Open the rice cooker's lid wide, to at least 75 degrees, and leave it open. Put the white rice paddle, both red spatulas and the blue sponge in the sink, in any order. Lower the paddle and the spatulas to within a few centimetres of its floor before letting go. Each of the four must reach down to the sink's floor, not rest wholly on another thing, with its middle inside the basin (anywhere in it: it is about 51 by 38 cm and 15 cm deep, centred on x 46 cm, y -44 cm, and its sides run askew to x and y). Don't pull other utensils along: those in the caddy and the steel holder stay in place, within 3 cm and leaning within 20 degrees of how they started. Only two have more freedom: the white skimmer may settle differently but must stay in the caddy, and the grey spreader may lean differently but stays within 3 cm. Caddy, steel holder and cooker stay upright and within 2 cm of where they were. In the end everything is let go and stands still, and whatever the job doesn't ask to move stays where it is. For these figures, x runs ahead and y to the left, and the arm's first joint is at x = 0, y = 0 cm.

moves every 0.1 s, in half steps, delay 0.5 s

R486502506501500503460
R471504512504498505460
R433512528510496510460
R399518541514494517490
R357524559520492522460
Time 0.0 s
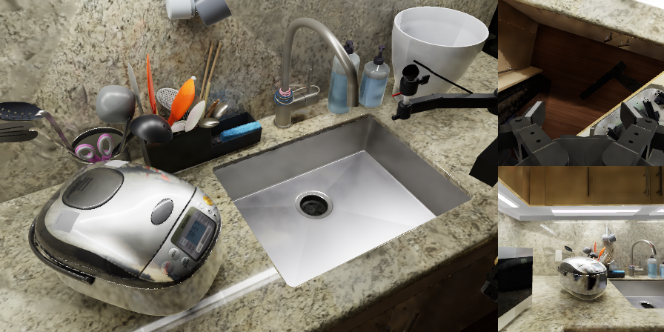C543 R580614323498600499572502569085

R326528570524490527460
R305532579527488530460
R294534584528488533460
R288536586529486534469
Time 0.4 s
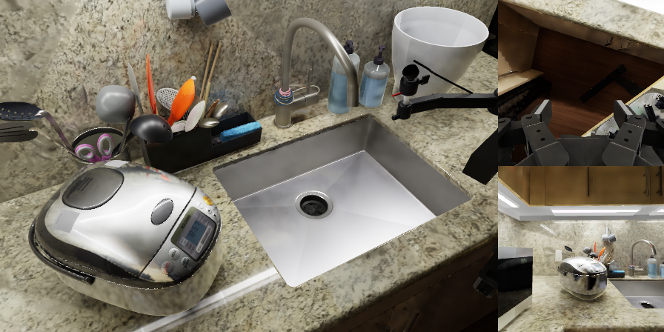C543 R577615324496600501572502569063

R285536587529486534482
R285536587529486534494
R284536586529486534500
R284536586531486535500
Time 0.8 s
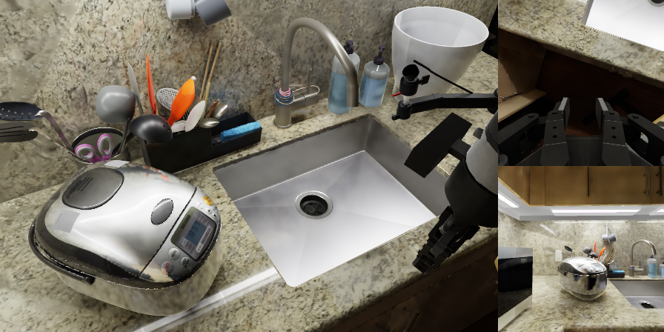C543 R557618332486598510569503572024

R284538586531486535500
R284538586531486535500
R284538586529486534499
R298536580528488533499
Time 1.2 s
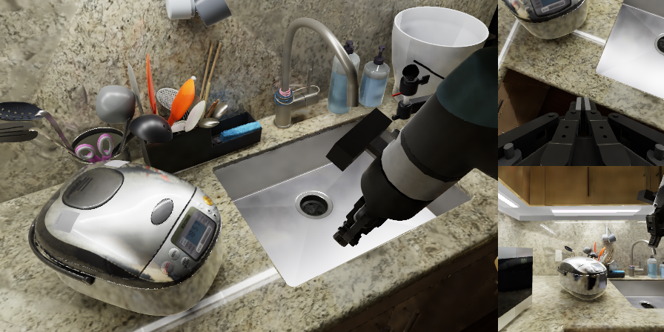C543 R532621343471593521564503576001

R312534576525488529499
R348530559521490525499
R380524547517492518499
R420518530512496511499
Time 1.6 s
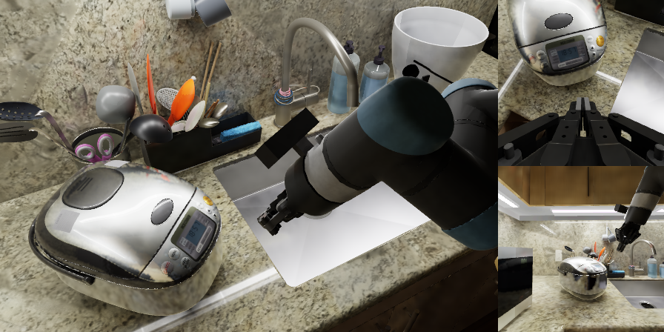C543 R506625354456585530560502580001

R452514517508498506499
R474510506
R487508502
R494508499
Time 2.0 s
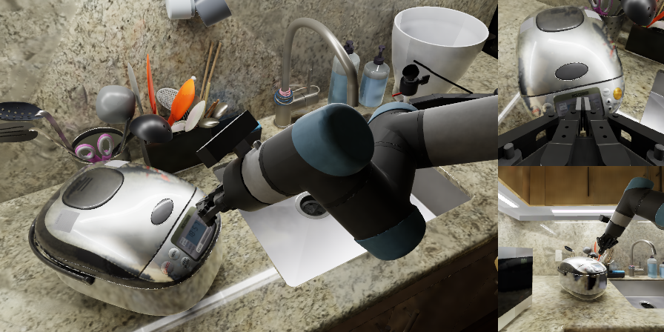C543 R483628363444575536556501583001

R496508498
R499506497
R499504497
hold
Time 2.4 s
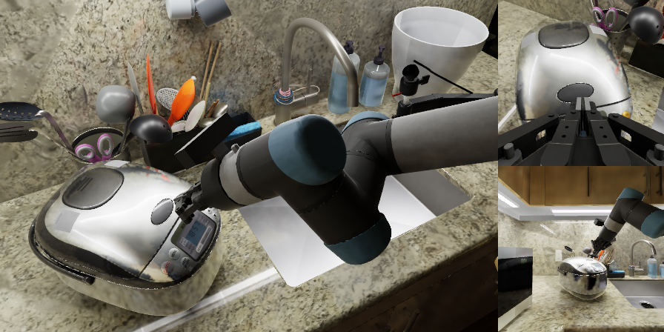C543 R475630366441571539555500584001

hold
hold
hold
R488500505
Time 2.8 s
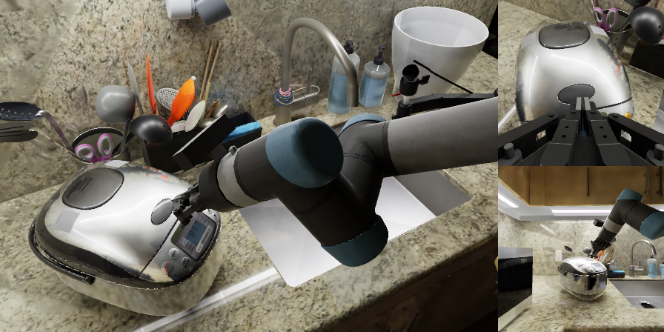C543 R475630366441570539554500584001

R476500510498498499499
R457504518498496499499
R439508524500494500499
R445518523
R457526520
R475528514
R487526511
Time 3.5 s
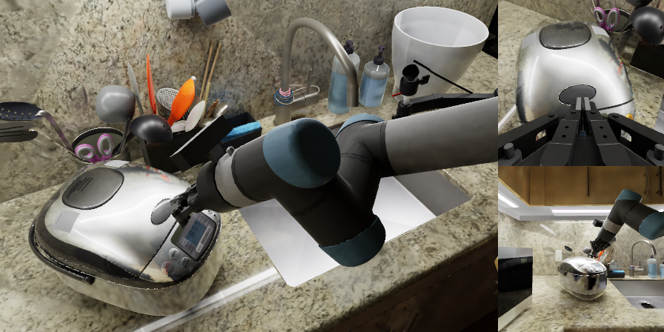C543 R474630366441571538554500584001

R494522508
R498520508
R499514506
R501510507
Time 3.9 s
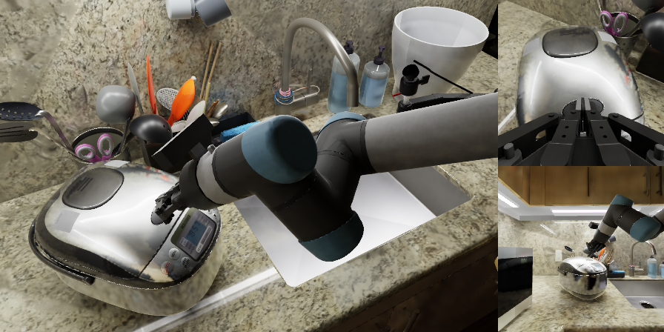C543 R467632368440571537552500585001

R502508505
R502508505
R502508505
R504508505
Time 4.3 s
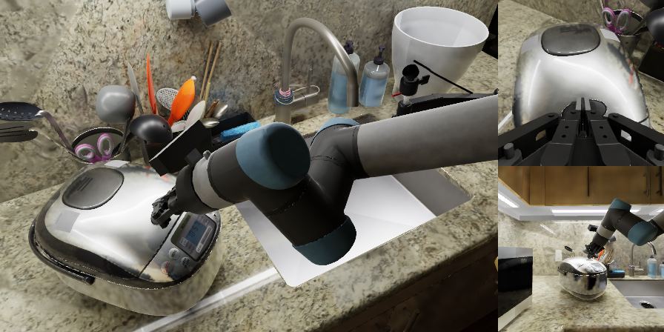C543 R466635369440571537552500586001

R504508505
R504508505
R504508505
R504510505
R503514504
R502512505
R502510505
R502510505
R503510504
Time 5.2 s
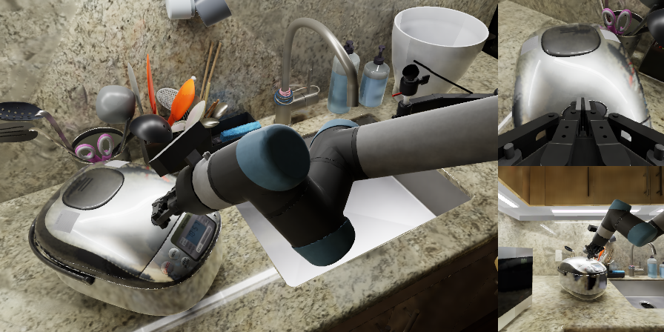C543 R466635369439570537552500586001

R503510504
R503510504
R502510505
R502510505
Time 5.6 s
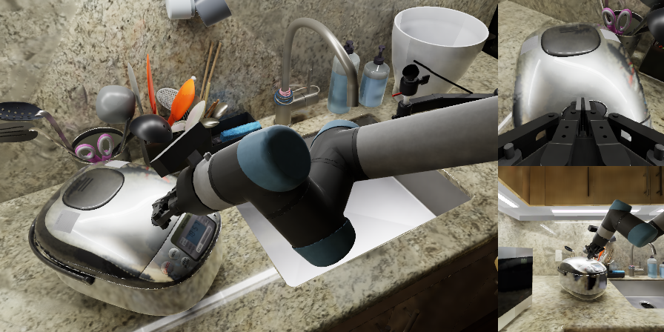C543 R466635369439570537552500586001

R515502501
R528496499
R562476490
R591454483
R611438483497504501499
R625430488498508504499
R616450517495522509524
R605470545495536513524
R590500589491560520524
R580522622489578528523
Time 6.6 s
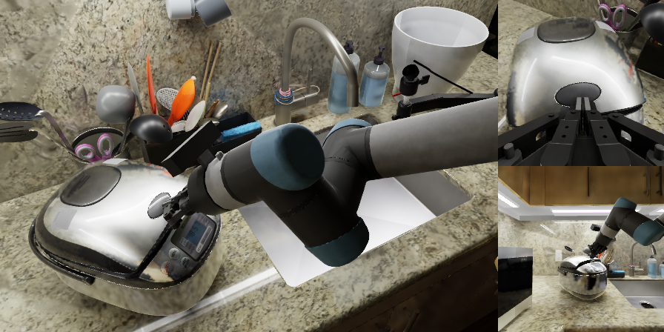C543 R472634368440571537552500585001

R574540649486594534510
R571550663486604538500
R570558669485610540500
R569562671485612540500
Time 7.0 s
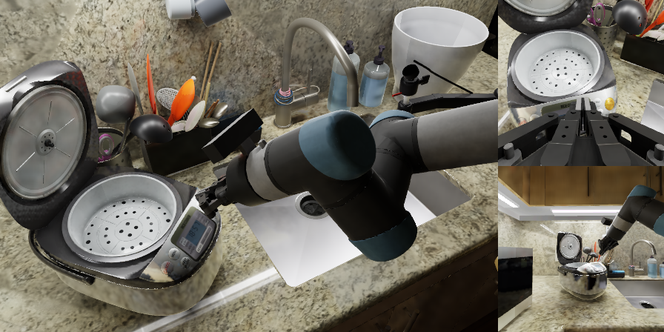C543 R486629369441570540558502581008

R568562673485614540500
R568562673484614542500
R567562675484614542500
R567564675484614542500
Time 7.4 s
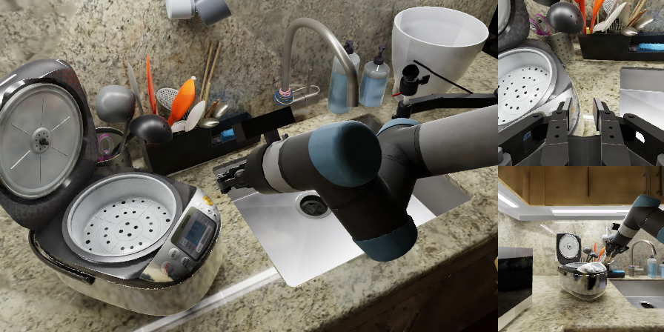C543 R496635388453566558585517550025

R563566683485614540500
R557568690485614540500
R534568698486610538500
R513566704487604536500
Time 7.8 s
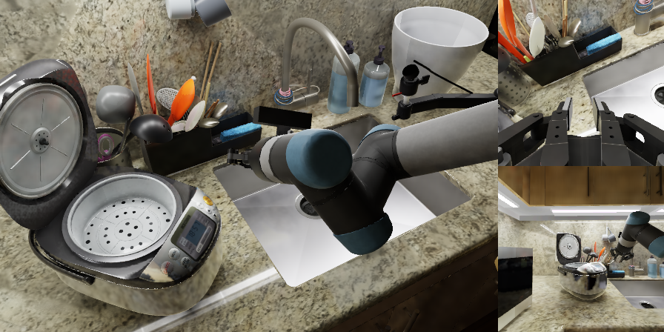C543 R503642406471565570594531511025

R487558693490590531500
R469550681490578527500
R464538647494560520500
R465528615494546515500
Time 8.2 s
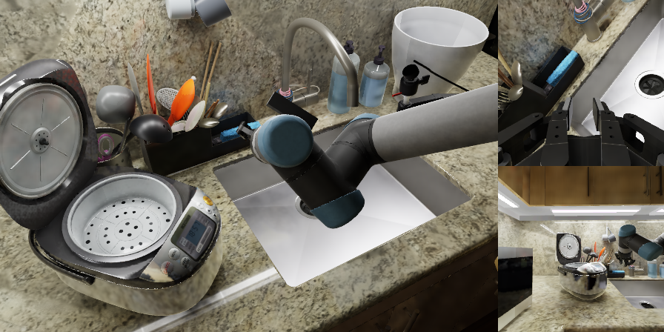C543 R511651428495567574582545465025

R475516575497530510500
R484506546499518506500
R491500525500510504500
R493496512
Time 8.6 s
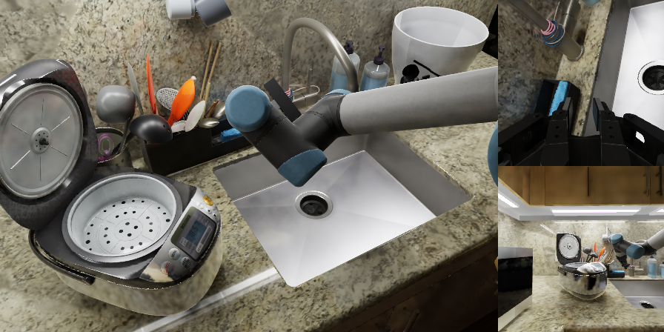C543 R510659451514572568556551435025

R496494507
R495494504
R496494503
R497494501
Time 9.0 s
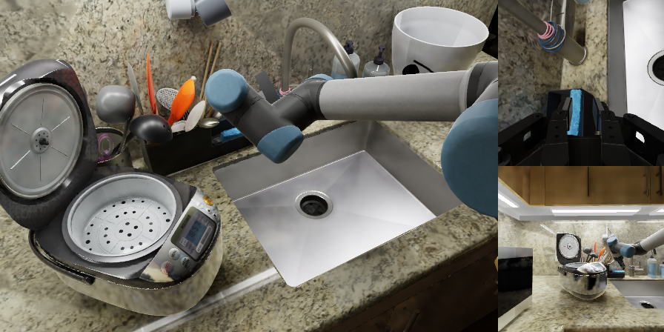C543 R507663461521574564543552426025

R499496502
hold
hold
hold
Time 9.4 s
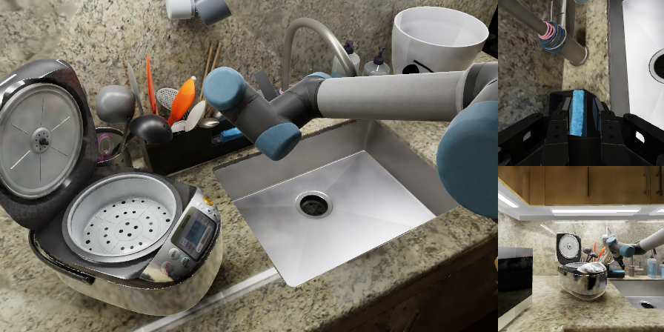C543 R507663462521574564541553426025

hold
R503510511
R505520525
R510536544
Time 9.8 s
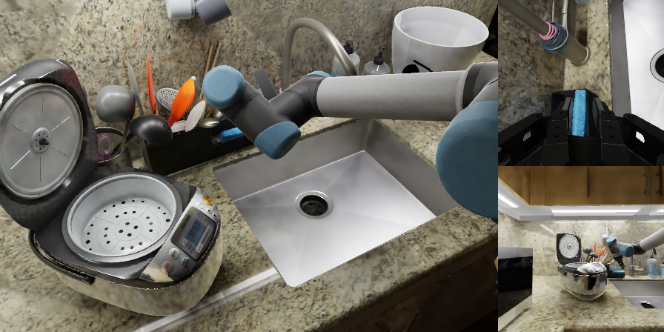C543 R507662463521574564541553426025

R513550559
R512554559
R508554552
R503544540
R498536529
R497524519
R497516510
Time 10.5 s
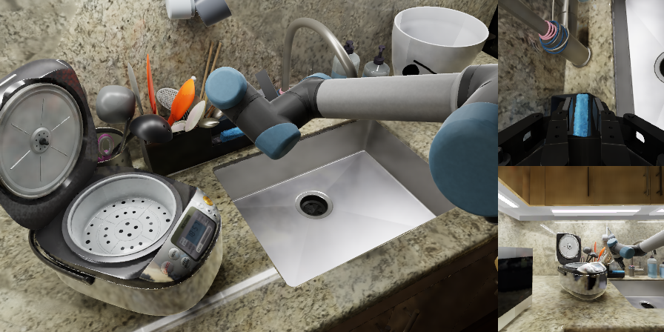C543 R508665467521574564541553426025

R497508505
R498506504
R499504502
hold
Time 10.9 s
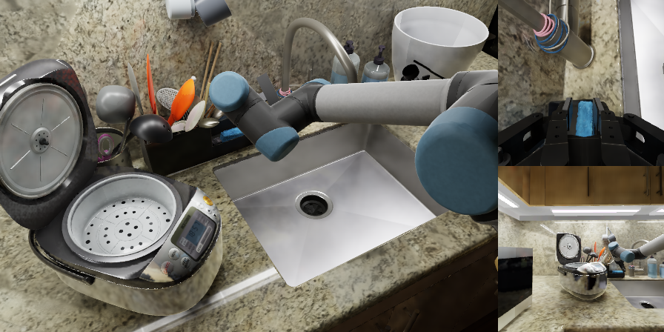C543 R508671472521574564541553426025

hold
hold
hold
hold
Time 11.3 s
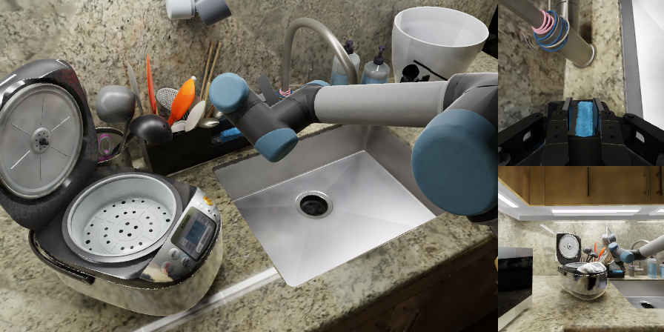C543 R508672473521574564541553426025

hold
hold
hold
hold
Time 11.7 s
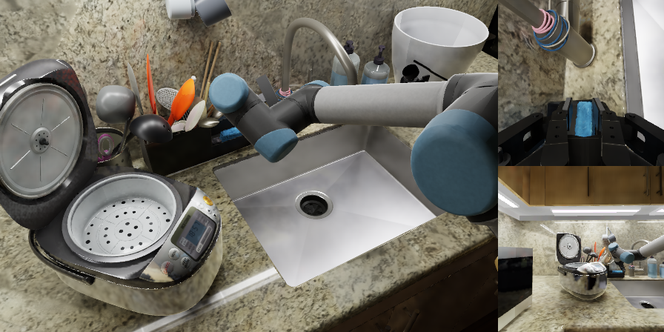C543 R508672474521574564541553426025

R498496499
R498494499
R499496497500502500475
R500496496500502500475
R500496496500502500475
R500494496
R498480495503500499490
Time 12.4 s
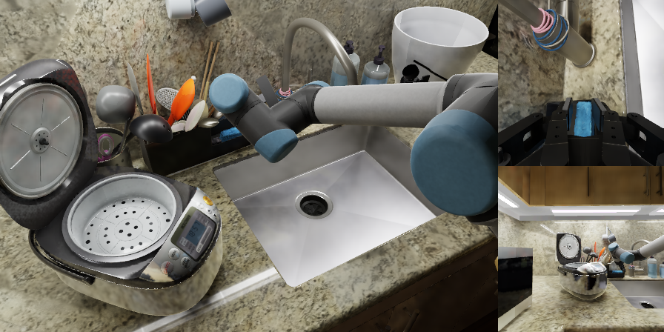C543 R508672474521574564541553426025

R498468495505500498493
R499436490513500498493
R500408487518500496493
R512378473527500492493
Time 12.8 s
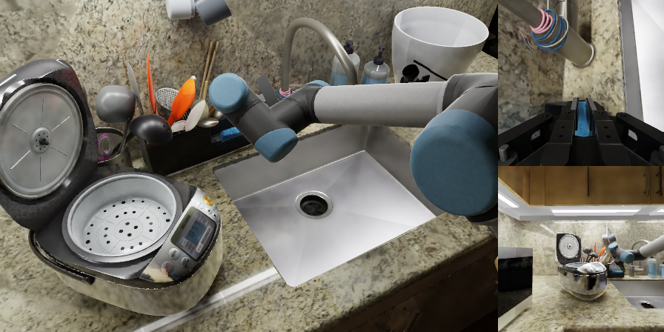C543 R508673473521574564541553425007

R524356460533500488493
R542360434533500490493
R555370414528500490493
R561410394515498497493
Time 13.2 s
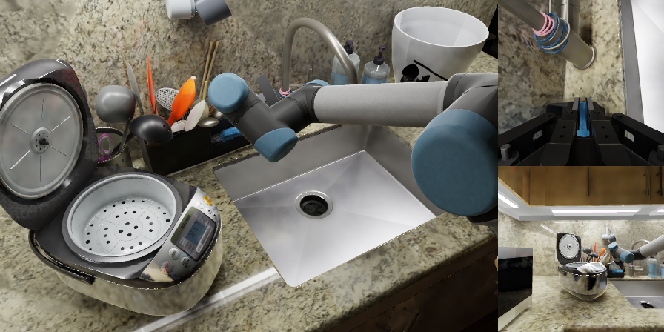C543 R509670473522572566541554427007

R563448382502498501493
R552504394493498505493
R541548411488498509493
R524604438485498510493
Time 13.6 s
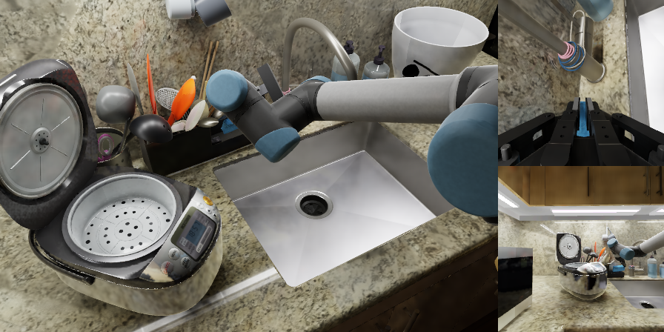C543 R511657469525564573543560433007

R509644462484498512493
R498676478484496512493
R494698490483496511493
R493712496483496511493
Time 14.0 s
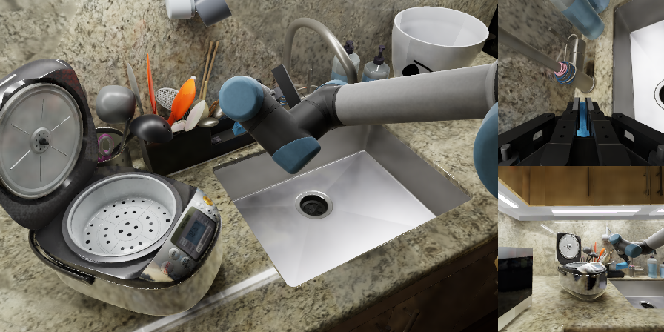C543 R519652456525562574544561434007

R491716500483496511493
R494704499486498509493
R496688500490498506493
R497650501494500503494
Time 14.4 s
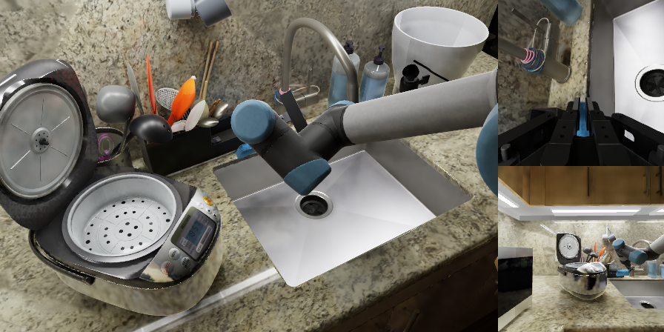C543 R520667452521568571542559431007

R499616502
R499574502499500502532
R499544502499500502532
R499522502499500502532
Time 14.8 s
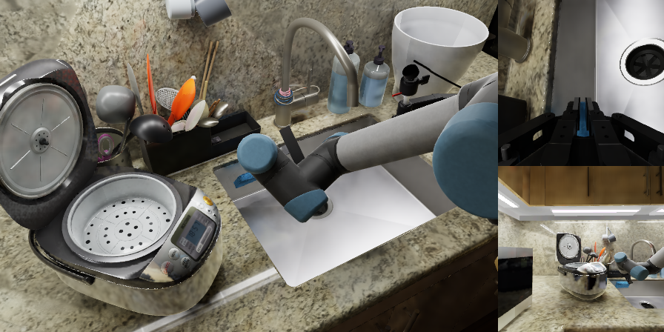C543 R519696451517574565541555427007

R499508502502500501532
R499502502502500501519
R499498502502500501505
hold
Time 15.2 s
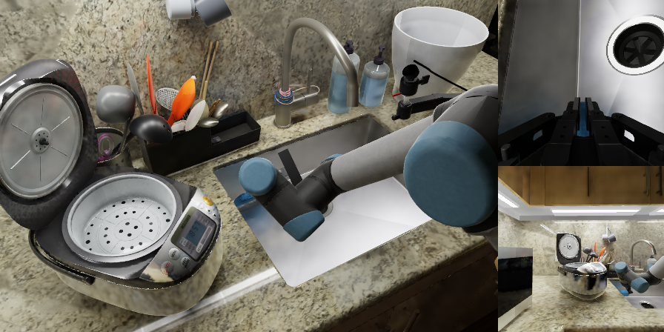C543 R519708451516575564541554427006

hold
hold
hold
R500482500
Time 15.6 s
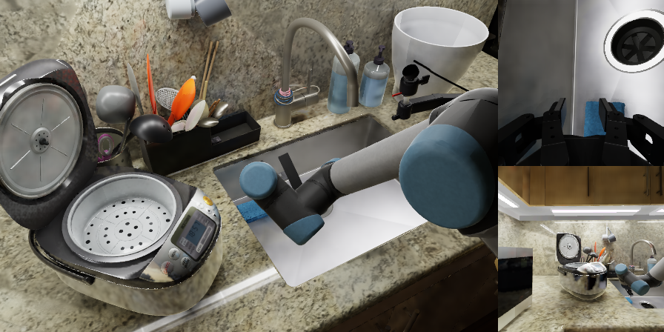C543 R519711451516575564541554426038

R500468500
R499428497
R498392495501496498500
R489352478508484498485
R480320465514470496485
R467304439525450495485
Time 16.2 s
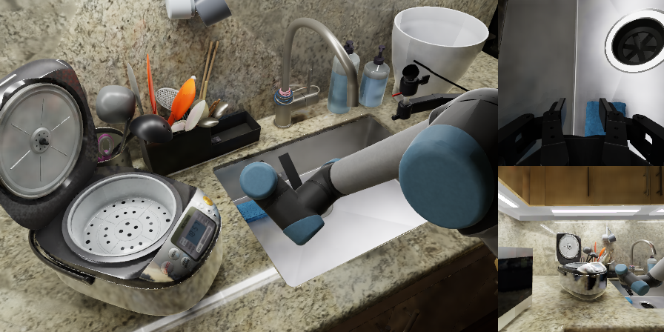C543 R519710452516575565541555427038

R456296422533432493490
R446296405540418492500
R442296396544410490500
R440296388547406489500
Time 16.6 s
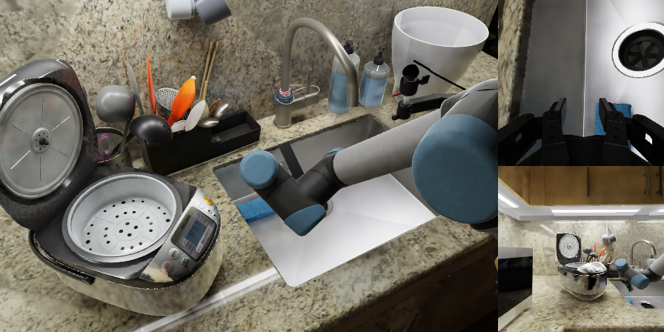C543 R518700451515574566542555428038

R439296385549404490500
R434296387549404490500
R427296390549406490500
R408302410546410491500
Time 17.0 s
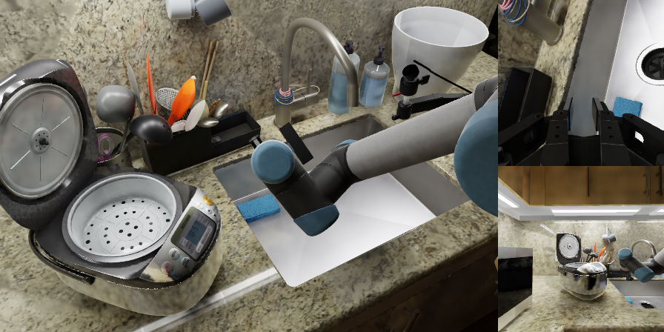C543 R514677444499566576559561448023

R387308428544414490500
R374332455538426493500
R366352478532438495500
R385384495525454495500
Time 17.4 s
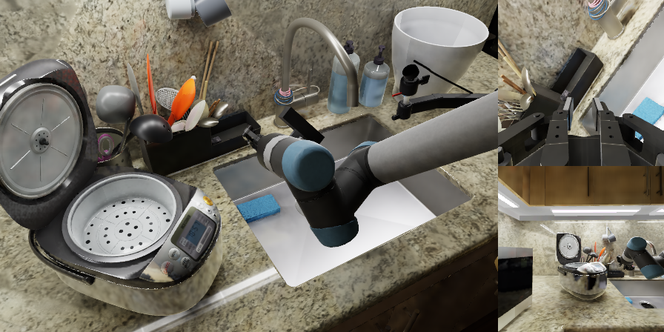C543 R505650430466549580576564492023

R405412503517466498500
R435444506511478497500
R460468503505488498500
R478484502503494499500
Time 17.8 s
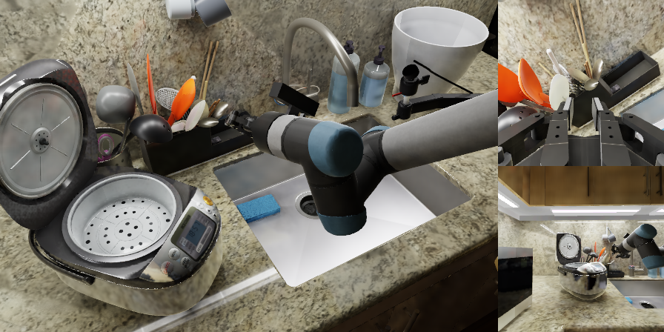C543 R494632423444539573576560525023

R490494501
R495500502
R496502500
hold
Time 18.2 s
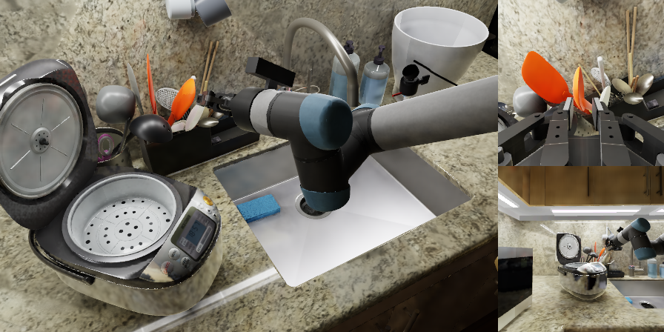C543 R482620423434534567571556542023

hold
hold
hold
hold
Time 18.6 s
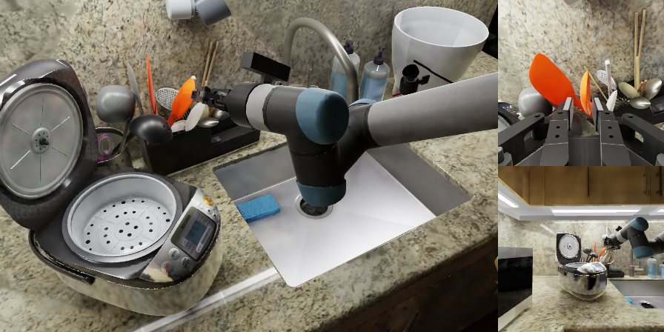C543 R480618423433533566570556544023

hold
R491506509
R480510521
R461520538
R446528555
R444528558
R447528556
R464520542
R478512529
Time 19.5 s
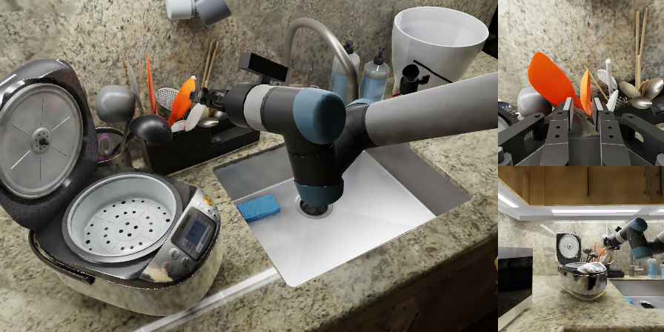C543 R479619424432534566571556544023

R489506517
R496504512
R499502506
R502500505
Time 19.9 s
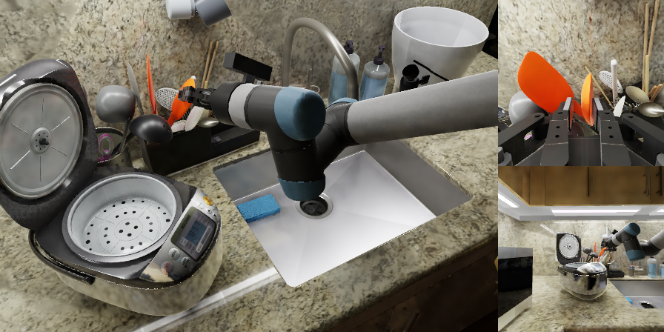C543 R471623430432534565570556544023

R502500505
hold
hold
hold
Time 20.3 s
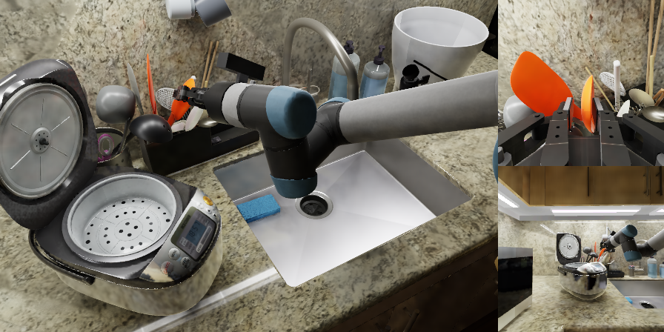C543 R470624432432534565570556544023

hold
hold
hold
R499498497499498502477
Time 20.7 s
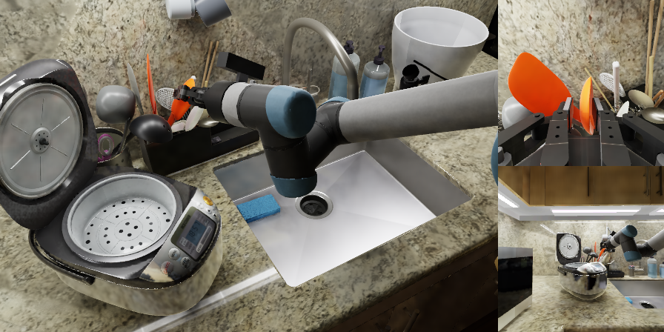C543 R470624433433534566570556544023

R499498497499498502477
R501496498499498502477
R501494498
R504482497500500500490
R505468496500500500490
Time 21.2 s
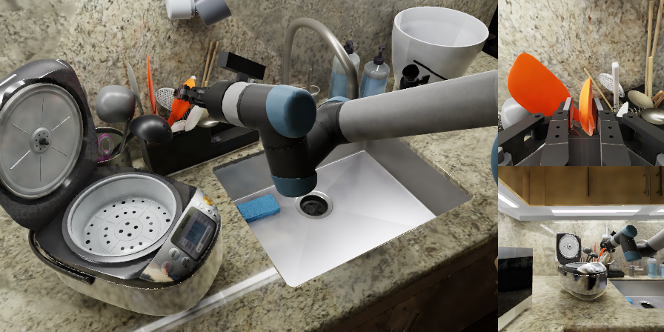C543 R470624433433534566571556544023

R506450494500500500490
R508436493
R512424491
R516416488
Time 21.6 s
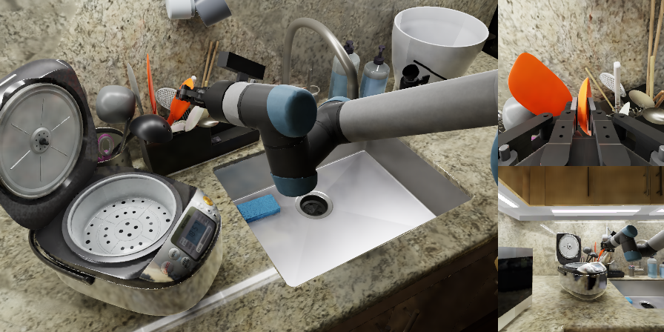C543 R470624433432534565570556544010

R528398477
R540384467
R552370458
R561360451
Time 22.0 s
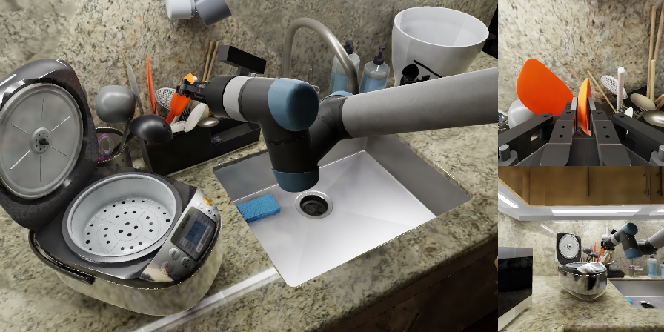C543 R470620432432534565570556544010

R568354446
R571350443
R576340439
R581330434
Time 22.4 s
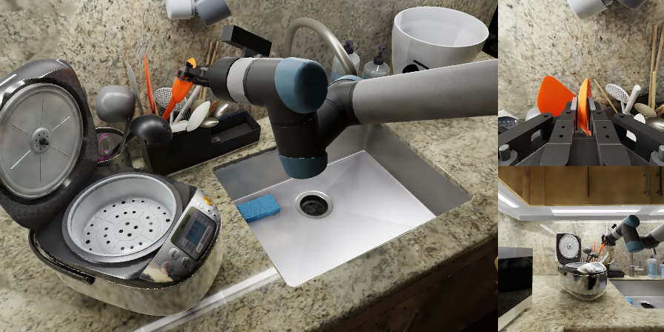C543 R473608430432534565570556544010

R588344416502498496490
R592360400503494490490
R601390371505488482490
R609412348506484476490
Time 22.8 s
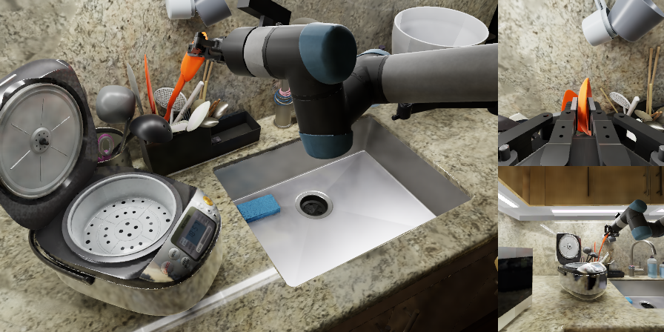C543 R480593424432534565570556544010

R612452351508478468490
R614486364508476464490
R614542402510470456490
R614590436511466449490
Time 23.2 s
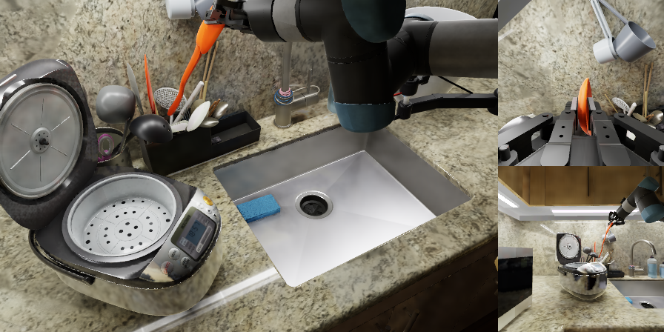C543 R490575416432535564570555545010

R613634472512462443490
R614664500513458439490
R614684516512456436490
R616694526513456434490
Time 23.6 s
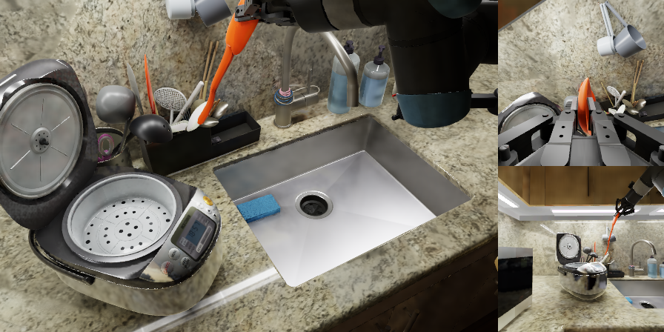C543 R504569398432543559573543553010

R615698530513456434490
R616700533514454432490
R615700535514454432490
R615700535514454432490
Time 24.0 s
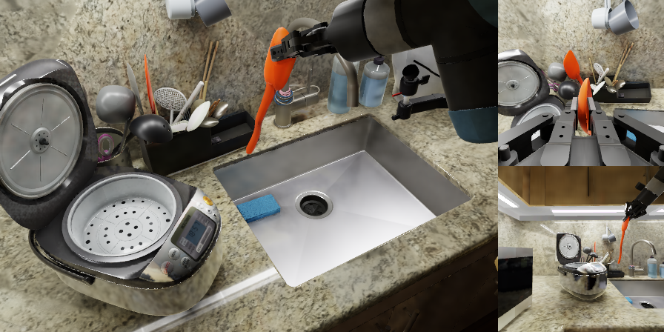C543 R516583395434554552572525565010

R615702535514454432490
R615704535514454432490
R615706535514456432490
R614708534513456434490
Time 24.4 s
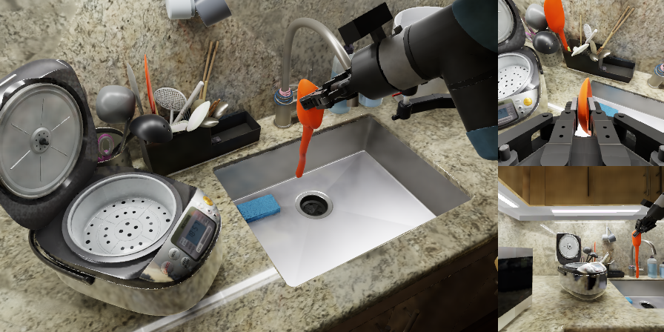C543 R531609399444571543561500579010

R598704530512458436490
R584700525512460440490
R553690519510466448490
R526680514508470455490
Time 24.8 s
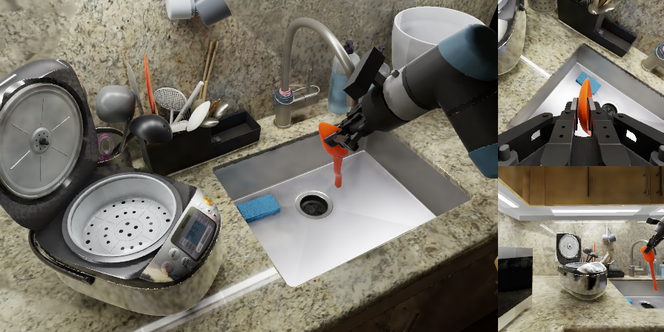C543 R544633404458582538542480589010

R479658518506478467490
R439640521504484475490
R402626529503490486490
R381616536502494492490
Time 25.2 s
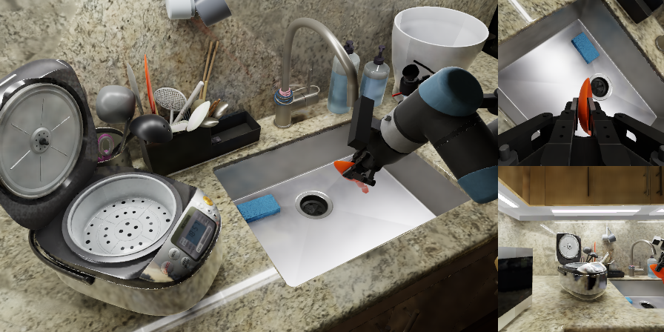C543 R555658407474589537519467593010

R371614542
R369616545
R376624549
R383630553
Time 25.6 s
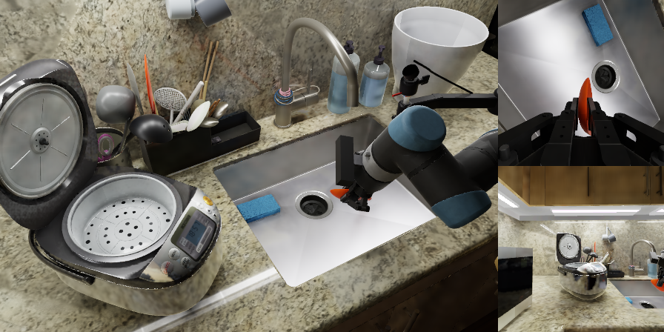C543 R554675410482591537507464593010

R395636555
R404638555
R425618546
R442598537
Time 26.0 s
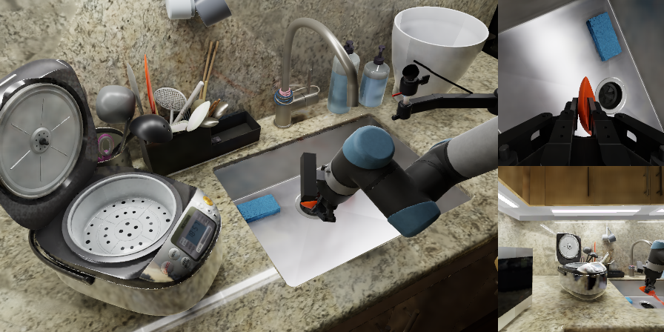C543 R539688415484591537505463593011

R461568522500500500532
R475544512500500500532
R486526506500500500532
R491514500500500500532
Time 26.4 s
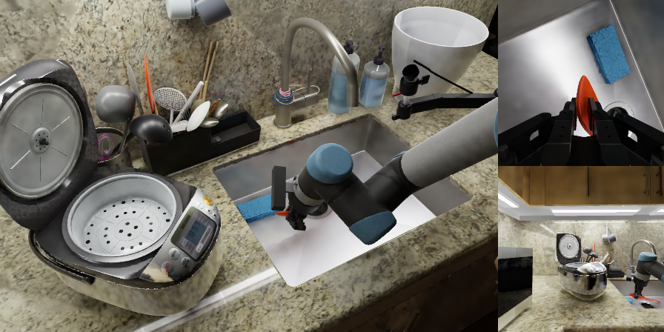C543 R525706423484591537505463593013

R494508499500500500522
R495502497500500500508
hold
hold
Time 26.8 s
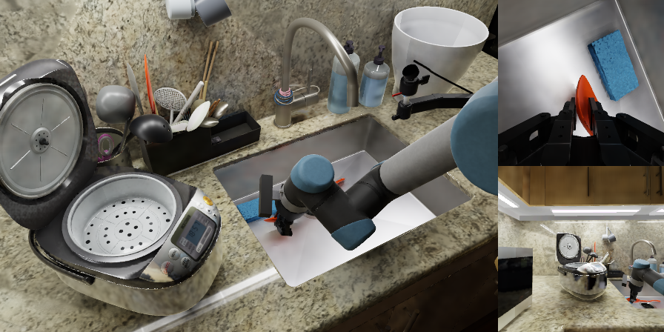C543 R521713426484591537505463593018

hold
hold
hold
hold
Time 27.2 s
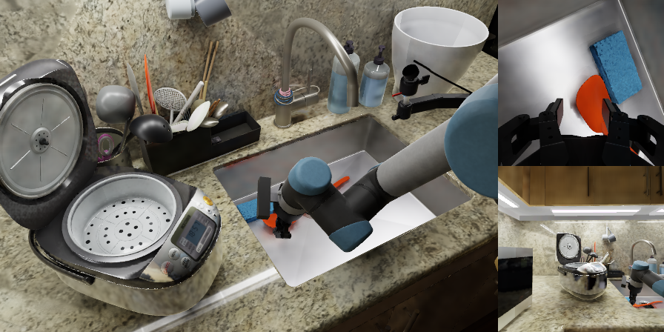C543 R520715426484591537505463593045

hold
hold
hold
hold
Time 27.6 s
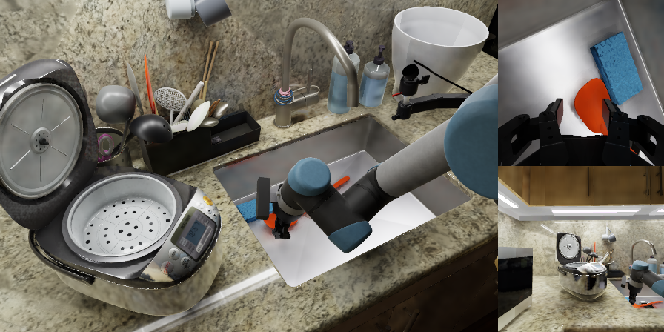C543 R520715425484591537505463593045

R503484499
R503470499
R504436493
R503404490501502503500
R493368483500512513477
R485342478497520526477
R467338473497536544477
R452342472494546558490
R441350471493556571492
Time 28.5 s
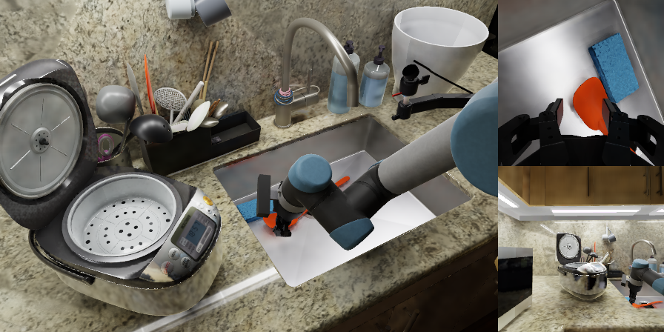C543 R521711425484591537505463593045

R434356471492564582500
R429358471492568587500
R427360472490570590500
R427360472492570591500
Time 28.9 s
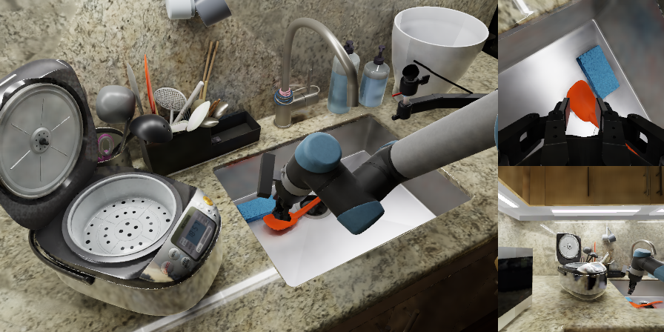C543 R519694423478590538515465592026

R427360472491570593500
R427360472491572593500
R426358474491572593500
R418360483491572593500
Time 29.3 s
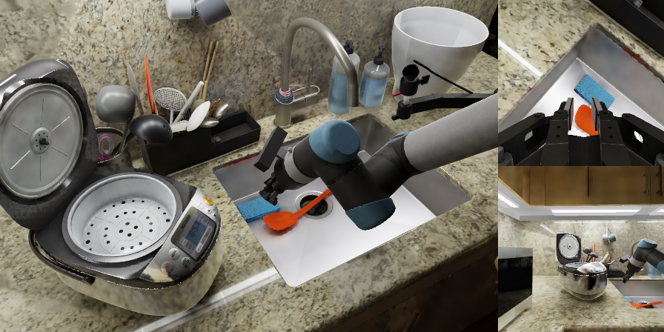C543 R512676420462581544548477585022

R411360493491572593500
R405376508492566587500
R402392522493560580500
R412420528495548565500
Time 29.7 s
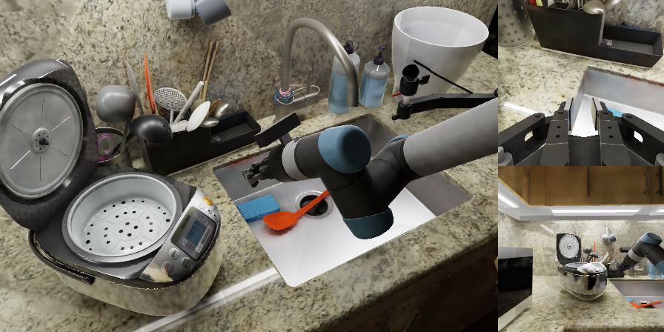C543 R503660417449566555575503566022

R426442528495538552500
R447466522497526535500
R467484514498516521500
R480494507499508511500
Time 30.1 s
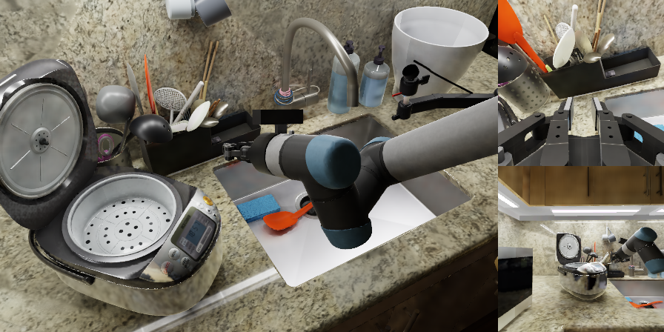C543 R493643416446548569584535541022

R489502503
R493506501
R496508500
R496508500
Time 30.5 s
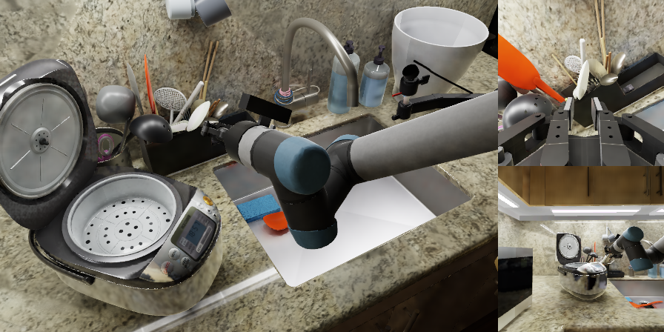C543 R484634420449537578579555526022

R497506501
hold
hold
hold
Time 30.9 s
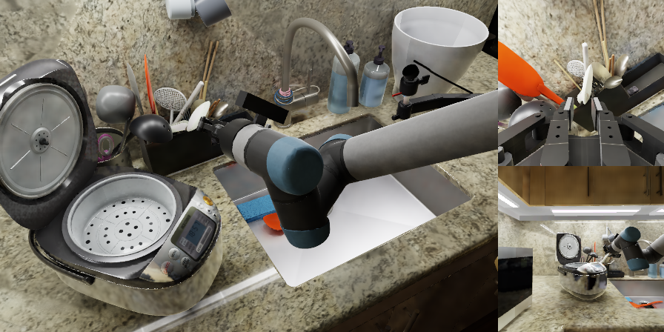C543 R483633420450535579578558524022

hold
hold
R492504514
R485508528498498499500
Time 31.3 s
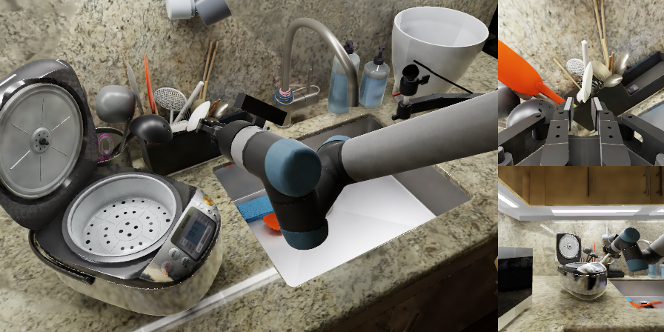C543 R482634420450535579578558524022

R471518550
R459528571
R458530575
R461530572
R473522554
R483516536
R493510521
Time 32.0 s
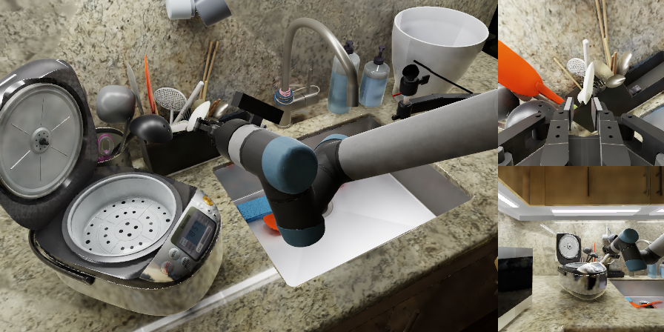C543 R480635423449536578578558524022

R498506512
R500504509
R501504507
R502502505
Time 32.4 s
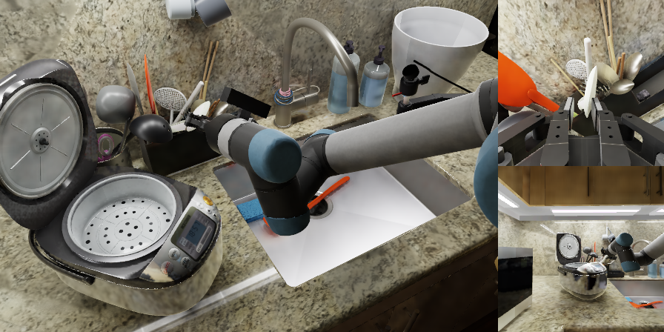C543 R475638430449536578578558524022

R503502504
hold
hold
hold
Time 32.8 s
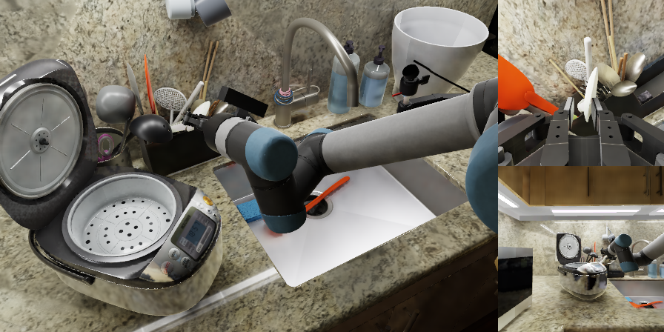C543 R474639432449536578578558524022

hold
hold
R501498498499500502478
R501498498499500502478
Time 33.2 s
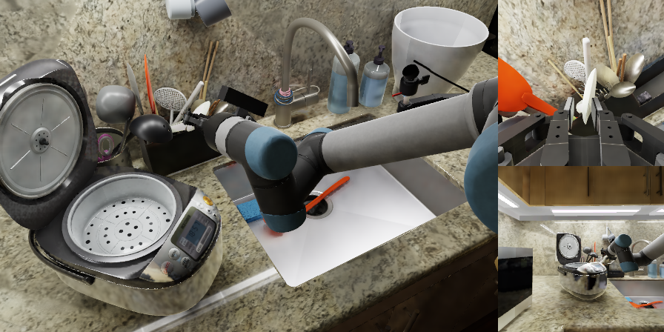C543 R475639433449536578578558524022

R501496498499500502478
R501494498
R507480495500500500492
R511466492500500500494
R521440486500500500494
R529418479502500501494
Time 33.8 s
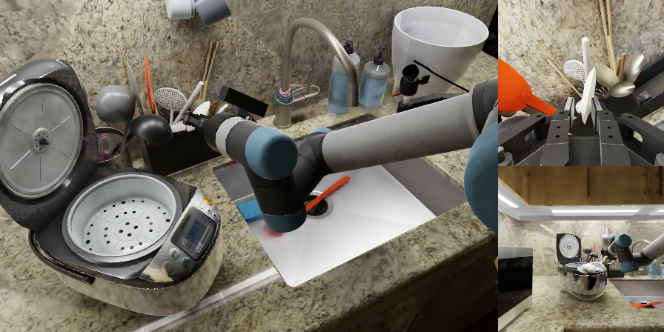C543 R475639433449536578578558524008

R539392473
R547372468
R553358465
R557350462
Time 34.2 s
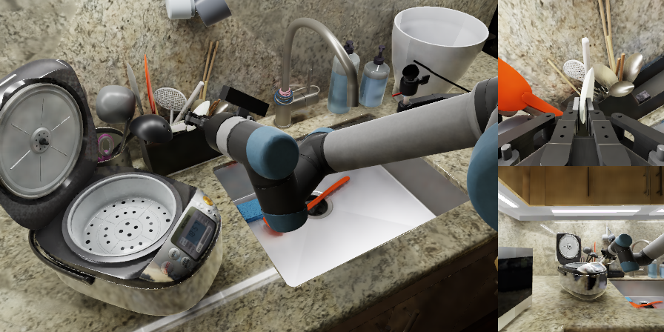C543 R475638432449537578578558524006

R561338458
R565328455
R573340444500494496494
R580356432500490491494
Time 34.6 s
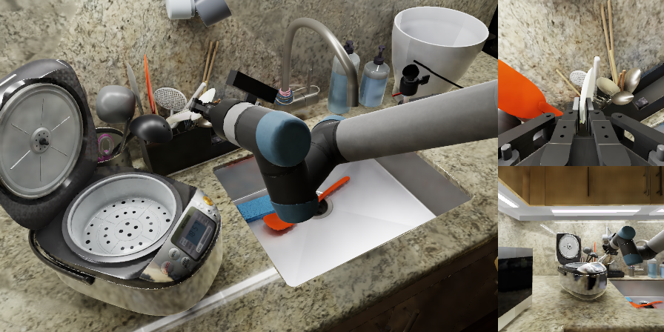C543 R479628429449536578578558524006

R593392407501476480494
R606422387502466471494
R620472387504452459494
R629510395504442450494
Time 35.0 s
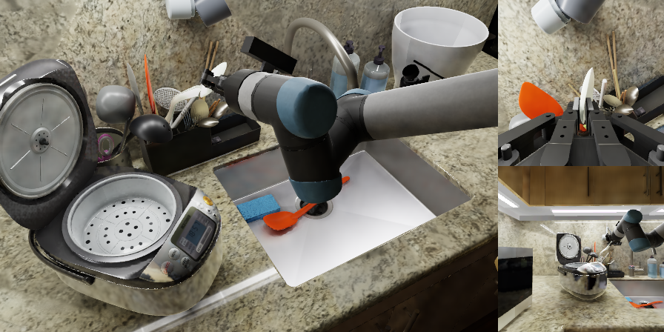C543 R487607424449536578578558524006

R635560423505430439494
R638598447507422431494
R635624468508414427494
R633638481507412424494
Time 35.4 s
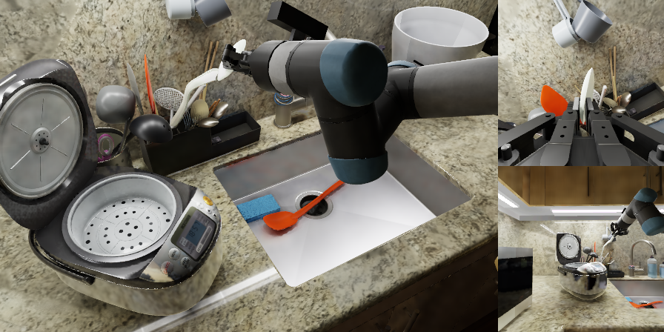C543 R498595413445541573580550532006

R631644489507410424494
R631646493506408421494
R630646495506408421494
R629646497506408421494
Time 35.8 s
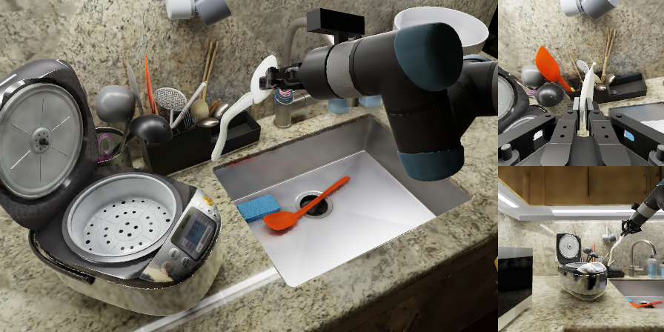C543 R514604405439555556577528557006

R631646498506408421494
R632648499506408421494
R634654499504406420494
R636662500504406420494
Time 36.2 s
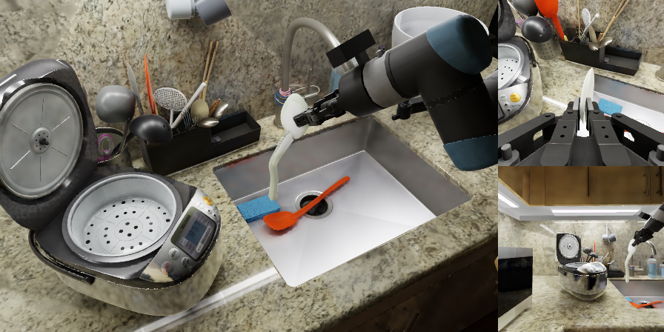C543 R528619404442572538560506580006

R617668502504412425494
R599674501504420429494
R560674498503432440494
R526674494502442449494
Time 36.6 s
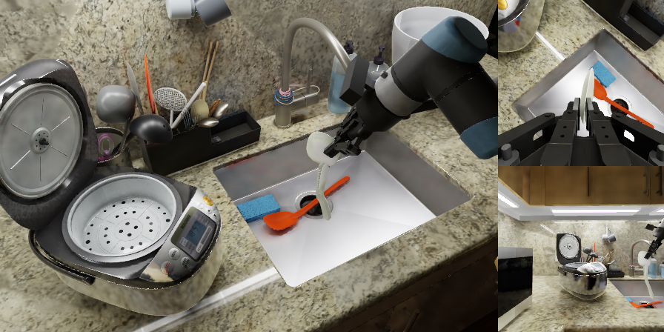C543 R543637404458588521525489596006

R477664483501460464494
R439654474502472476494
R414646470500484487494
R399642468501492494494
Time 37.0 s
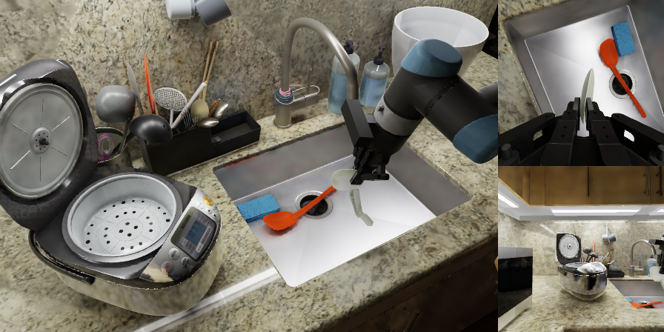C543 R559660404485598512481486597006

R395644471
R398648475
R409650479
R418652483
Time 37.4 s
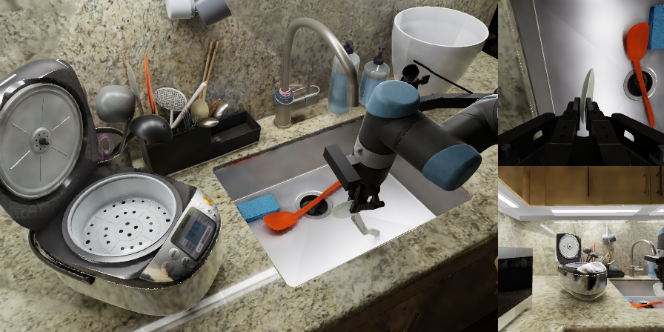C543 R556679402497599510463489592006

R434630487
R450608491
R464572494500498500539
R477546497500498500539
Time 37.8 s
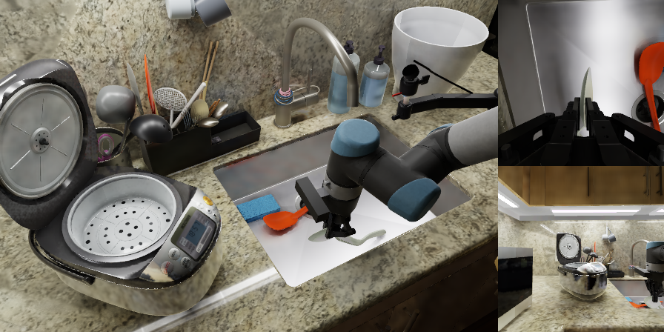C543 R546694399498599510462490592006

R485526499500500500539
R489512499500500500539
R492506498500500500525
R494502499500500500511
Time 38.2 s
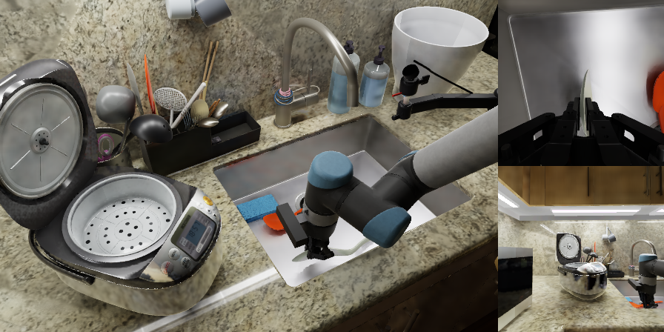C543 R538710398498599510462490592006

R494500499
hold
hold
hold
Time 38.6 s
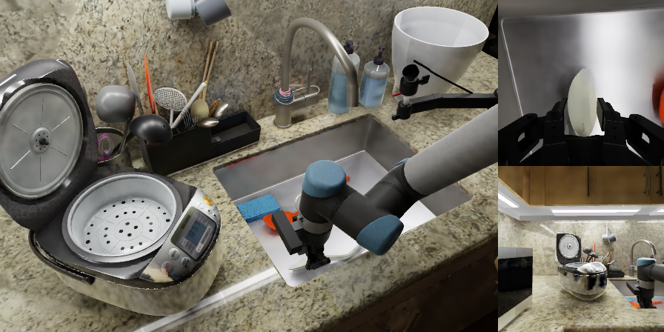C543 R536714397499599510462490592045

hold
hold
hold
R503484499
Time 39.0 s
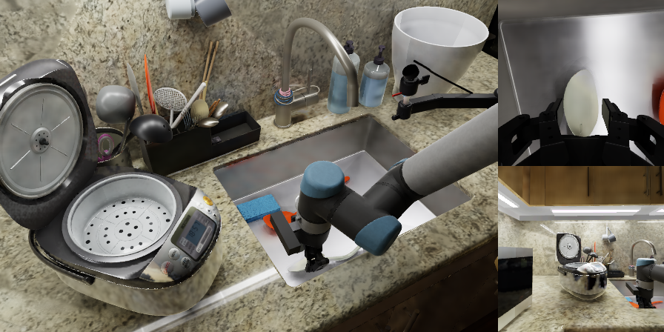C543 R535715397498599510462490592045

R503468499
R500426500502500501500
R497390501503502504500
R477348506507514513473
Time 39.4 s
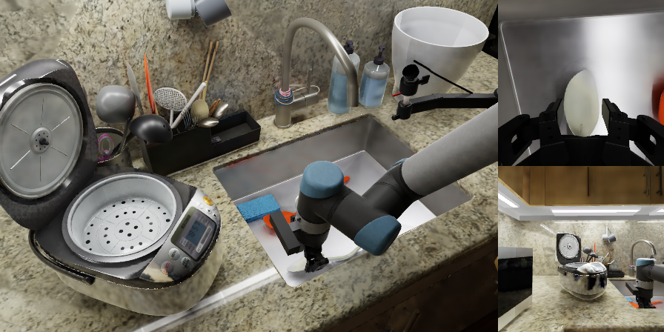C543 R535714397498599510462490592045

R455320512512524525473
R422308522518542542473
R396304533524556556490
R376304540528568570488
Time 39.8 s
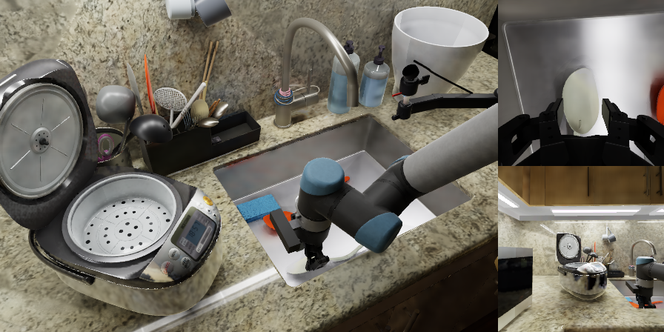C543 R535711397499599510462490592045

R366306546534574577500
R361306548535580582500
R361308548536582585500
R361308548535582587500
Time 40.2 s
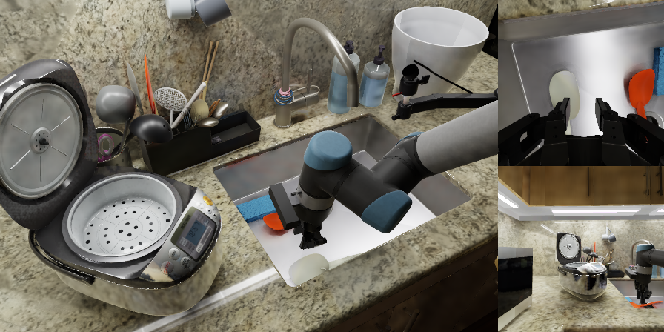C543 R529690399489598516475482595018

R364308547535582587500
R364310547535582587500
R364310547535582587500
R360312545534582584500
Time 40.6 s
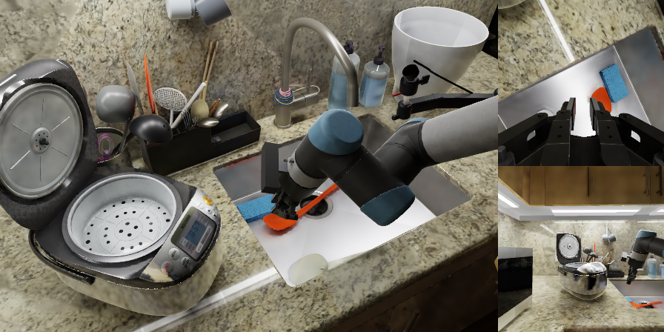C543 R513668405469588536513466593018

R357314541534580584500
R350322535533576579500
R343330529532572576500
R345350519528564567500
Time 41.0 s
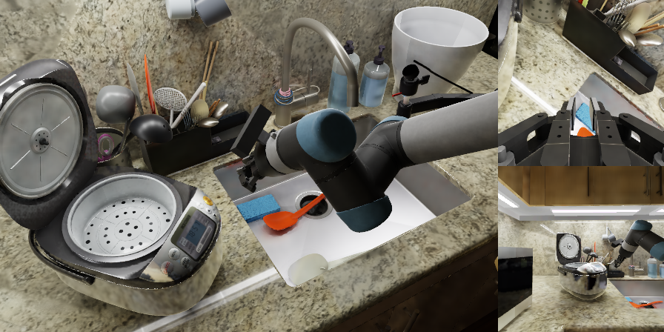C543 R499648410458570558550464579018

R349368510524558561500
R376398503520546547500
R401424499515534535500
R436452497510522524500
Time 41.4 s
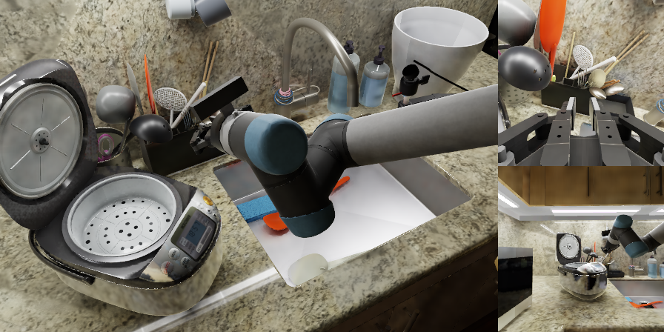C543 R479624417463543583585480548018

R462474498506514514500
R480488499502506508500
R491496500
R496500500
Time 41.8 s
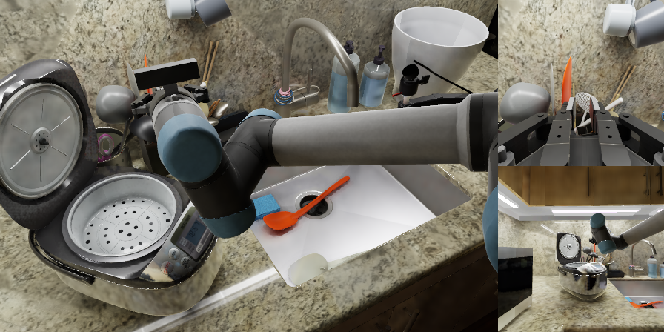C543 R463610418474528592596497528018

hold
hold
hold
hold
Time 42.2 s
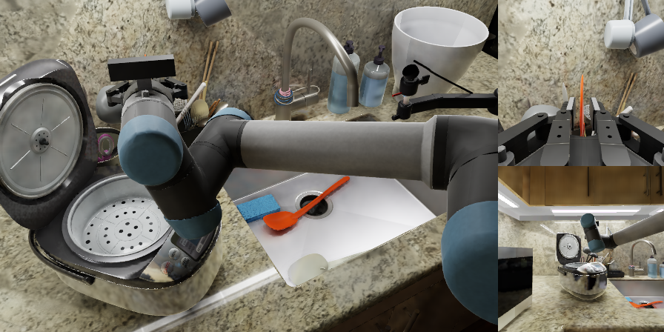C543 R457605418479523595598504521018

hold
hold
R498504512
R493508526503498499500
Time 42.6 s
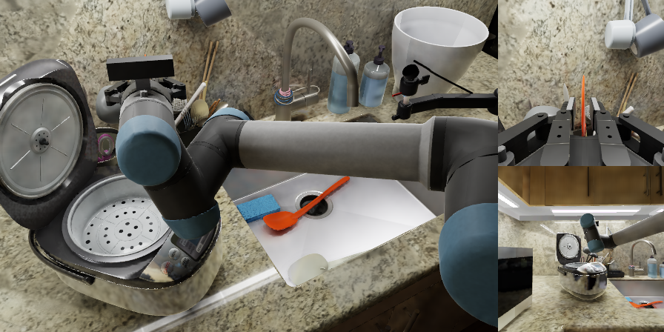C543 R456605418479523595598504521018

R489516551
R484520571
R484518576
R486516572
R491512554
R495508538
R500504525
R500502516
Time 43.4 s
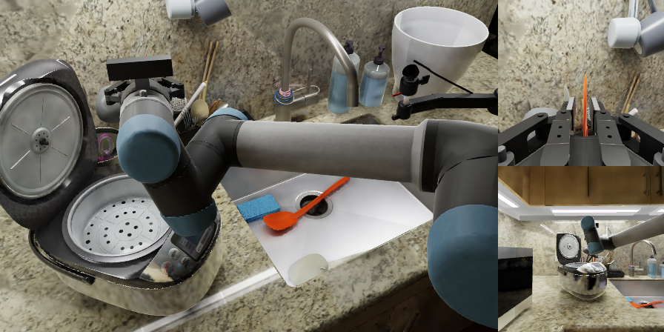C543 R455607423478523595598504522018

R503500511
R502500508
R503500506
R502500505
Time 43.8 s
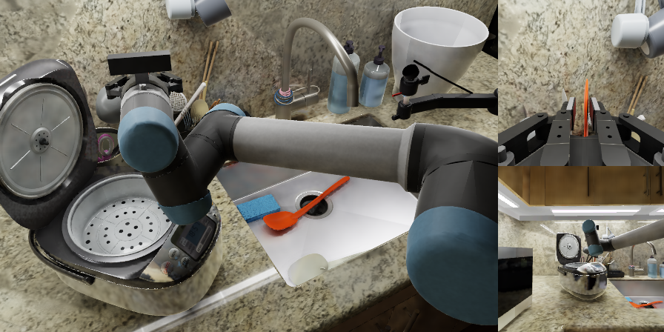C543 R453609428478522595597504522018

hold
hold
hold
hold
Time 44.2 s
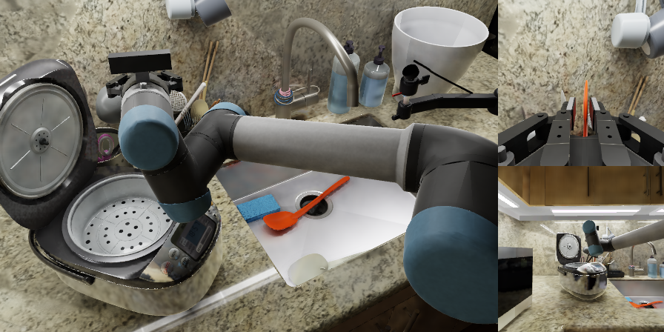C543 R453609430478522595597504522018

hold
R499498497500500500482
R499498497500500500482
R499496497500500500482
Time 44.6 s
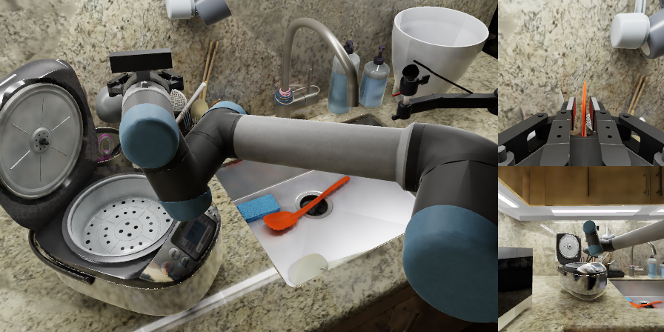C543 R454609430478522595598503522018

R501494498
R503482495499500502495
R505468491501500503495
R510440485501500503495
R516412479
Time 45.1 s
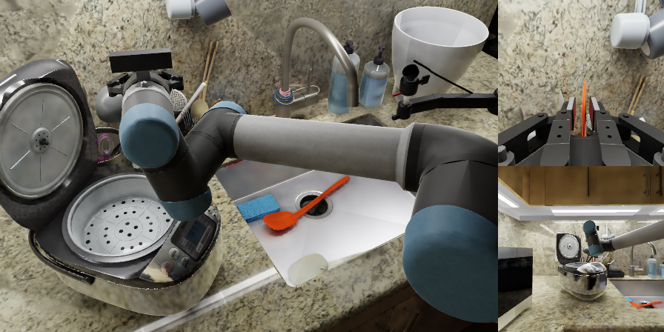C543 R453609430478522595598503522005

R530386466504500509495
R544368456507500513495
R562360445508500518495
R577360437511500522495
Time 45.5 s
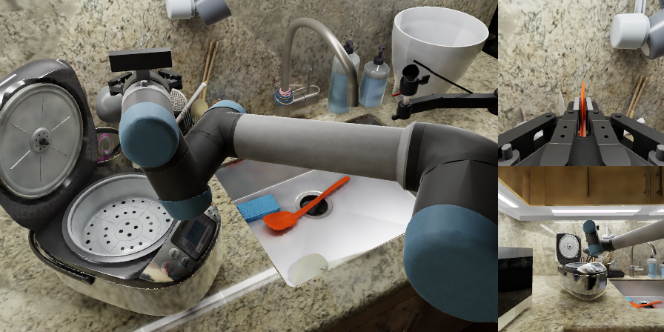C543 R454608430478523595598503522005

R606366425514500525495
R631374416514500528495
R657396407510496519495
R675416399507492508495
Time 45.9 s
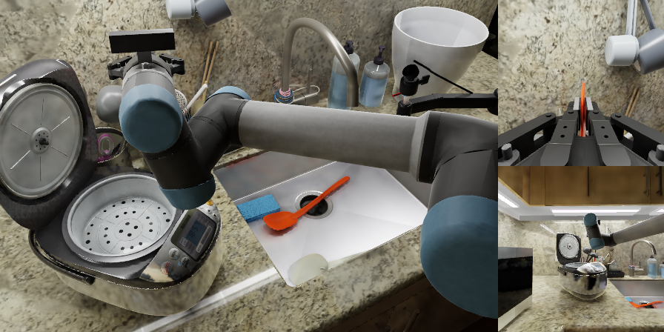C543 R456597428478521595597505522005

R676448388501484489495
R671474376496476473495
R658518387493466458495
R648558402493458446495
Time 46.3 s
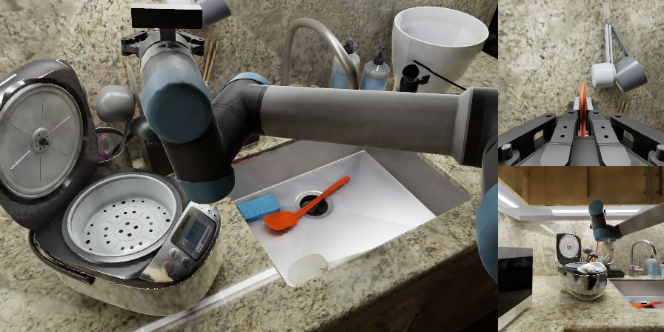C543 R467582420476514596597513522005

R634608436489450435495
R627646466489446428495
R618674491487442423495
R614692507487440418495
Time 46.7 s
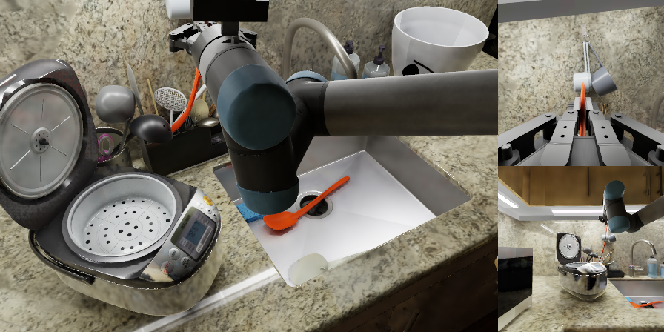C543 R487576408471514595596510527005

R610700516486438415495
R609706520485436415495
R609706522486436413495
R609708522484436412495
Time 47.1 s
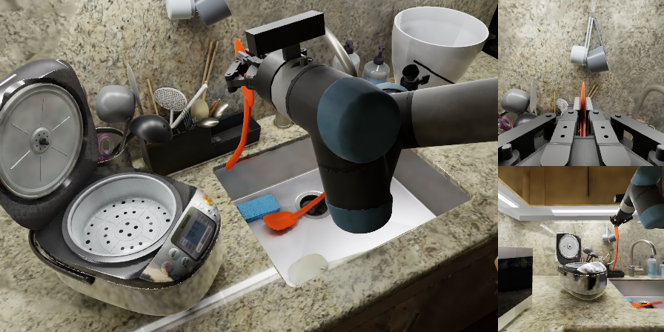C543 R503587400459527587588488545005

R609708522486436413495
R608708524486436413495
R608706524485436415495
R608708524484438416495
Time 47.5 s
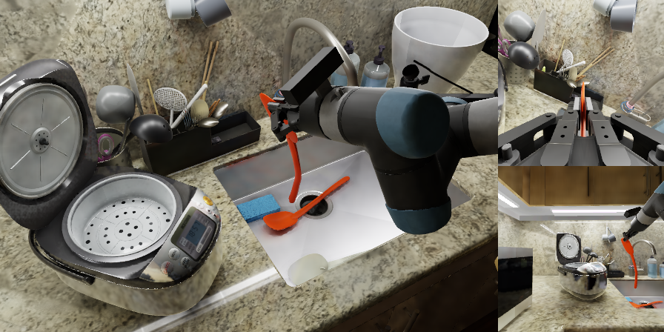C543 R516611402452548573565463566005

R597708523484442421495
R587706520486444424495
R561702513488450434495
R539696507489456440495
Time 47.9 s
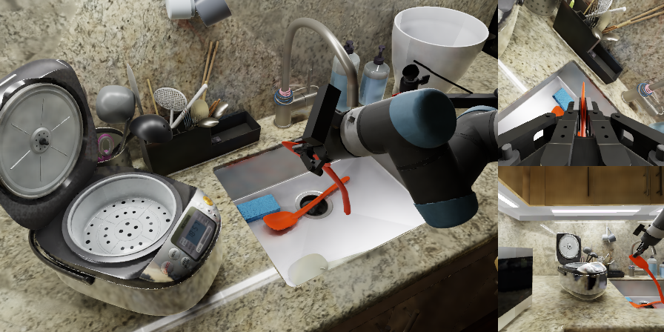C543 R528636405457569558529450582005

R502686508492468455495
R471676512495478468495
R445668518497486480495
R429664523499492490495
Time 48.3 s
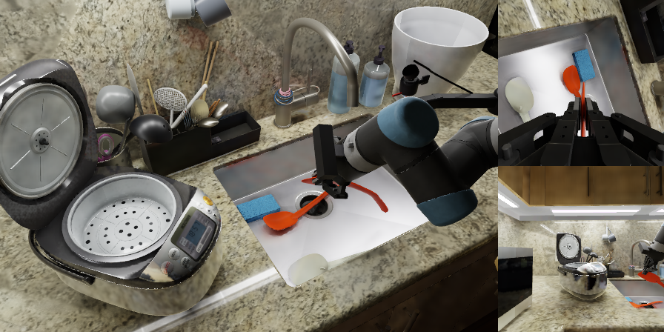C543 R540664408473586542487453587005

R425658530498496495495
R426654533
R439630529
R453606525
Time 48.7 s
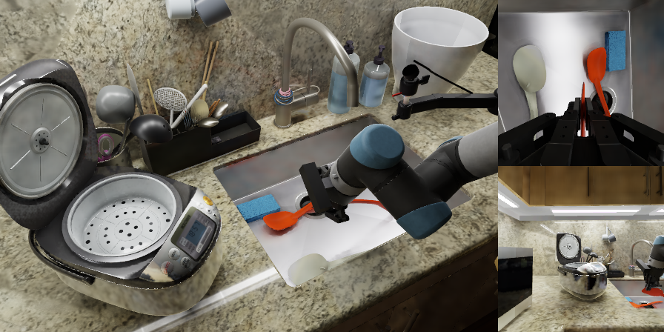C543 R540686410484592537467460586005

R468572517502500501540
R479544509502500501540
R488524505502500501540
R493510501502500501540
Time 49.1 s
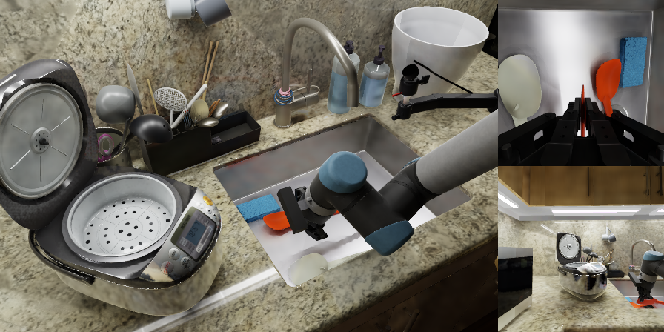C543 R532705414486592535465462585005

R496504500500500500527
R496500498500500500512
hold
hold
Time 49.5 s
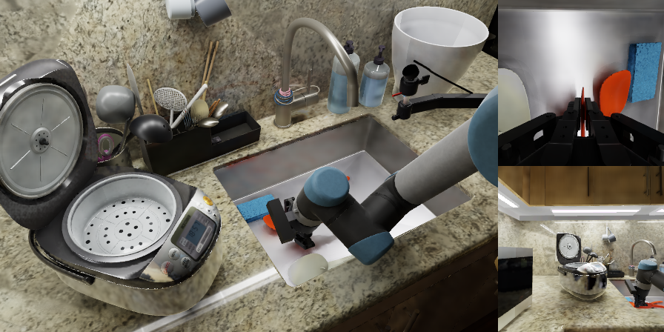C543 R528714416486592536465462585018

hold
hold
R501486498
R501472498
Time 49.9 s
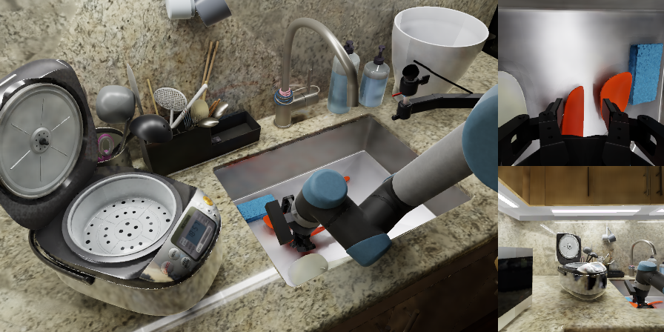C543 R528714416485592536465461585045

R503438495
R506406489
R510366481492500498500
R516336475487500495500
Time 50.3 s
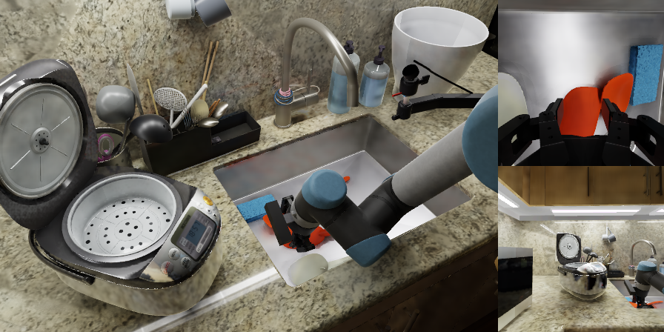C543 R528715416486592536465461585045

R521314466473500490500
R526302460465500486500
R529310459458502484500
R531322460457502484500
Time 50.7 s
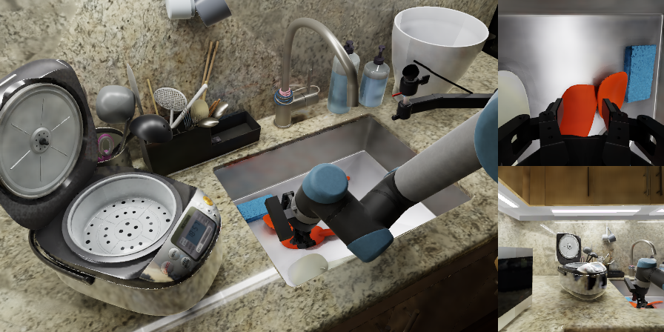C543 R528709415486592535465462586045

R527354467464502487500
R523382474470502488500
R517420484480502494500
R511448492488500496500
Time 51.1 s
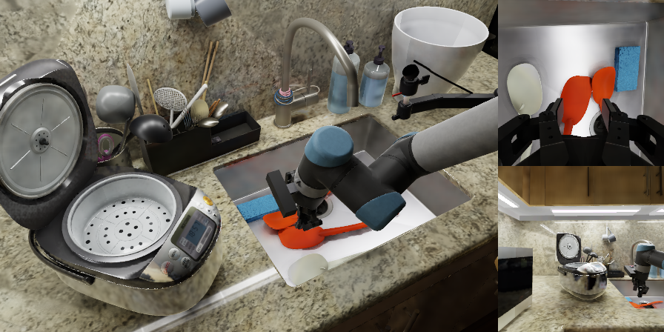C543 R530686411490596525463474589045

R507468499
R504480502
R503486504
R502490505
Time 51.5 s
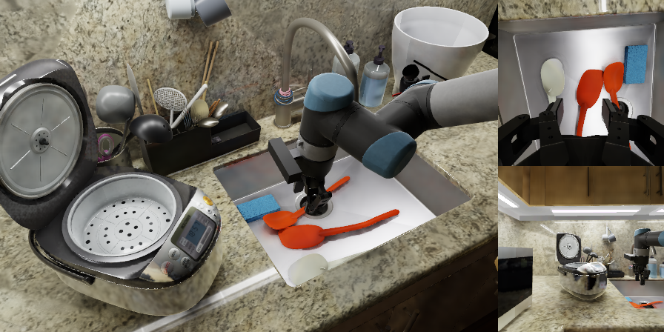C543 R532672407496599511463488592045

R502492505
R502494505
R501498503
hold
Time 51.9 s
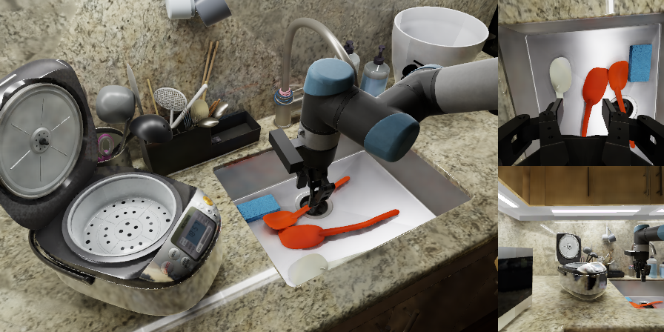C543 R533667405498600507462493592045

hold
hold
hold
hold
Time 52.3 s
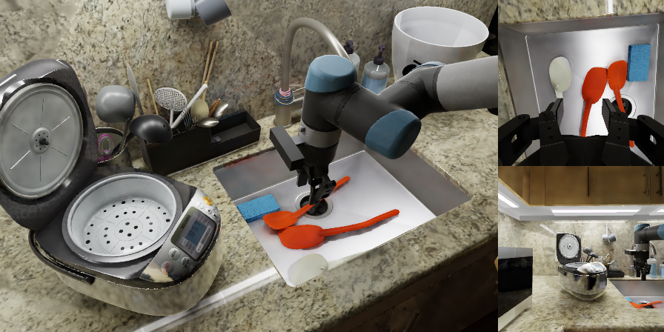C543 R534666406497600507462492592045

hold
hold
hold
hold
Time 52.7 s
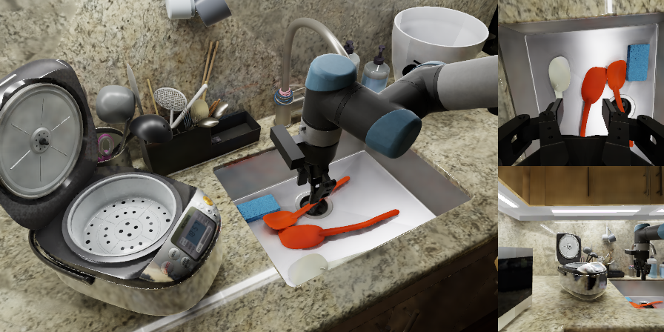C543 R533666406497600507462492592045

hold
hold
hold
hold
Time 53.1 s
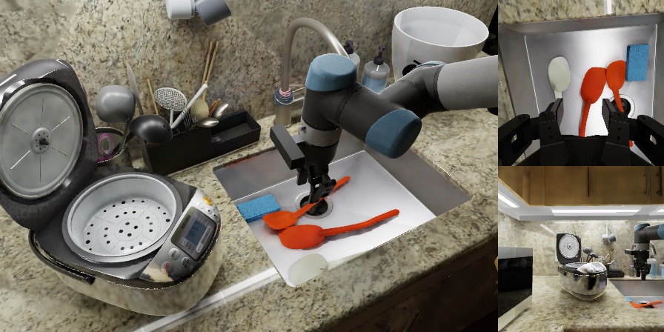C543 R533666406497600507462492592045

hold
hold
hold
hold
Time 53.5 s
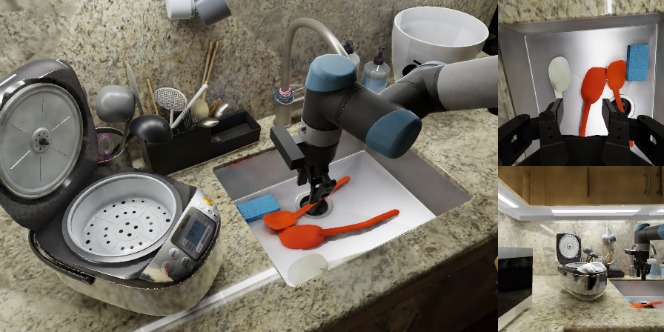C543 R533666406497600507463492592045

done
